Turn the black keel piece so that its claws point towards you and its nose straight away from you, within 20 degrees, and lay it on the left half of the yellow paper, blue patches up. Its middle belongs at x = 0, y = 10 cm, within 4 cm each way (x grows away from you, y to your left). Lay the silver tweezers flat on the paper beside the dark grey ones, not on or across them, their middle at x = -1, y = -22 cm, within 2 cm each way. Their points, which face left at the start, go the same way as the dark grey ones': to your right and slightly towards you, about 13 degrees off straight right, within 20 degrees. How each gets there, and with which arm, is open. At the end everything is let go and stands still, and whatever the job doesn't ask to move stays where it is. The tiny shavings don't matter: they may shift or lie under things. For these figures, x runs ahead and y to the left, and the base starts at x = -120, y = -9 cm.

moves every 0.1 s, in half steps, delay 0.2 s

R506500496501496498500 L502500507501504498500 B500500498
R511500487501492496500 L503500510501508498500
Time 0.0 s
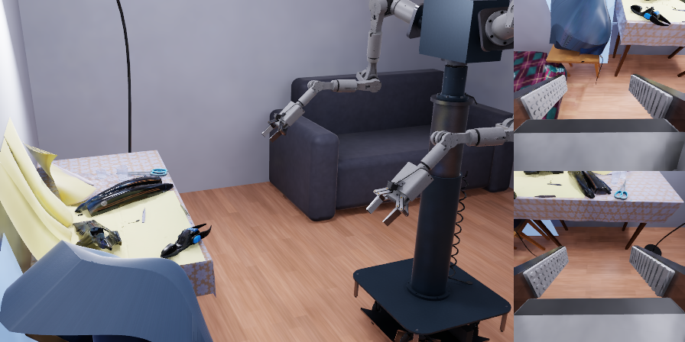C521 R508676817430566474465500594082e634623867 L586680615431568476466499594083e713623658 E500541

R522500481504486495500 L504500523502518494500e516486440
R534502472505480493500 L508502535502528490500e518480417
R546502462507472488500 L512498547499540487500
R557502455510466485500 L514498561502546484500
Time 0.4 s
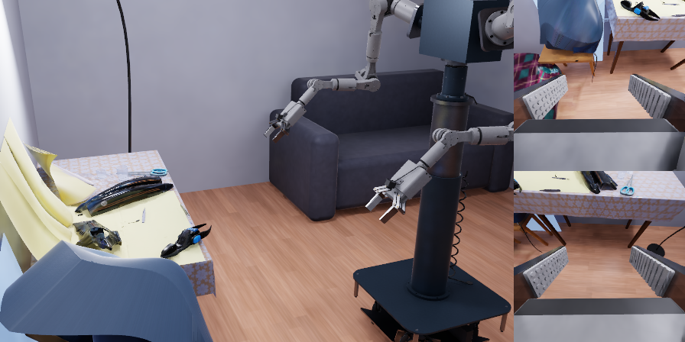C521 R512677815434569471459500591082e632623870 L585679621431571484477499597082e714621650 E500541

R569502447512458485500 L514496571499556480500
R581502438514452484500 L515496580495564479500
R583504437519452484500 L516494585493568478500
R584502435521450484500 L516494589491570478500
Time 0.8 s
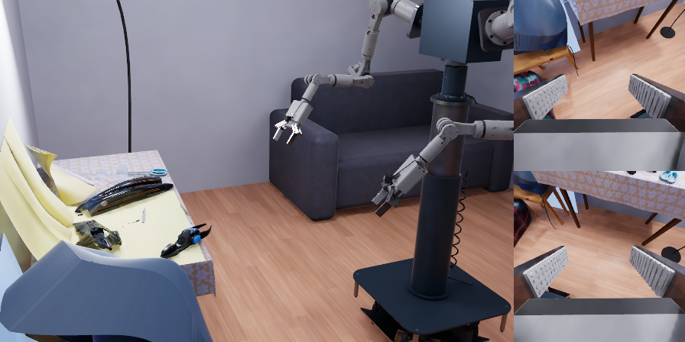C521 R529679803457581460432500574082e624620877 L590680639444582514523499597082e708613630 E500541

R584500433520448486500 L512492588486570480500
R582502434521450489500 L512492590485570484500
R584502433522450491500 L510492593482568485500
R585500431524448494500 L510494593480568486500
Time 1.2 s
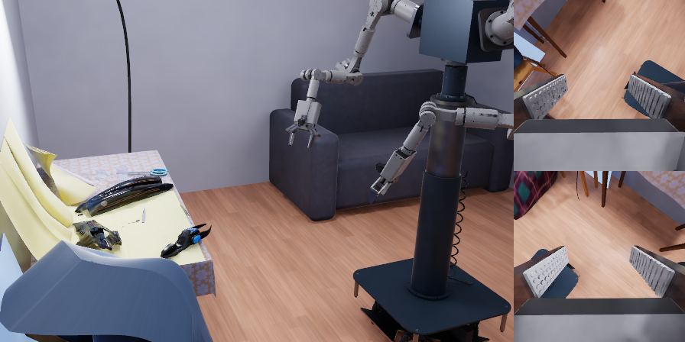C521 R548680789482591462410501543082e611616873 L595679660472591529571499570082e690605622 E500541

R585502431525448496500 L510494595480570490500
R585500431525450496500 L510494595479570494500
R584500433524450498500 L512494594476568495500
R580500434523450502500 L512494594477568498500
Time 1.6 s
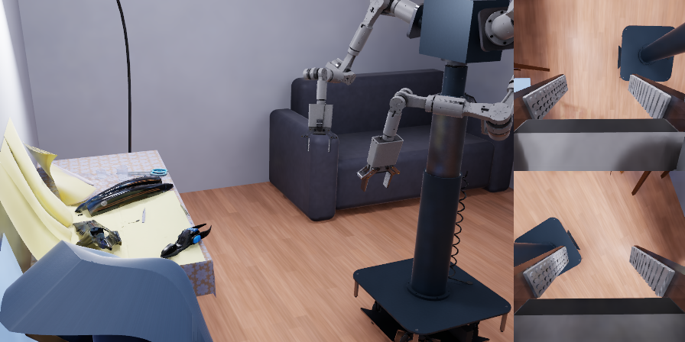C521 R568681775499597477400501506082e601613858 L599679678495598521597500524082e669601629 E500541

R573500442520458503500 L510496583480560501500
R564500449518464504500 L508498571483550505500
R549500460513470505500 L507498556488540504500
R539500470511476504500 L507498545490532503500
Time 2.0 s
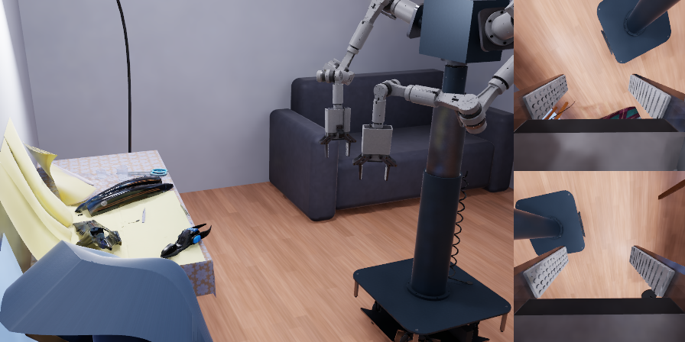C521 R583682763502600494403500475082e597610840 L602678696501600506598500478082e656598642 E500541

R526500482508484503500 L503500531492520504500
R516498487504488501500e487486483 L501500520497512503500
R506500496502494501500e486488493 L501500509
hold
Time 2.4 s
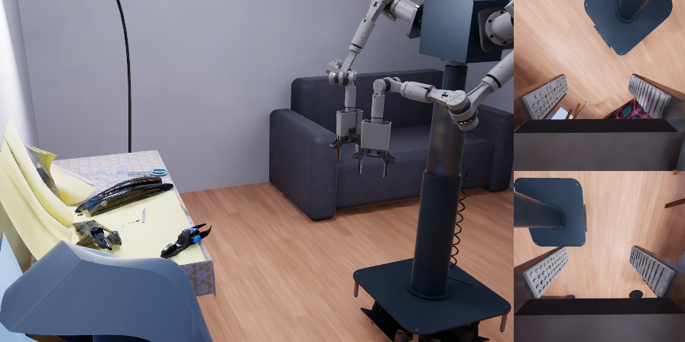C521 R590682758501600499407500462082e598608831 L603678703500600500592500461082e652597649 E500541

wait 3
B505500500
B510500500
B515500500
B517500500
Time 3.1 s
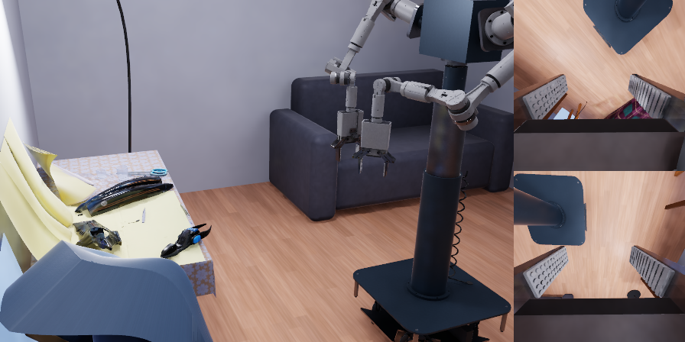C521 R589682757500600500408500462082e595607830 L602678703499600500592500461082e650597649 E500541

B518500500
B518500500
B518500500
B518500500
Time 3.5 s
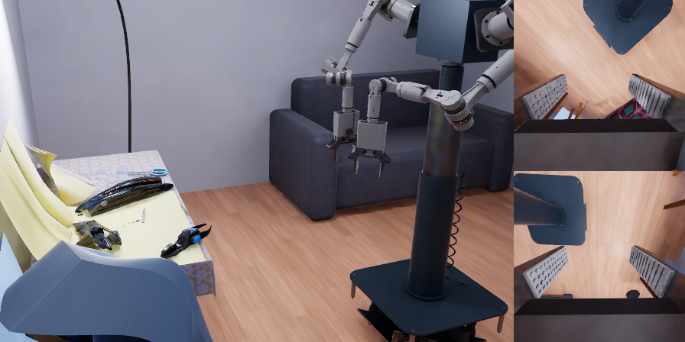C521 R585682756500600500408500462082e591607828 L598678701499600500592500461082e646597647 E500541

B518500500
B517500500
B517500500
B517500500
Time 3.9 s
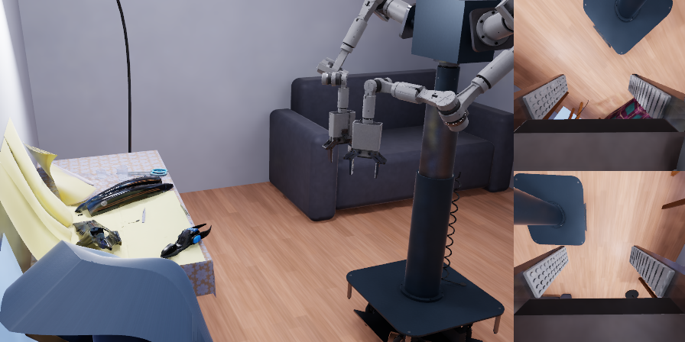C521 R581682754500600500408500462082e587607827 L594678700499600500592500461082e642597646 E500541

B518500500
B518500500
B518500500
B518500500
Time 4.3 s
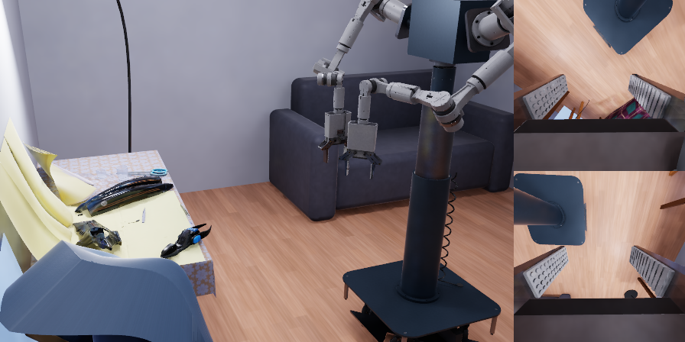C521 R576682752500600500408500462082e582607825 L588678698499600500592500461082e637597644 E500541

B518500500
B518500500
B518500500
B518500500
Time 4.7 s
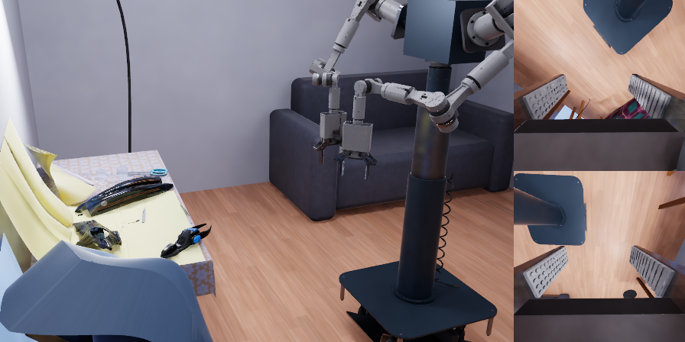C521 R572682751500600500408500462082e578607823 L584678696499600500592500461082e633597642 E500541

B518500500
B518500500
B518500500
B517500500
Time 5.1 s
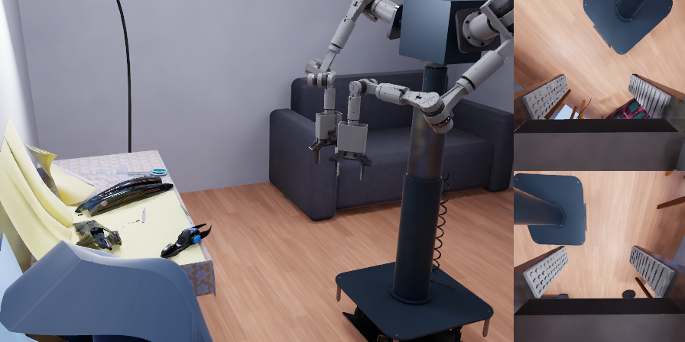C521 R566682749500600500408500462082e573607821 L579678694499600500592500461082e628597640 E500541

B517500500
B517500500
B518500500
B518500500
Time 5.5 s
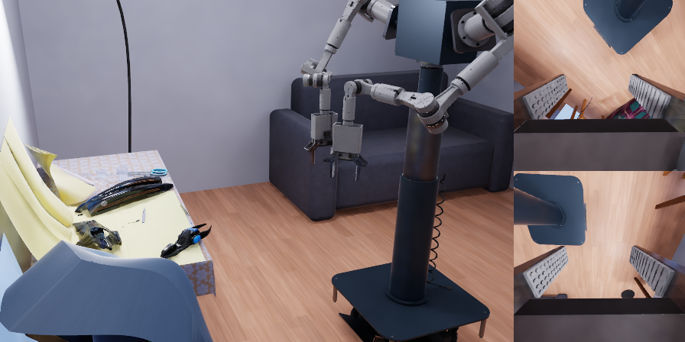C521 R562682747500600500408500462082e569607820 L575678693499600500592500461082e624597639 E500541

B518500500
B518500500
B518500500
B518500500
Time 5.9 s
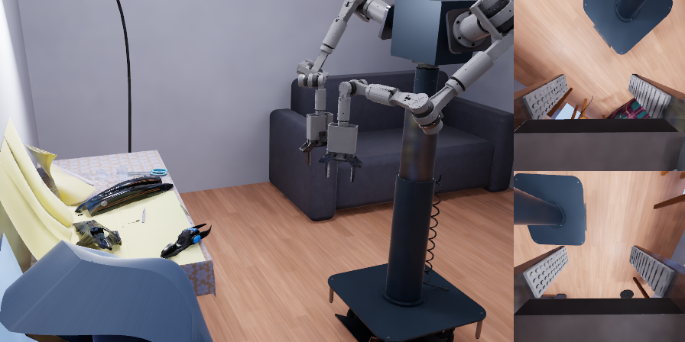C521 R557682746500600500408500462082e564607818 L570678691499600500592500461082e619597637 E500541

B518500500
B518500500
B518500500
B518500500
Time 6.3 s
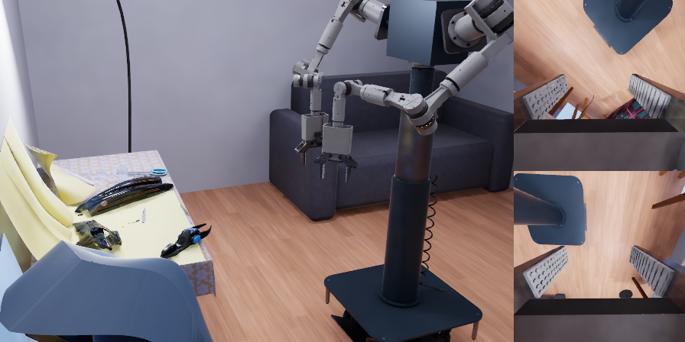C521 R553682744500600500408500462082e559607816 L565678689499600500592500461082e614597635 E500541

B517500500
B517500500
B517500500
B518500500
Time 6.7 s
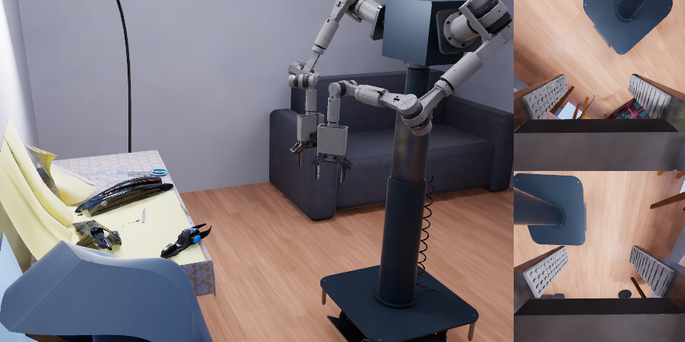C521 R548682742500600500408500462082e555607815 L561678687499600500592500461082e610597633 E500541

B518500500
B518500500
B518500500
B518500500
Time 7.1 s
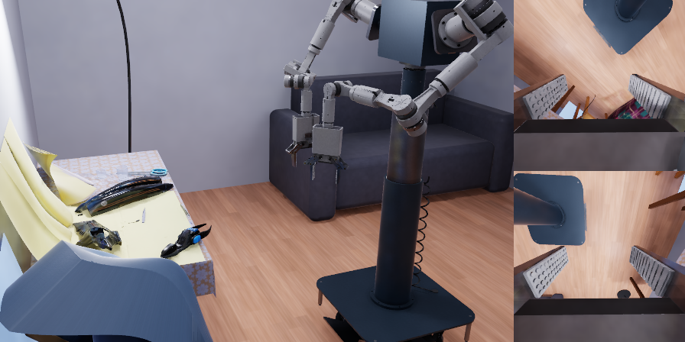C521 R544682740500600500408500462082e550607813 L556678686499600500592500461082e605597632 E500541

B518500500
B518500500
B518500500
B518500500
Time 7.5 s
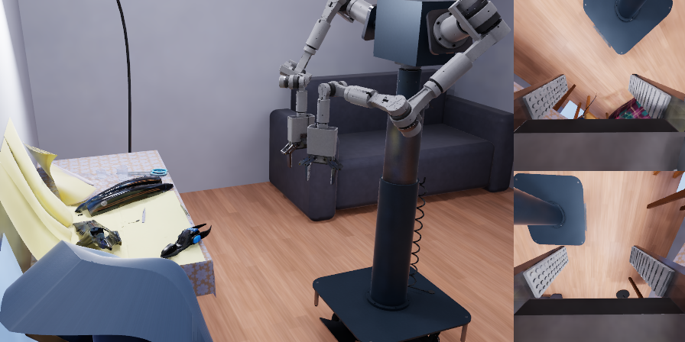C521 R539682739500600500408500462082e546607811 L552678684499600500592500461082e601597630 E500541

B517500500
B517500500
B517500500
B518500500
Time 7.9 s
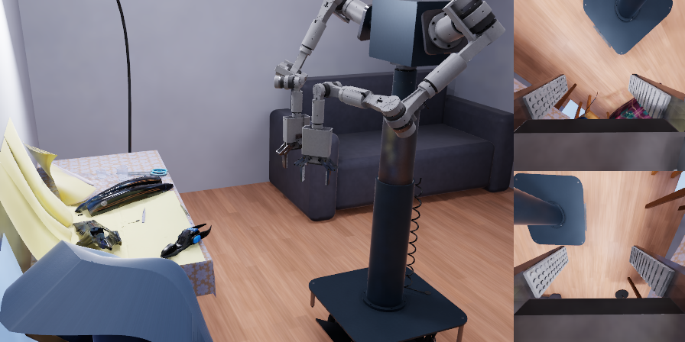C521 R534682737500600500408500462082e541607810 L547678682499600500592500461082e596597628 E500541

B518500500
B518500500
B518500500
B518500500
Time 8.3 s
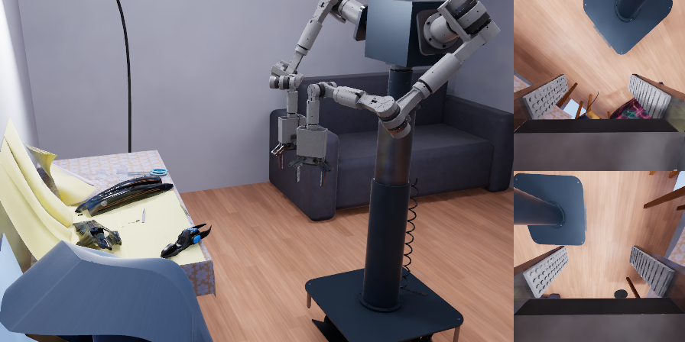C521 R530682735500600500408500462082e536607808 L543678681499600500592500461082e592597627 E500541

B518500500
B518500500
B518500500
B518500500
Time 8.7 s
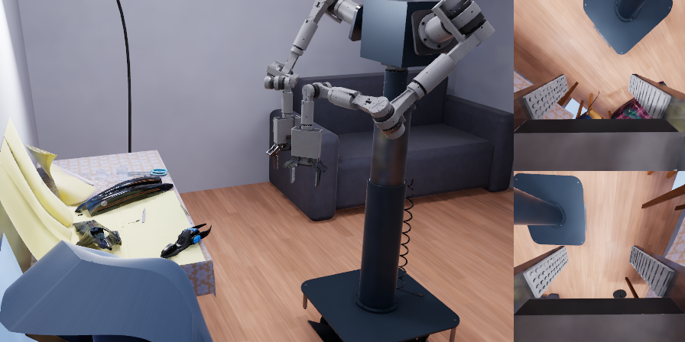C521 R526682734500600500408500462082e532607806 L539678679499600500592500461082e587597625 E500541

B518500500
B517500500
B517500500
B517500500
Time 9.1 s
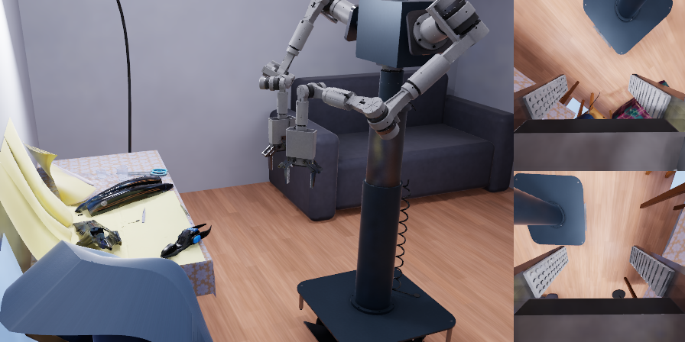C521 R521682732500600500408500462082e527607804 L533678677499600500592500461082e582597623 E500541

B518500500
B518500500
B518500500
B518500500
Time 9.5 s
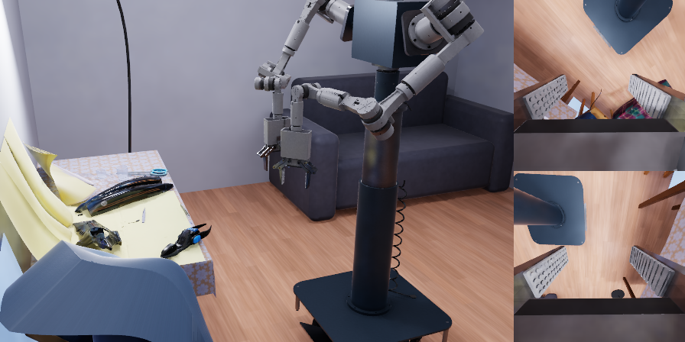C521 R517682730500600500408500462082e523607803 L530678676499600500592500461082e578597622 E500541

B518500500
B518500500
B518500500
B518500500
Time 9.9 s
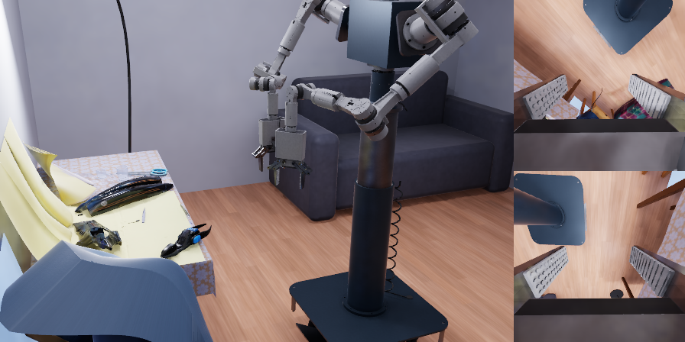C521 R511682728500600500408500462082e518607801 L524678674499600500592500461082e573597620 E500541

B518500500
B517500500
B517500500
B517500500
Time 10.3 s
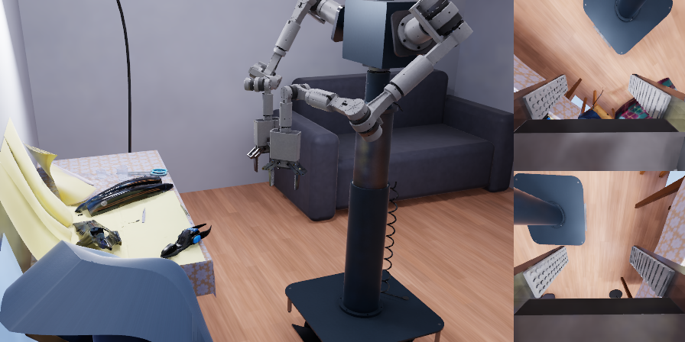C521 R507682727500600500408500462082e514607799 L520678672499600500592500461082e569597618 E500541

B518500500
B518500500
B518500500
B518500500
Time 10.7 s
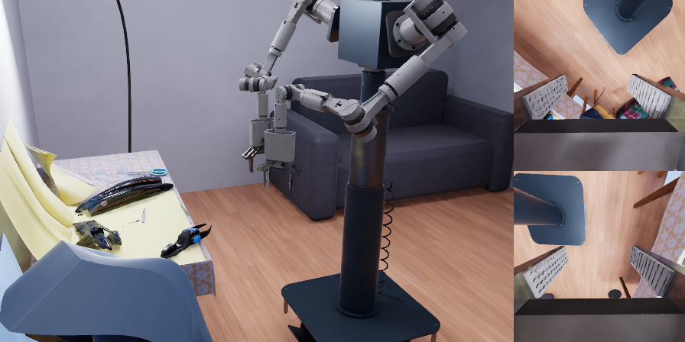C521 R502682725500600500408500462082e509607798 L515678670499600500592500461082e564597616 E500541

B518500500
B518500500
B518500500
B518500500
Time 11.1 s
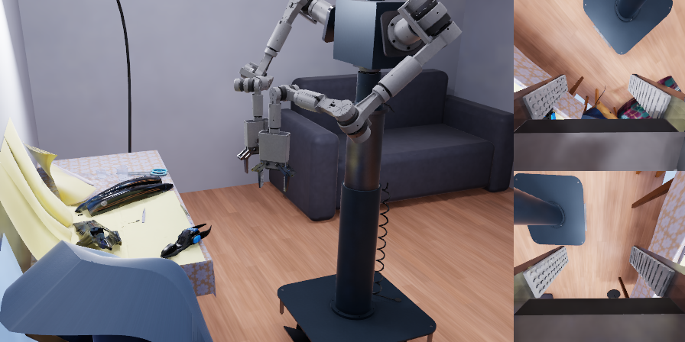C521 R498682723500600500408500462082e504607796 L511678669499600500592500461082e559597615 E500541

B518500500
B518500500
B517500500
B517500500
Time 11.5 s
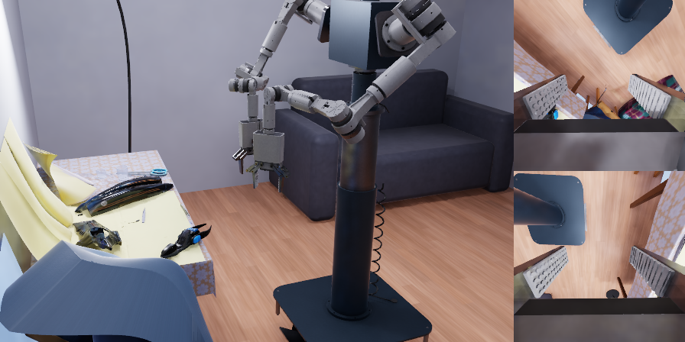C521 R494682722500600500408500462082e500607794 L506678667499600500592500461082e555597613 E500541

B517500500
B518500500
B518500500
B518500500
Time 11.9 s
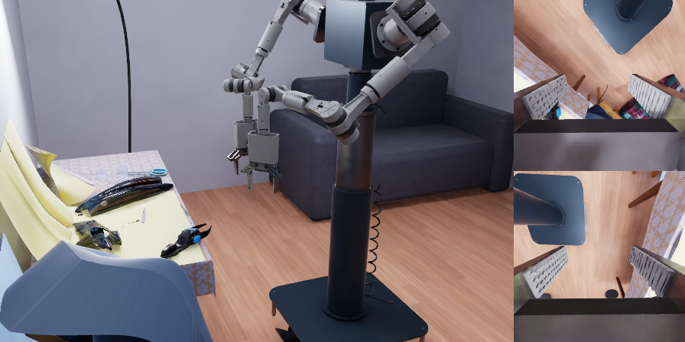C521 R489682720500600500408500462082e495607792 L501678665499600500592500461082e550597611 E500541

B518500500
B518500500
B518500500
B518500500
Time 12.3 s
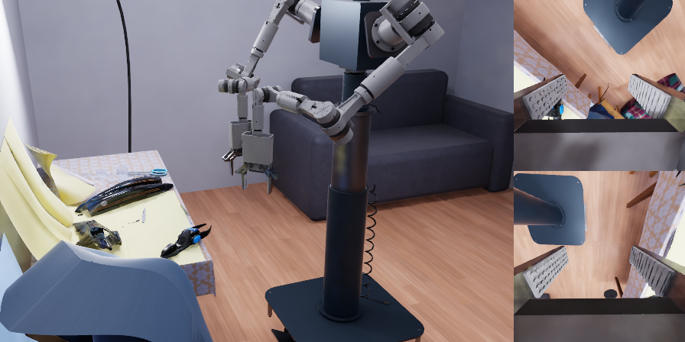C521 R484682718500600500408500462082e491607791 L497678663499600500592500461082e546597610 E500541

B518500500
B518500500
B517500500
B517500500
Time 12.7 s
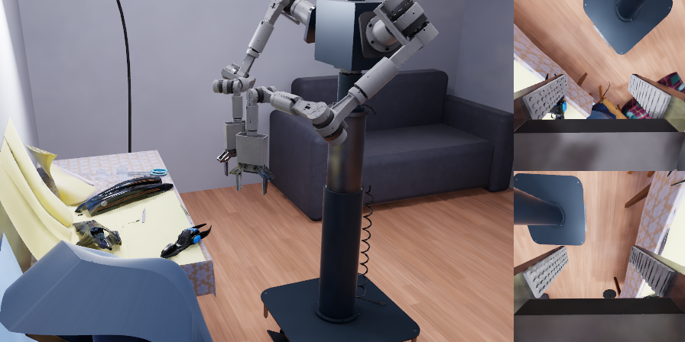C521 R479682717500600500408500462082e486607789 L492678662499600500592500461082e541597608 E500541

B517500500
B518500500
B518500500
B518500500
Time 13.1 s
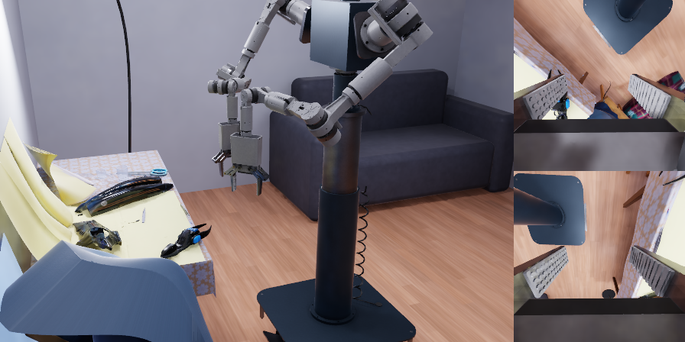C521 R475682715500600500408500462082e482607787 L488678660499600500592500461082e537597606 E500541

B518500500
B518500500
B518500500
B518500500
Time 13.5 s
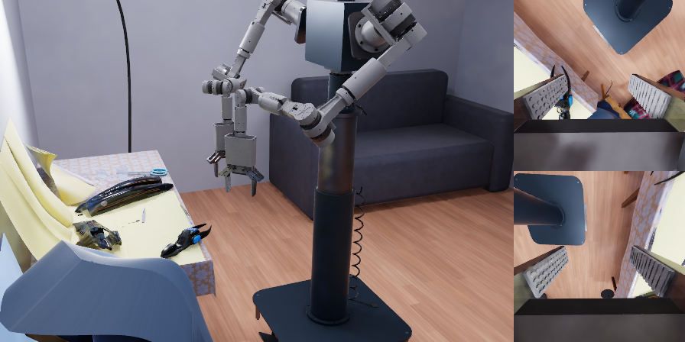C521 R470682713500600500408500462082e477607786 L483678658499600500592500461082e532597605 E500541

B518500500
B518500500
B518500500
B517500500
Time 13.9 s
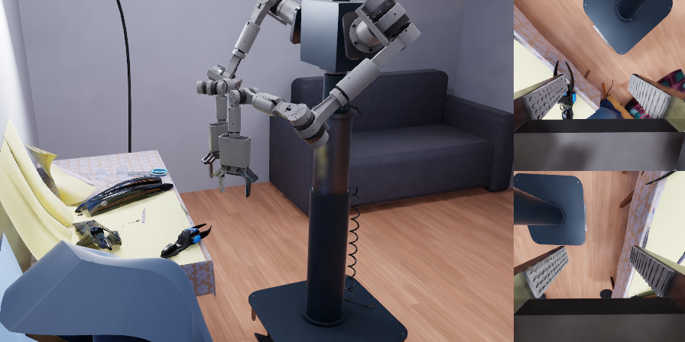C521 R466682711500600500408500462082e472607784 L478678657499600500592500461082e527597603 E500541

B517500500
B517500500
B518500500
B518500500
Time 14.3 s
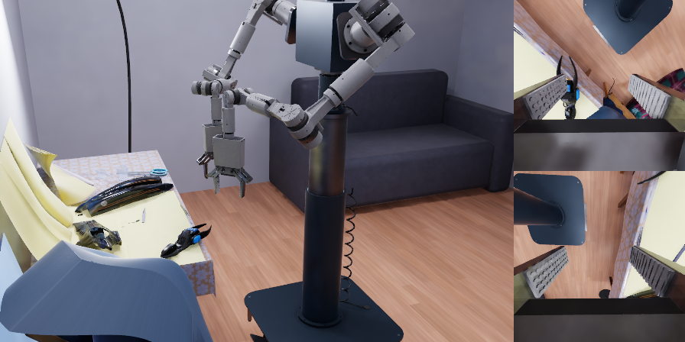C521 R461682710500600500408500462082e468607782 L474678655499600500592500461082e523597601 E500541

B518500500
B518500500
B518500500
B518500500
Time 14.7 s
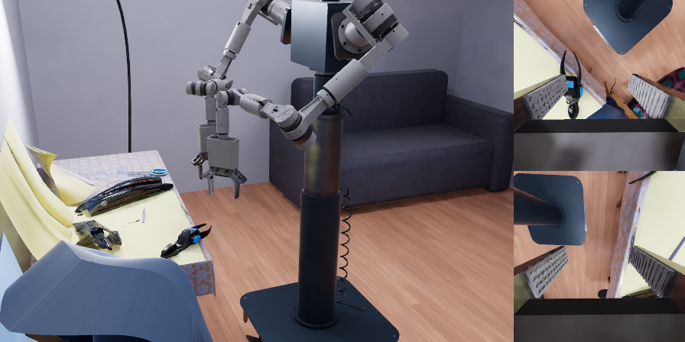C521 R457682708500600500408500462082e463607781 L469678653499600500592500461082e518597599 E500541

B518500500
B518500500
B518500500
B517500500
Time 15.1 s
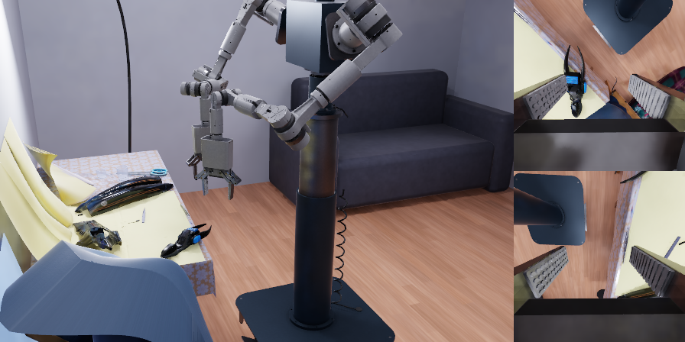C521 R452682707500600500408500462082e459607779 L465678652499600500592500461082e514597598 E500541

B517500500
B517500500
B518500500
B518500500
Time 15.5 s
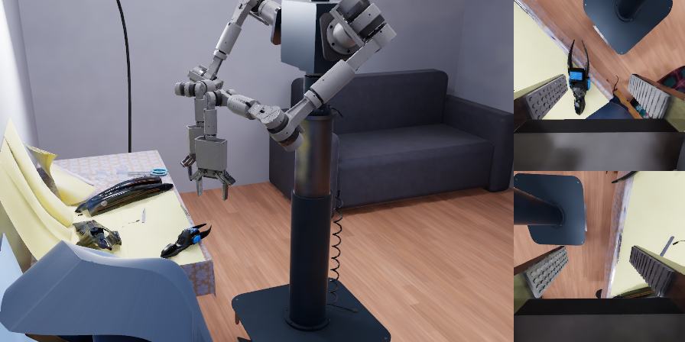C521 R448682705500600500408500462082e455607777 L461678650499600500592500461082e510597596 E500541

B518500500
B513500500
B508500500
hold
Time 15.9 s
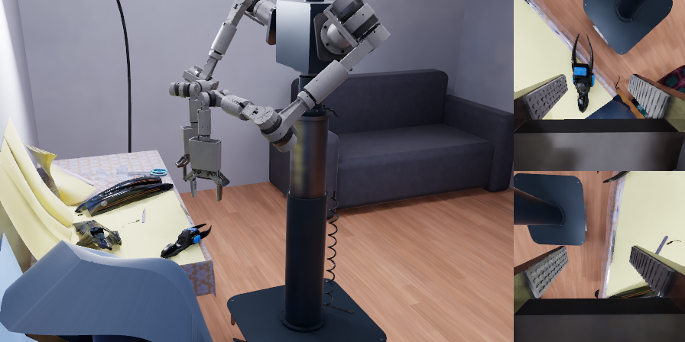C521 R443682703500600500408500462082e450607776 L456678648499600500592500461082e505597595 E500541

hold
hold
hold
R493510502500500500460 L497508503
R488518504500500500460 L491516507
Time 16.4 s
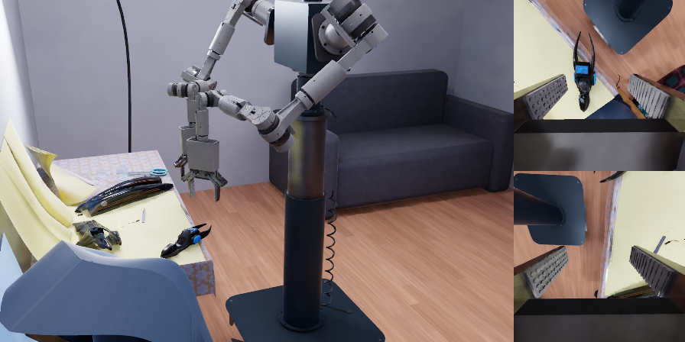C521 R442682703500600500408500462082e449607775 L455678648499600500592500461082e504597594 E500541

R476536508502500501460 L482532515
R464552510502498501478 L475544523498502499500
R462564511 L474556524
R462572511 L473562526500504500500e483494547
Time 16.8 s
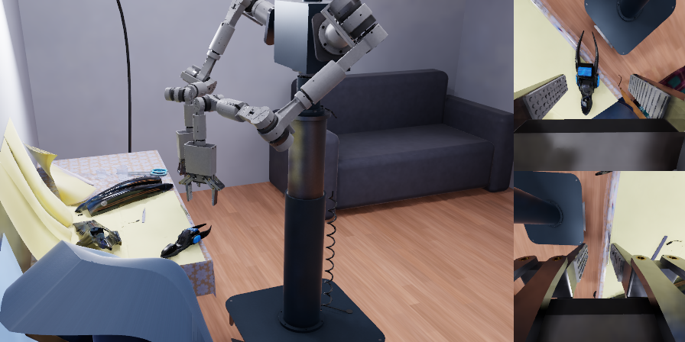C521 R437689703500600500408500460027e449607776 L451685651500600499592500460082e503597599 E500541

R473568509e496496494 L483558517e486492538
R485560507e497494490 L487550506
R492538504 L496534505
R499522502 L501520503
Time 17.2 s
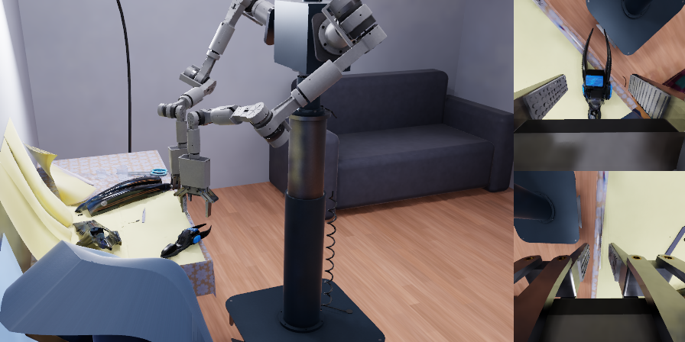C521 R430704706499600500408500461028e448606775 L447697655499600499591500459082e500597607 E500541

R500510500 L500510500
Le492492499
Le492492497
hold
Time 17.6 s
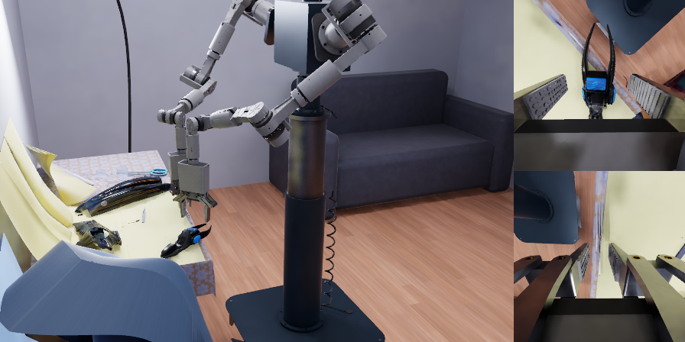C521 R431707706500600500408500461028e449606774 L447700656500600500591500458082e500597610 E500541

hold
hold
hold
hold
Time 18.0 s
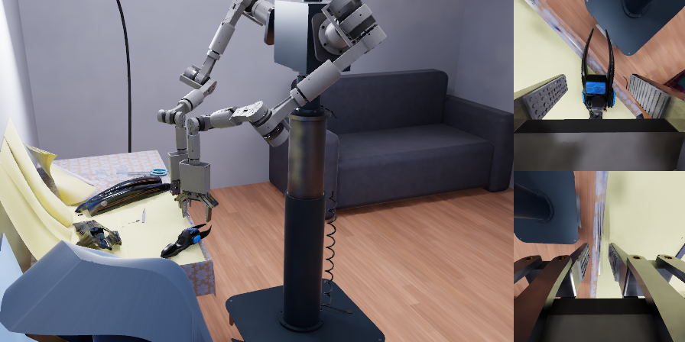C521 R431707706500600500408500461028e449606774 L447700656500600500590500457082e500597610 E500541

R500504500 L498506499
R501506498 L499512497
R503510497 L497526497
R501514496 L495538496
R501516498 L499540497e495498524
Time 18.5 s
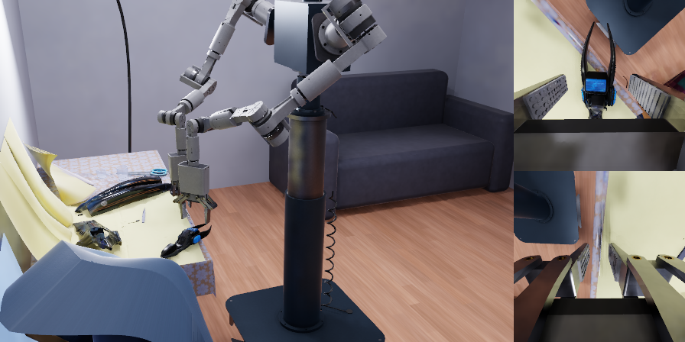C521 R431708706500600500408500461028e449606774 L445703654499600499591501458082e500597611 E500541

R501516498 L502540501e497498526
R503512499e491494497 L500528496
R502506501e489492500 L500516500
R497502503500500500472 L500508500501500498468
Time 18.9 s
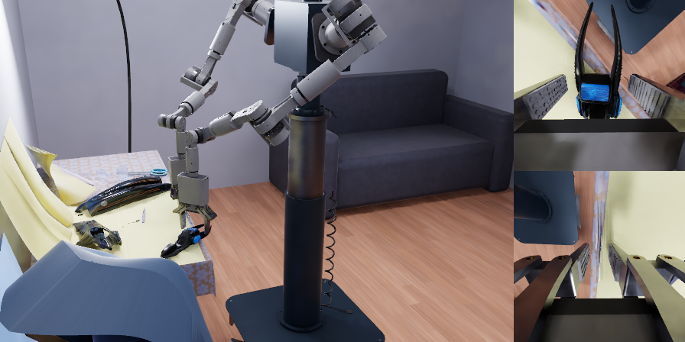C521 R431711705500600500408500461028e450606772 L446710654500600499591500459082e500597615 E500541

R497502501501500498472 L502504501500500500468
R500502500501500498483 L499502502500500500477
L500500500500500500488e492492499
L500500500500500500488e493492495
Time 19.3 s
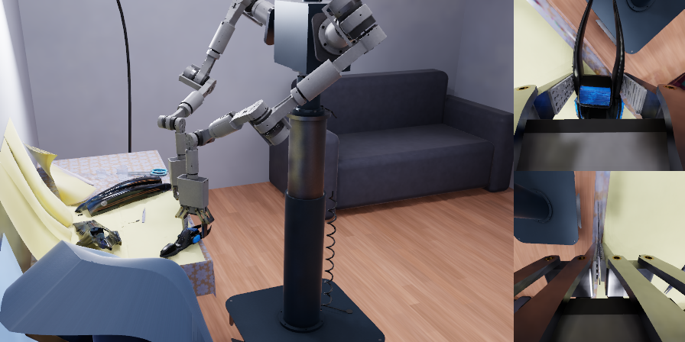C521 R431712706501600501408501461003e448605772 L445712654500600499591500458063e500597617 E500541

L499500497500502500488
R500496500 L500492500
R500490500 L500484500
R500480500 L500472500
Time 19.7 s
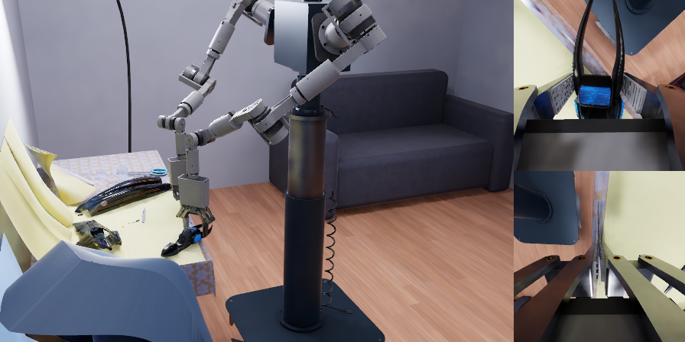C521 R431712705501600501408501461003e448605772 L446712655500600500590500457063e499597617 E500541

R500472500 L500460500
R498478499 L500468500
R498484499 L500480500e483480483
R500492500 L500490500e486484491
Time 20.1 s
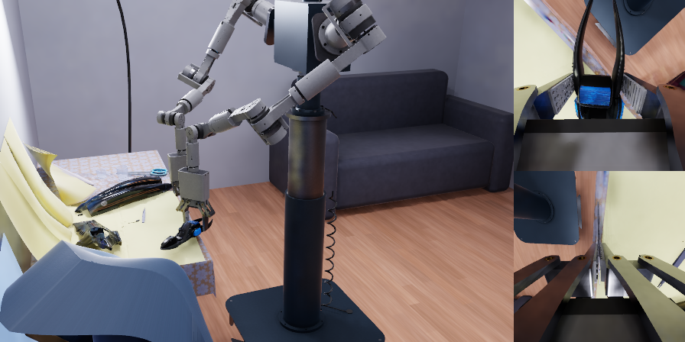C521 R431707705501600500408501461003e447605773 L446705655500600500590500457063e498595612 E500541

Re492496505 L499498497
Re492496504
hold
hold
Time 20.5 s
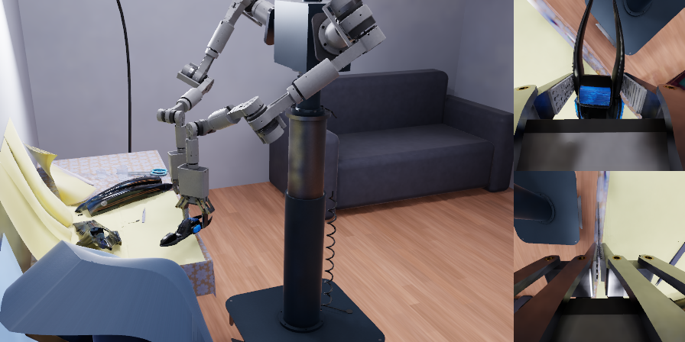C521 R431706705501600500408501461003e446604774 L446703655500600500590500457063e496593610 E500541

hold
hold
hold
hold
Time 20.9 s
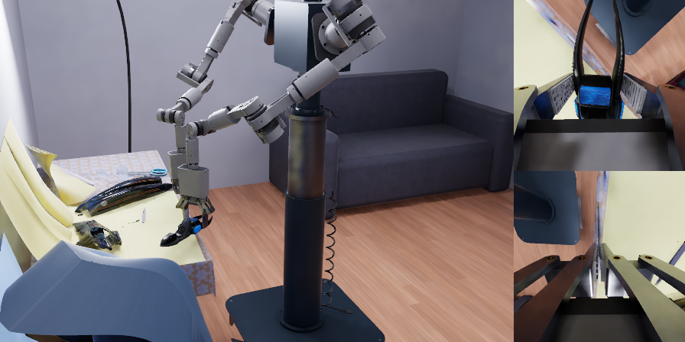C521 R431706705501600500408501461003e446604774 L446703655500600500590500457063e496593610 E500541

R497500501500504500498 L499500497
R497500501500508500498
R496502499500516500498 L500500496500504500490
R492500497500526500498 L498500493500506500490
R487500500500536500498 L496500492500508500490
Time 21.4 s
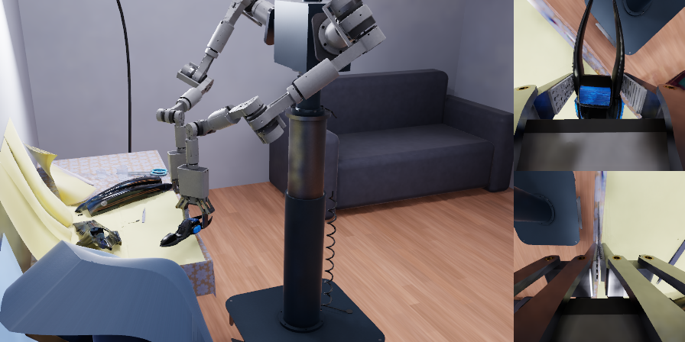C521 R430706705501600500406501467003e446604774 L446703655500600500590500457063e496593609 E500541

R487500500498544499498 L495500490500510500490e489488494
R485500499500552500498 L495500485500510500490e488486491
R482502498500560500498 L492498480498512499490
R482500496498566499498 L494500483498514499490
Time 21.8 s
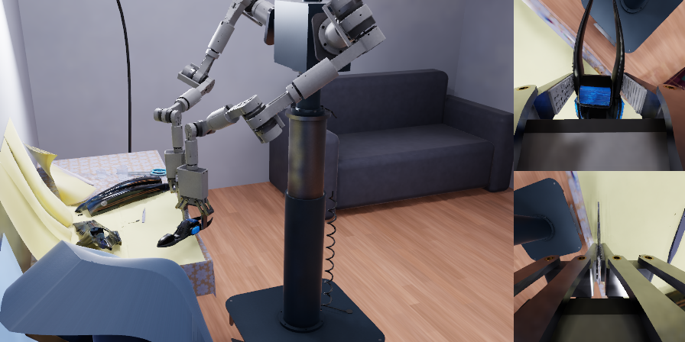C521 R427706705501600500400501501003e448605773 L445703653500600500587500450063e495592608 E500541

R480500497500570500498 L492500482499516502490
R480500497500572500498e502496488 L492500480500516500490
R481500495500572500498e500496489 L492500480500514500490
R477500498500570500498 L494500483500514500490
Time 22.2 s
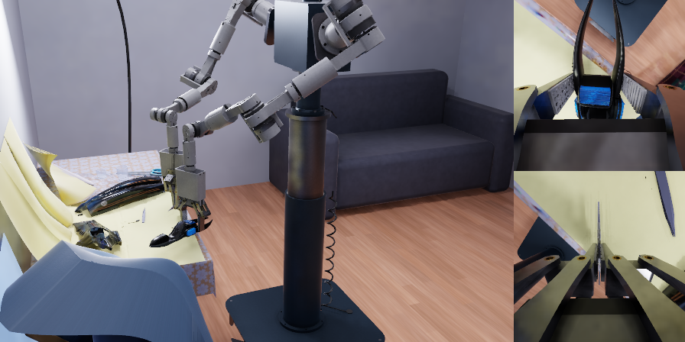C521 R423706704500600500412500547003e450606771 L444703650500600500581499441063e494590606 E500541

R480500497498570499498 L493500478500516500490
R480500497500570500498 L492500480500514500490
R480500497500572500498 L493500478500514500490
R481500495498572499498 L492500480500516500490
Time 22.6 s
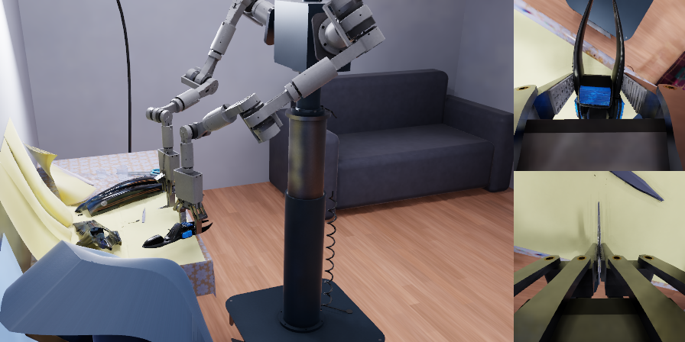C521 R418706704500600499450500587003e451605768 L443703645500600500574499432063e494590604 E500541

R481500495499570497498e493488485 L492500480500514500490
R480500497501570498498e489486483 L491500479500514500490
R475498497502570501498 L492500480500516500490
R479498494500570500498 L492500480500514500490e493488489
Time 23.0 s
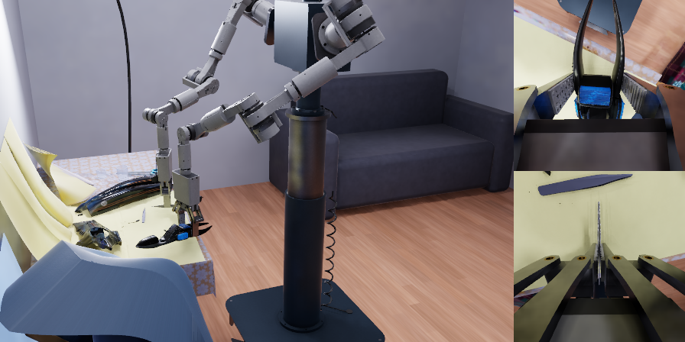C521 R414706703501600500511500599003e451604763 L441703641501600500563500423063e494589602 E500541

R481498495498570499498 L491500478500514500490e493488491
R480500497498572499498 L489498477499516502490
R480500497500572500498 L491500479500514500490
R481500495500566500498e480478484 L493502478500514500490
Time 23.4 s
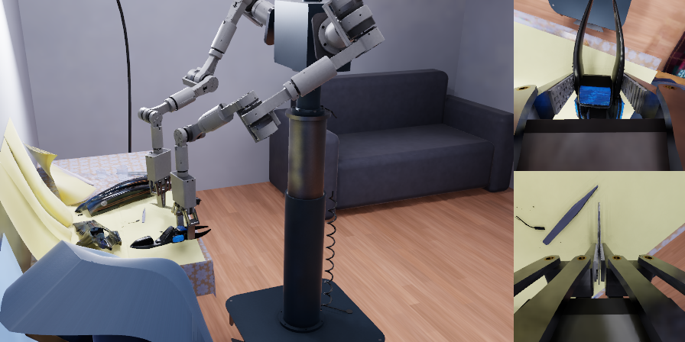C521 R408706703500600500563500578003e450601759 L439703637500600500554500416063e493587601 E500541

R483502494498562499498e477476487 L492504482500514500490
R481506499500552500498 L494512483500512500490
R485508499501546498498 L493516485500508500490
R488510498501538498498 L497518490500506500490
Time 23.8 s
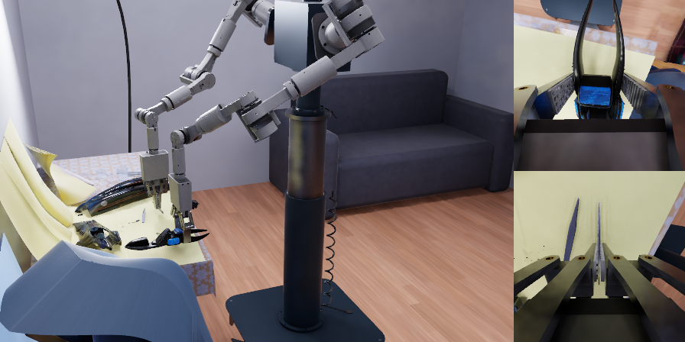C521 R405707702500600499592500540003e448597756 L437704632500600500545500411063e493587600 E500541

R491510497500528500498 L498520493500506500490
R494510498500518500498 L500520494
R498510499500510500498 L499518497
R501504498500506500498 L500512500
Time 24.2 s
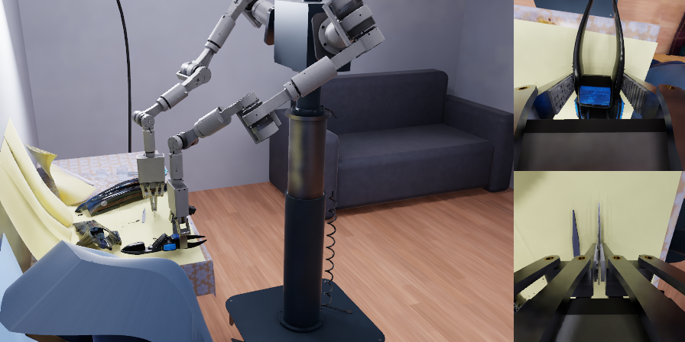C521 R403709702500600500598500520003e445592752 L436707630500600500541500409063e493588602 E500541

R501504498e486478491 L500508500
Re488482493 L501504498
R496498505
hold
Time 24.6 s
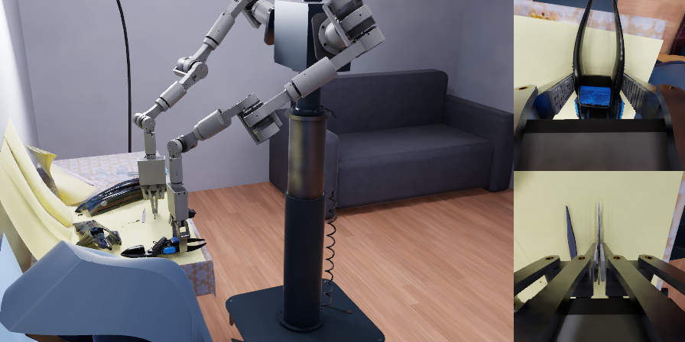C521 R403711701500600499599500516003e442588749 L436710630500600500541500409063e494589605 E500541

hold
hold
hold
hold
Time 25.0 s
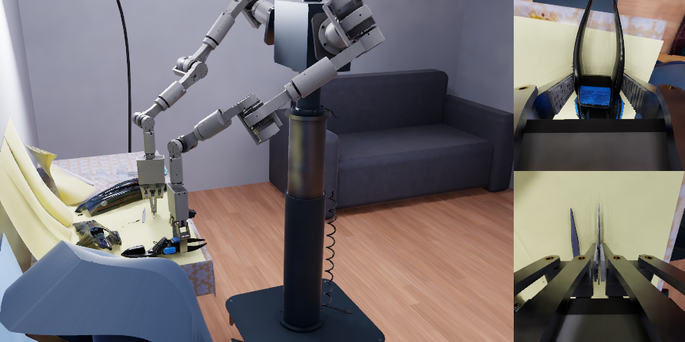C521 R403710702500600500599500516003e442587749 L436710630500600500541500409063e494590606 E500541

R497502501 L500502500
R497504501 L500504500
R499504504 L500504500
R497504501 L500506500
R497504501500500500514 L499504502500502500518
R500502500501500498514 L499502502500502500518
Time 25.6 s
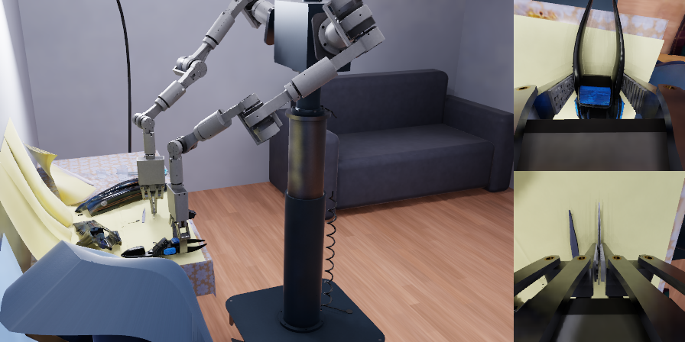C521 R403711702500600500599500516003e442586749 L436711629500600500541500409063e494590606 E500541

R501502498501500498512 L500502500500500500516
R497502497 L501502498500500500506e499496508
R498492499 L501492498e496488500
R500484500 L499484497e497480508
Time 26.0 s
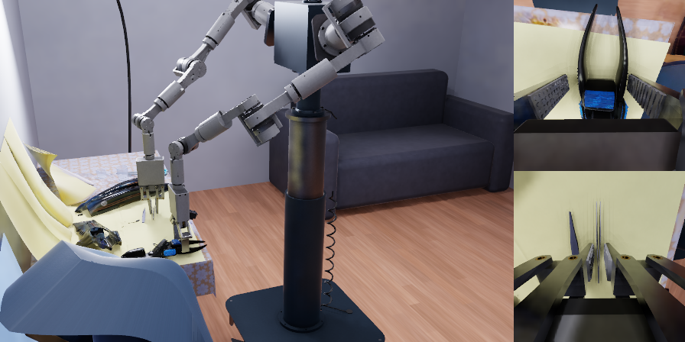C521 R402712703501600500599499515014e441586748 L437711631500600500539500408079e494590606 E500541

R498464499 L498464499e493470485
R506444496 L502444501
R505432510501496503540e424300427 L508432503
R513432511499498502540e406218384 L512424502
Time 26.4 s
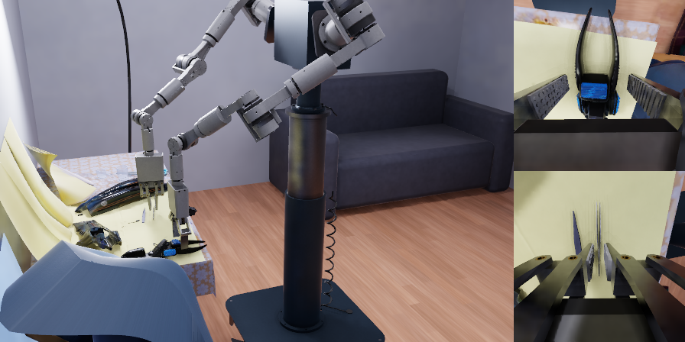C521 R402705701501600499599499515014e441583750 L437706631500600500539500408079e493586603 E500541

R511426547508500503530e414186358 L526428510e493476421
R511428568509504503511e436190343 L538436514e496494418
R508450577511506504500e460224336 L536458513e487504425
R502466582512508502500e481258329 L523474508e477514434
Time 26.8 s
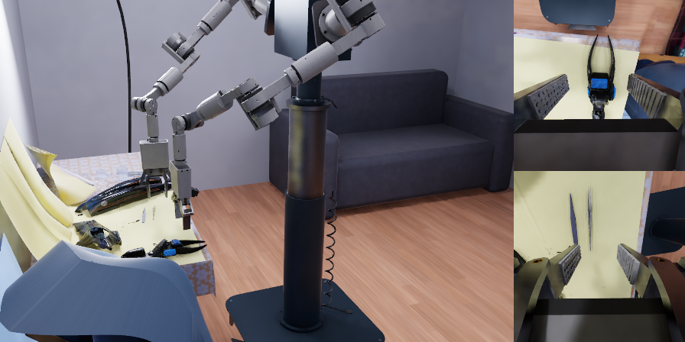C521 R410691696502600495598499519053e433571757 L442690633500600500539500408079e493576594 E500541

R480484572511508504500e499306334 L514486503e472526437
R464488557510508508500e513344343 Le472536447
R449480545509508510500e524366360 Le475528459
R436470536508508514500e528386383 Le479520471
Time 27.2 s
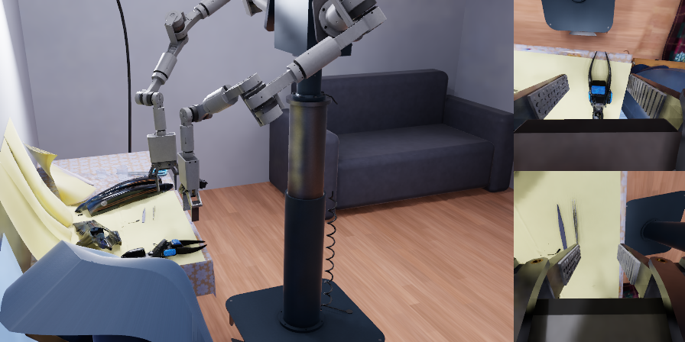C521 R418690701505600496598495519053e427553751 L445686634500600500539500408079e494575589 E500541

R428464527505508515500e526404412 Le484514479
R437466515503506514500e519430441 Le491508490
R477488500e512468468 L503494499
R501498492e508482477 L502486501
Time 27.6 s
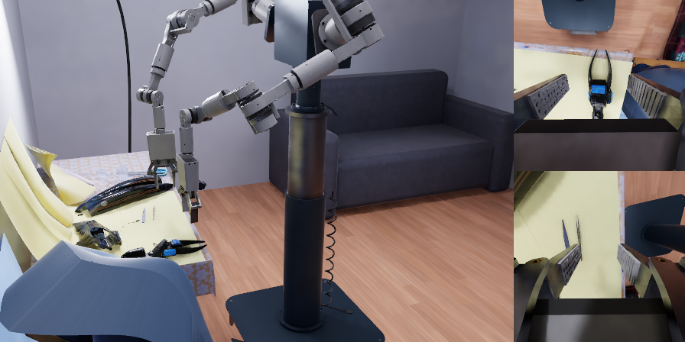C521 R411687706501600499599499516053e428543740 L445688634500600500539500408079e492578586 E500541

R499502491e509486480 L500488500e497486501
R497500490e511486481 L500488500e501476509
R500496494e509478480 L503480499e502478507
R501494496e508476479 L504486501
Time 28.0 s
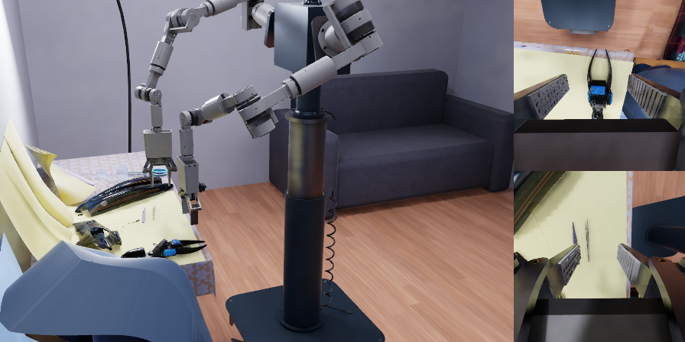C521 R409687705499600499599501515053e428542739 L444688632500600499540500408079e491580584 E500541

R499500496e508484479
R497508497e509494480 L498508499e503498510
R498506499e511490481 L498504499e506486517
R502492501e509476480 L503488497e507484511
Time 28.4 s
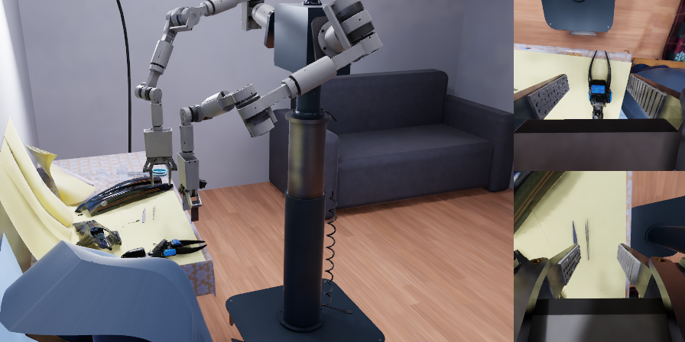C521 R410687705500600499599501516053e428541739 L444687634500600500539500408079e491579583 E500541

R503492499e508474479 L505490504
Re508482479
R496510499e509494482 L497512501e502500511
R500506500e511490483 L498508499e505488517
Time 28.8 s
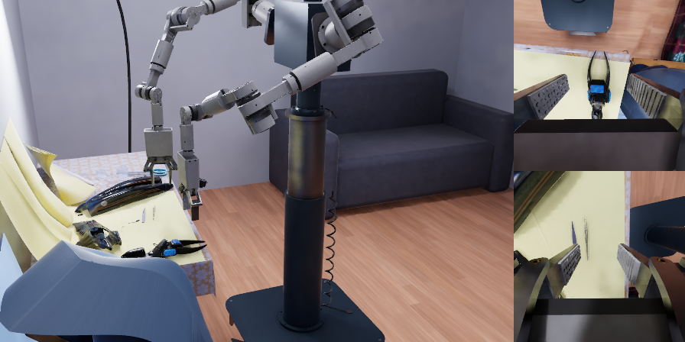C521 R410686705500600500599500517053e428541739 L445686634500600500539500408079e492577584 E500541

R504494501e509476480 L503492497e505486508
R502494501e508474479 L503492503
Re508482479
R496508499e509492482 L496510499e504500512
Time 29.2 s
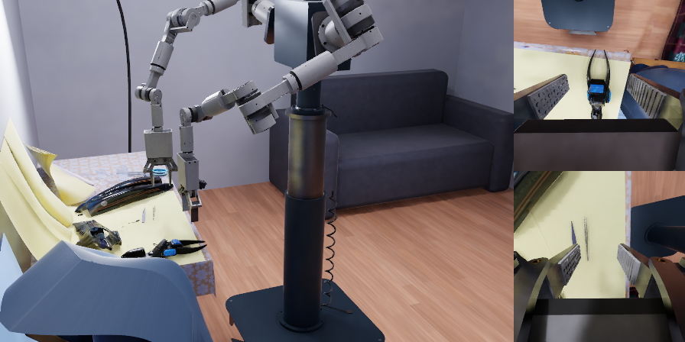C521 R410686706500600500599500516053e428542739 L445686634500600500539500408079e492577584 E500541

R500504500e511488483 L499506497e506488517
R502492501e509474480 L503490499e507484511
R502492501e508472479 L503490503
Re508482479
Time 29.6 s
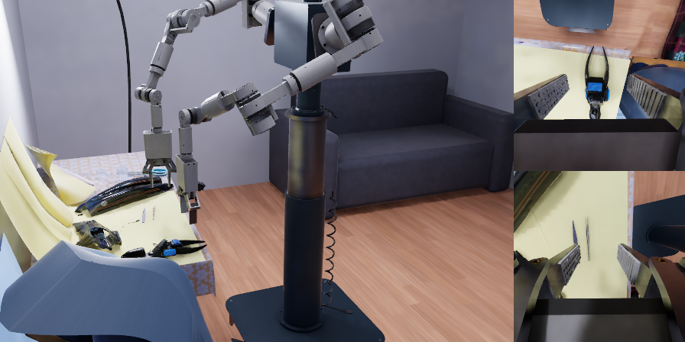C521 R410687706500600500599500516053e428543739 L445687633500600500540500408079e491578584 E500541

R496508499e509492482 L497510501e504500512
R498506499e511490483 L499506497e506488517
R502492501e509474480 L503492499e507486511
R502492501e508472479 L503492503
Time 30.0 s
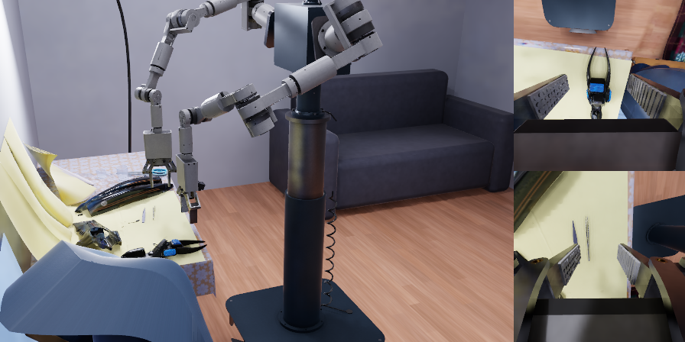C521 R409687705499600499599501516053e428542739 L444687633500600500540500408079e491579583 E500541

Re508482479
R496508499e509492482 L496510499e504498512
R499506502e511488483 L498506499e506488517
R504492501e509474480 L503490499e507486511
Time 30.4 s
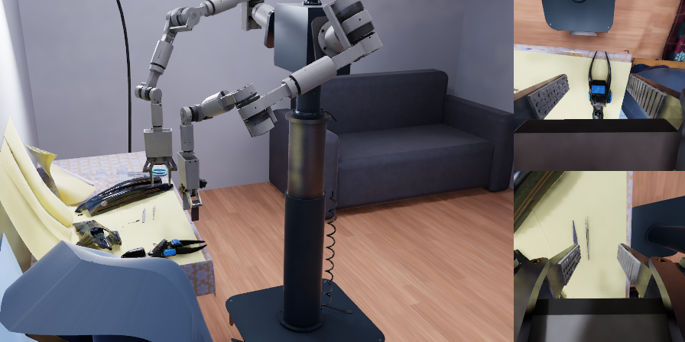C521 R410687705500600499599501516053e428541739 L444687633499600500540500409079e491579583 E500541

R503490499e508472479 L503492503
Re508484479
R496510499e509494482 L498510499e503498510
R498506499e511490483 L498506499e506488517
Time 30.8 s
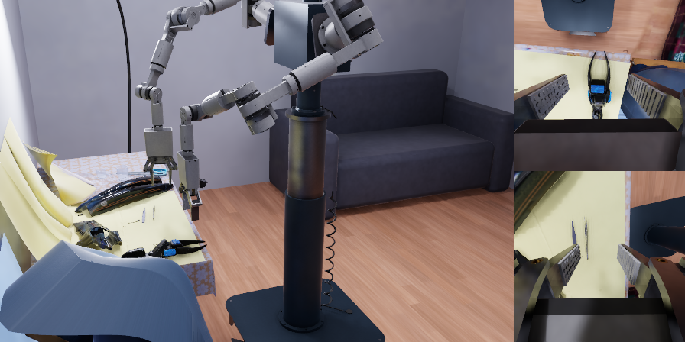C521 R410686705499600499599501517053e428541739 L445686634500600500539500408079e492577584 E500541

R503492503e509474480 L501490496e507486511
R502490501e508472479 L505492504
Re508484479
R496510499e509494482 L496510499e502500511
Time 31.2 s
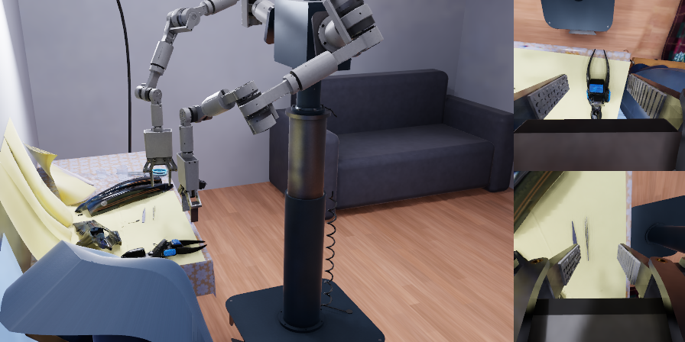C521 R411685706500600500599500517053e428542739 L445685634500600500539500408079e492577584 E500541

R499508502e511490483 L498506499e505488517
R504492501e509476480 L504492499e507486511
R502492501e508474479 L503492503
Re508482479
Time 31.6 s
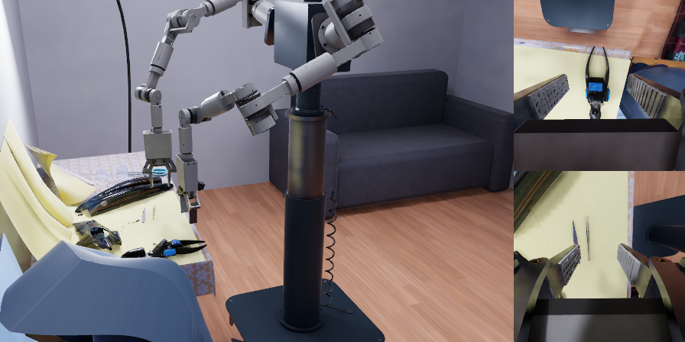C521 R410687705500600499599500516053e428543739 L444687633500600500540500408079e491578584 E500541

R496508499e509492480 L496510499e503500510
R498506499e511490481 L499506497e505488515
R504494501e509476480 L503492499e505486510
R502492501e508474479 L503492503
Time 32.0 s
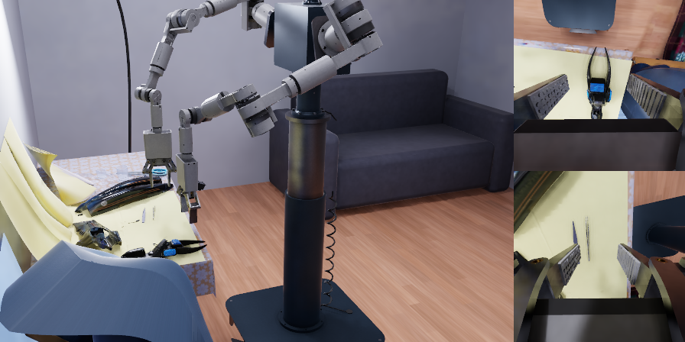C521 R409687705499600499599501516053e428542739 L444687632500600499540499408079e491579583 E500541

Re508482479
R497508497e509492480 L497510501e504498512
R500506500e511490481 L496506499e506486517
R504492501e509474480 L503490499e507486511
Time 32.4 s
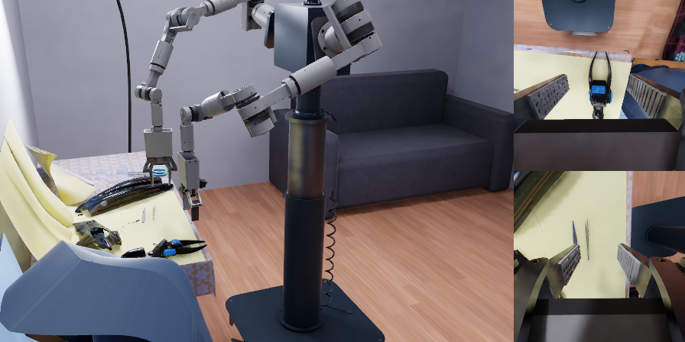C521 R410687705499600499599501516053e428541739 L444687634500600500539500408079e491579583 E500541

R501492503e508472479 L504490501
Re508482479
R496508499e509492480 L496510499e504498512
R501506498e511490481 L498506499e506488517
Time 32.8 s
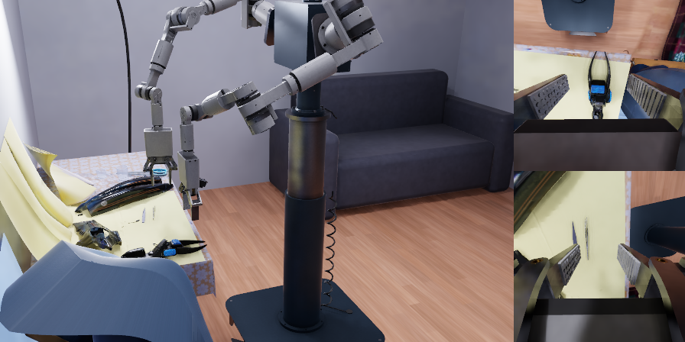C521 R410686705499600500599501517053e428541739 L445686634500600500539500408079e491578584 E500541

R502492501e509476480 L504492499e507486511
R502492501e508472479 L503492503
Re508482479
R496508499e509492480 L496510499e504500512
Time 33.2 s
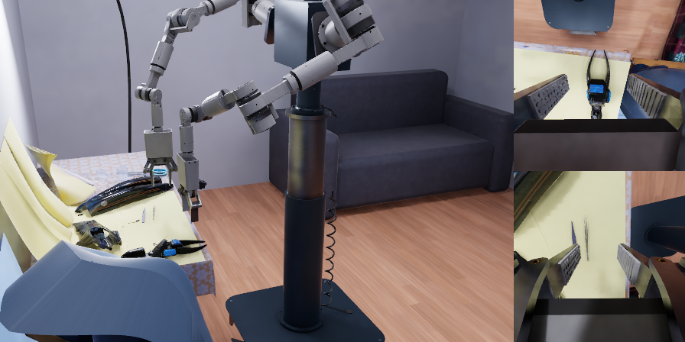C521 R410685705500600500599500517053e428542739 L445685634501600500539500408079e492577584 E500541

R500506500e511488481 L498506499e506488517
R504494501e509476480 L504492499e507486511
R502492501e508472479 L503492503
Re508482479
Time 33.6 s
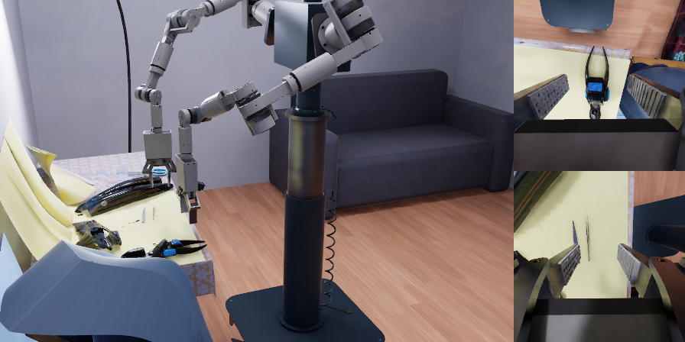C521 R410687705500600499599500516053e428543739 L444687633500600500540500408079e491578584 E500541

R496508499e509492480 L496510499e505498510
R500506500e511490481 L499506497e507488515
R502492501e509474480 L503490497e507486511
R500492500e508472479 L503492503
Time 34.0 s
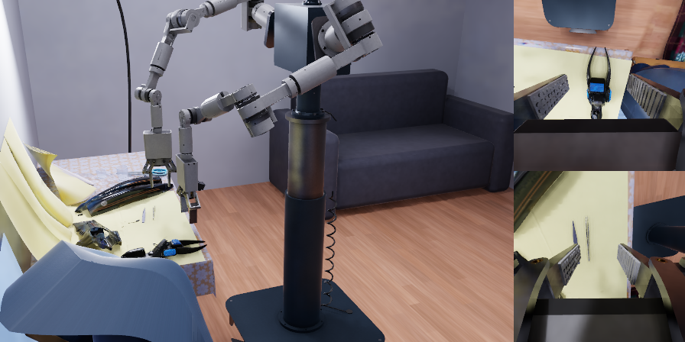C521 R409687705499600499599501516053e428542739 L444687632500600500540500408079e491579583 E500541

Re508482479
R497508497e509492480 L497510501e502500511
R500506500e511488481 L498506499e506488517
R503494503e509474480 L501492496e507486509
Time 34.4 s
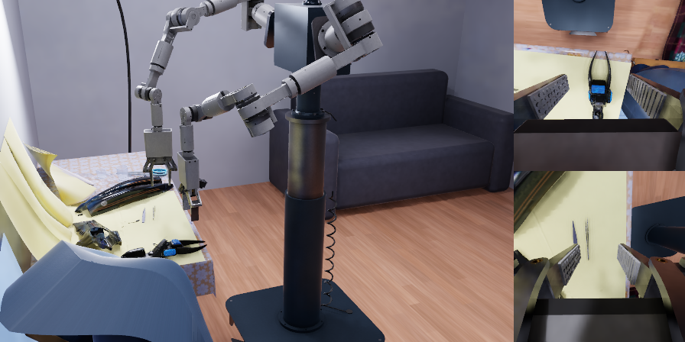C521 R409687705499600499599501516054e428541739 L444687633500600500540500408079e491579583 E500541

R502492501e508472479 L505492504
Re508482479
R496508499e509492480 L496510499e504498512
R499506502e511488481 L498506499e506486517
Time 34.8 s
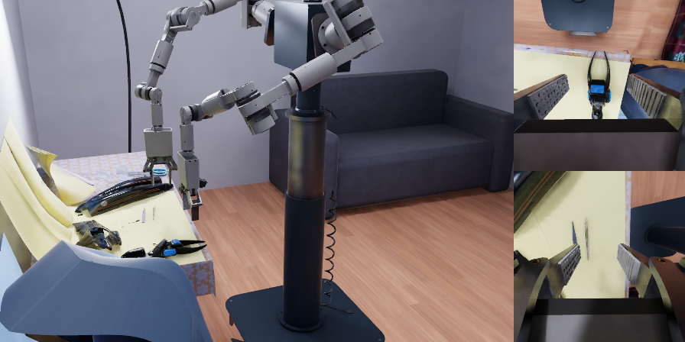C521 R410686705500600500599501517054e428541739 L445686634500600500539500408079e492578584 E500541

R504492501e509474480 L504490499e507484511
R502490501e508472479 L503492503
Re508482479
R496510499e509494480 L498510499e503500510
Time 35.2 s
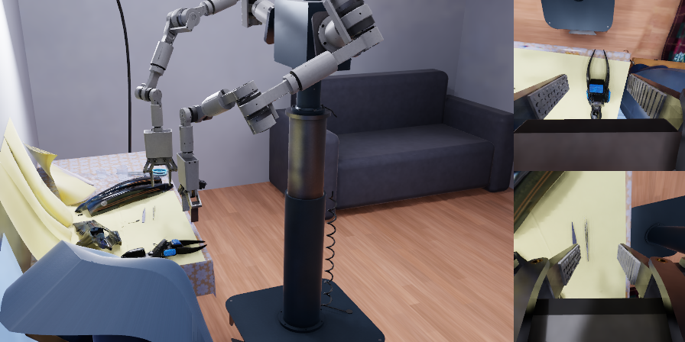C521 R411685705500600500599500517054e428542739 L445686634501600500539500408079e492577584 E500541

R500506500e511490481 L498506499e507488515
R504492501e509474480 L503490499e507486511
R502492501e508474479 L503492503
Re508484479
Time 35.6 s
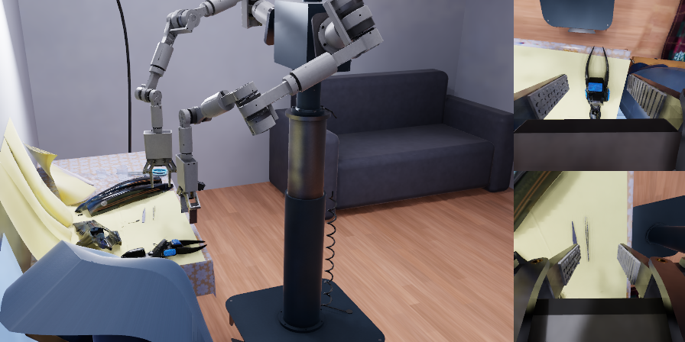C521 R410686705500600499599501516054e428543739 L445686633500600500540500408079e491578584 E500541

R497510497e509494480 L496510499e503498510
R498506499e511490481 L498506499e505488515
R504492501e509474480 L503490499e507486511
R502492501e508474479 L503492503
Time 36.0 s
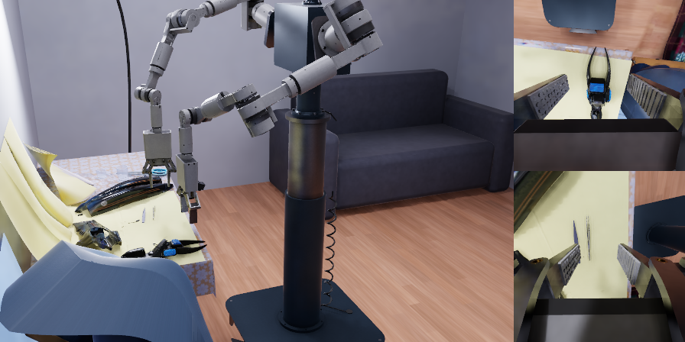C521 R409687705499600499599501516054e428542739 L444687632500600499540499408079e491579583 E500541

Re508482479
R496508499e509492482 L498510499e503498510
R500506500e511490481 L499506497e505488515
R504494501e509476480 L503490499e507486511
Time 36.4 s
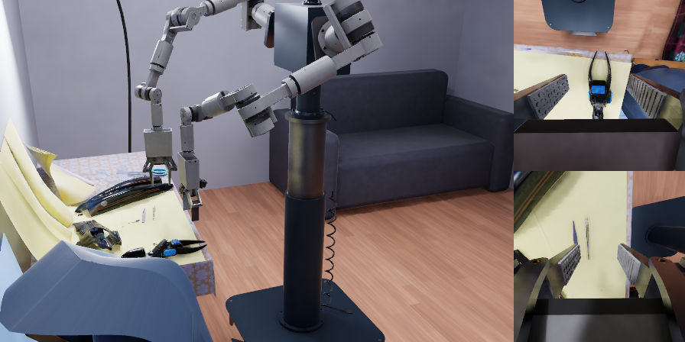C521 R410687705499600499599501516054e428541739 L445687634500600500539500408079e491579583 E500541

R500492500e508474479 L503492503
Re508482479
R496508499e509492480 L497510501e502500511
R502506501e511490481 L497506497e505488515
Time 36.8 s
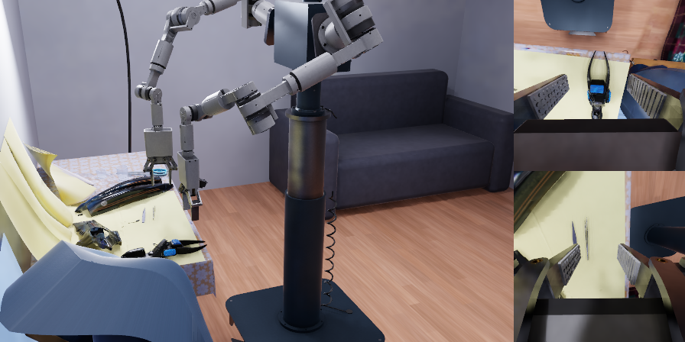C521 R410686705500600500599501517054e428541739 L445686634500600500539500408079e492577584 E500541

R504494501e509474480 L503490499e507486511
R502492501e508474479 L504492501
Re508482479
R496508499e509492482 L497510501e502498511
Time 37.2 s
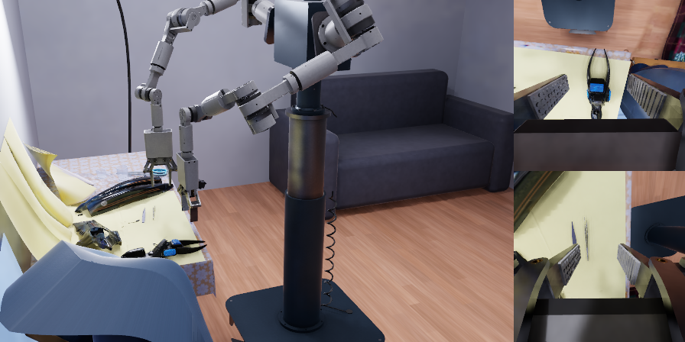C521 R410686706500600500599500516054e428542739 L445686633500600500539500408079e492577584 E500541

R500506500e511490483 L498506499e505488517
R502494501e509476480 L503492499e507486511
R501492503e508474479 L503492503
Re508482479
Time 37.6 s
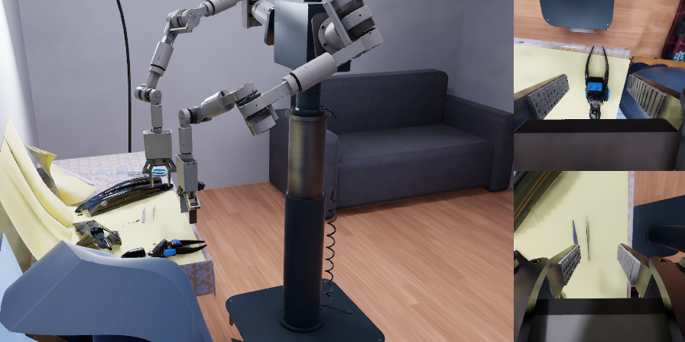C521 R410687706500600500599500516054e428542739 L445686633500600500540500408079e491578584 E500541

R496508499e509492480 L496510499e502498511
R500508500e511492481 L498506499e506488517
R502492501e509476480 L503492499e507486511
R502492501e508472479 L503492503
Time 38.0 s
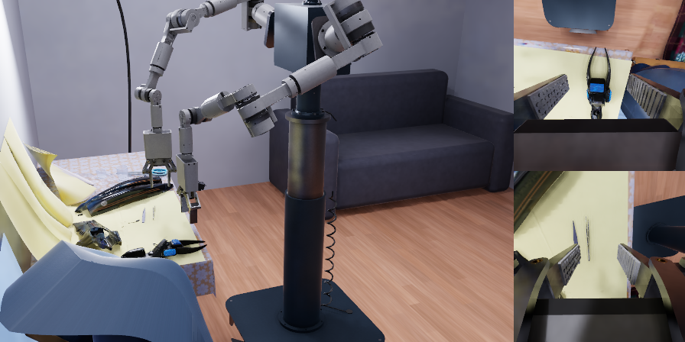C521 R409687705499600499599501516054e428542739 L444687632500600499540499408079e491579583 E500541

Re508484479
R497508497e509492480 L496510499e505500510
R500506500e511488481 L498506499e506488517
R502492501e509474480 L503490499e507484511
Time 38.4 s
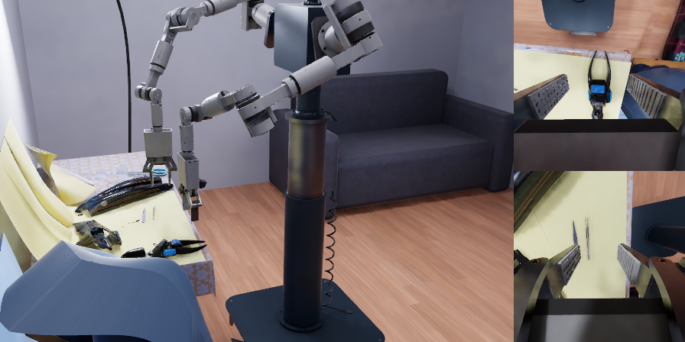C521 R410687705499600499599501517054e428541739 L444687633500600500540500408079e491579583 E500541

R502492501e508472479 L504492501
Re508482479
R498510499e509492480 L498510499e502500511
R498506499e511490483 L498506499e506488517
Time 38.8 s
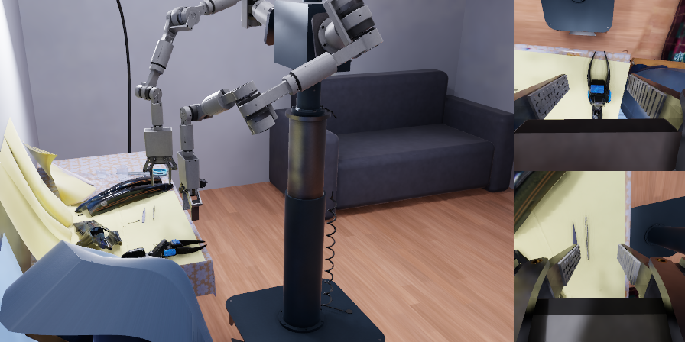C521 R410686705500600500599500517054e428541739 L445686634500600500539500408079e491577584 E500541

R502492501e509474480 L503492499e507486511
R502492501e508472479 L505492504
Re508482479
R496508499e509492480 L496510499e504500512
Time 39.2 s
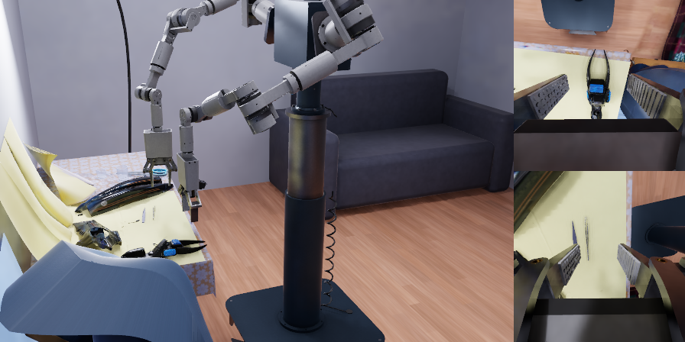C521 R410686705500600500599500516054e428542739 L445686634500600500539500408079e492577584 E500541

R500506500e511488481 L496506499e506488517
R504492501e509474480 L504490501e507486511
R502492501e508472479 L503492503
Re508482479
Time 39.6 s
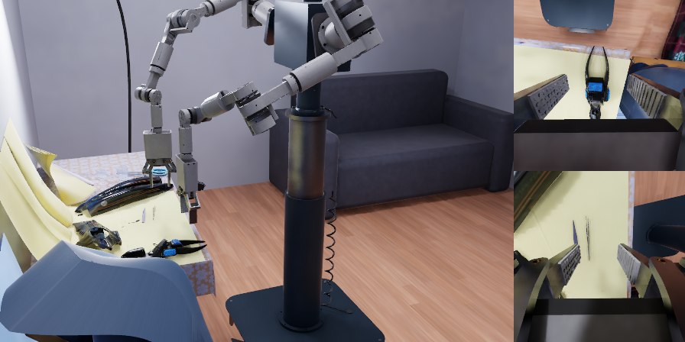C521 R411687706500600500599500516054e428543739 L445686633500600500539500408079e491578584 E500541

R495508496e509492480 L498510499e503498510
R499506502e511488483 L498506499e505486517
R503492503e509474480 L503490497e507486511
R502492501e508472479 L503490503
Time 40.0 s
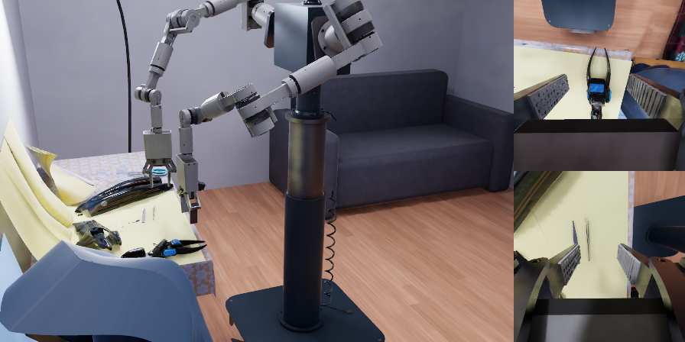C521 R409687705499600499599501516054e428542739 L444687633500600500540500408079e491579583 E500541

Re508482479
R498508499e509492480 L496510499e503500510
R500506500e511488481 L499508497e507488515
R502494501e509476480 L503492497e507486511
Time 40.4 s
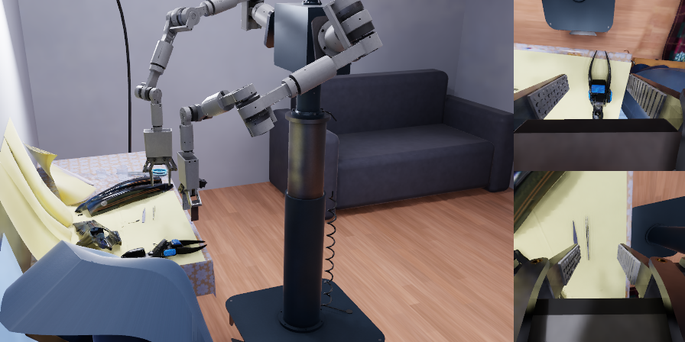C521 R410687705499600499599501516054e428541739 L444687633499600500540500408079e491578583 E500541

R502492501e508474479 L503492503
Re508482479
R496508499e509492480 L497510501e502500511
R500506500e511490481 L500506500e505488515
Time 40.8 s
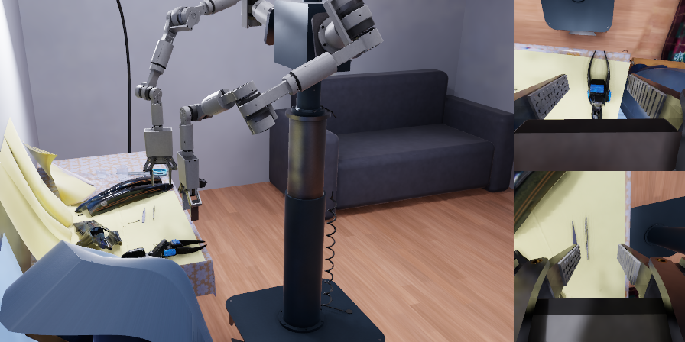C521 R410686705499600499599501517054e428541739 L445686634500600500539500408079e492577584 E500541

R504494501e509476480 L503492499e505486510
R500490500e508472479 L502492501
Re508482479
R496508499e509492480 L498508499e504498512
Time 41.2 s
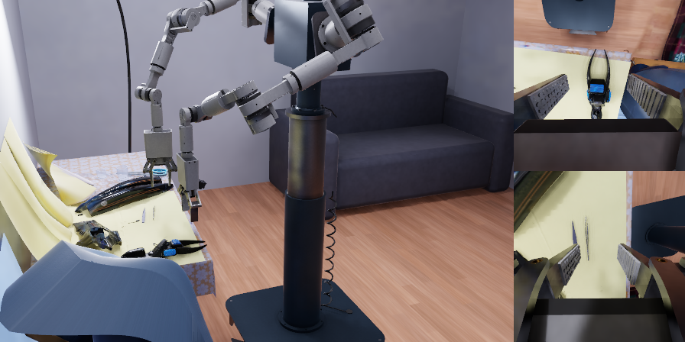C521 R410686706500600500599500517054e428542739 L445686634501600500539500408079e492577584 E500541

R500506500e511490481 L498506499e506488517
R504492501e509474480 L503490499e506486513
R502492501e508472479 L503490503
Re508482479
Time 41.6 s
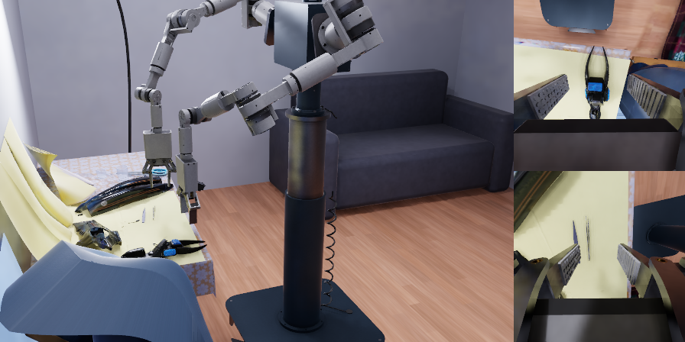C521 R410687706500600500599500516054e428543739 L445686633500600500540500408079e491578584 E500541

R496510499e509492482 L498512499e504500512
R500506500e511490481 L498508499e506488517
R502492501e509474480 L503492499e507486511
R502492501e508474479 L503492503
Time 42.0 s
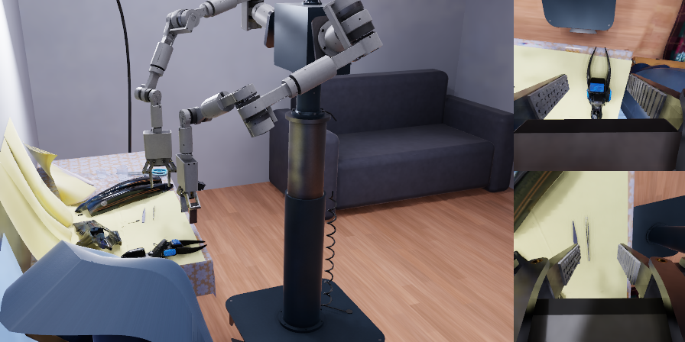C521 R410687705500600499599500516054e428542739 L444687632500600499540499408079e491579583 E500541

Re508482479
R496510499e509492482 L498510499e505498510
R498506499e511488483 L498506499e506488517
R504492501e509474480 L503490499e507486511
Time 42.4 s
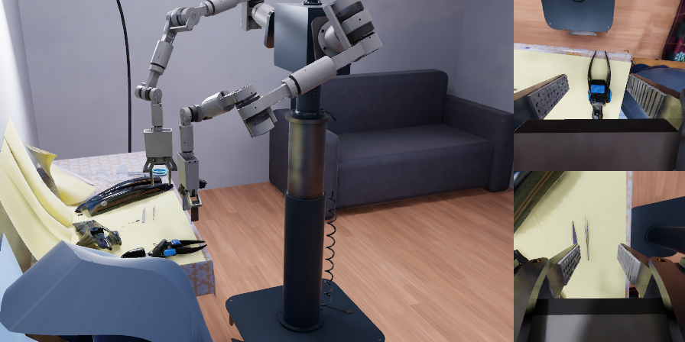C521 R409687705499600499599501516054e428541739 L444687633499600500540500408079e491579583 E500541

R502492501e508472479 L505490504
Re508482479
R496508499e509492482 L496510499e502498511
R500504500 L497506497
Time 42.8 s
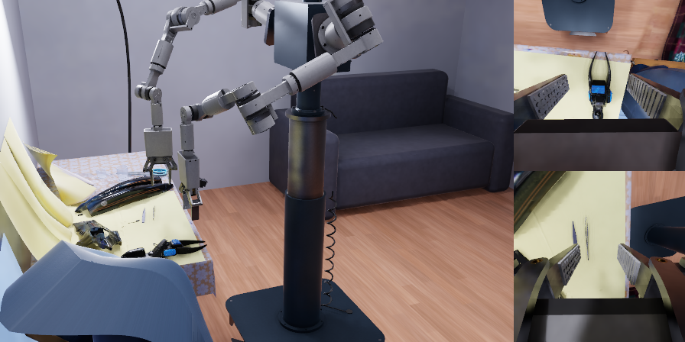C521 R410686705500600500599500517054e428541739 L445686634500600500539500408079e491578584 E500541

R504492501 L503490499e499506496
R500494500 L501494503e500512494
L503500503e494506493
Le494504493
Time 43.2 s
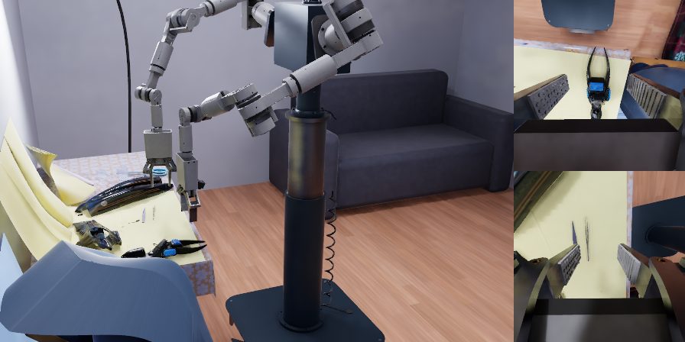C521 R410687705500600500599500516054e428542739 L444686633500600500540500408079e492579583 E500541

Le495506496
Le496508494
Le494506493
Le494504493
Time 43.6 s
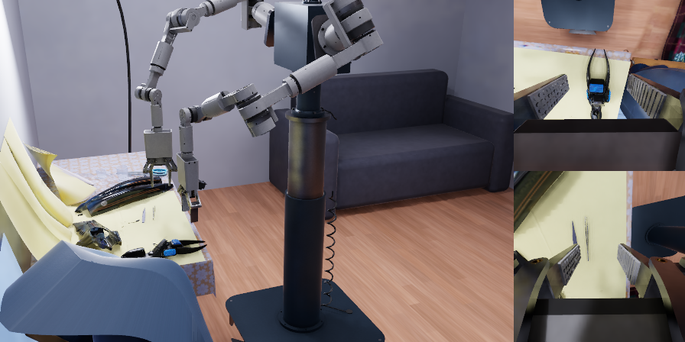C521 R410687705500600500599500516054e428542739 L444686633500600500540500408079e492579584 E500541

Le493504495
Le494504493
Le493504495
Le494504493
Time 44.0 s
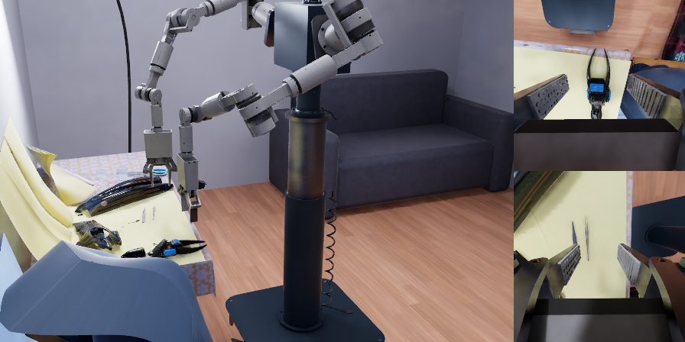C521 R410687705500600500599500516054e428542739 L444686633500600500540500408079e492579583 E500541

Le494504493
Le493504495
Le493504495
Le493504495
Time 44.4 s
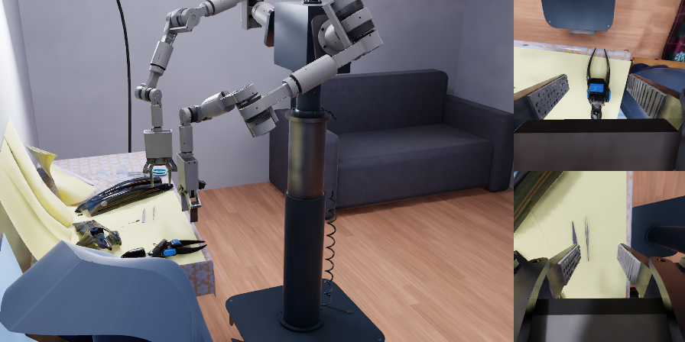C521 R410687705500600500599500516054e428542739 L444686633500600500540500408079e492579583 E500541

done
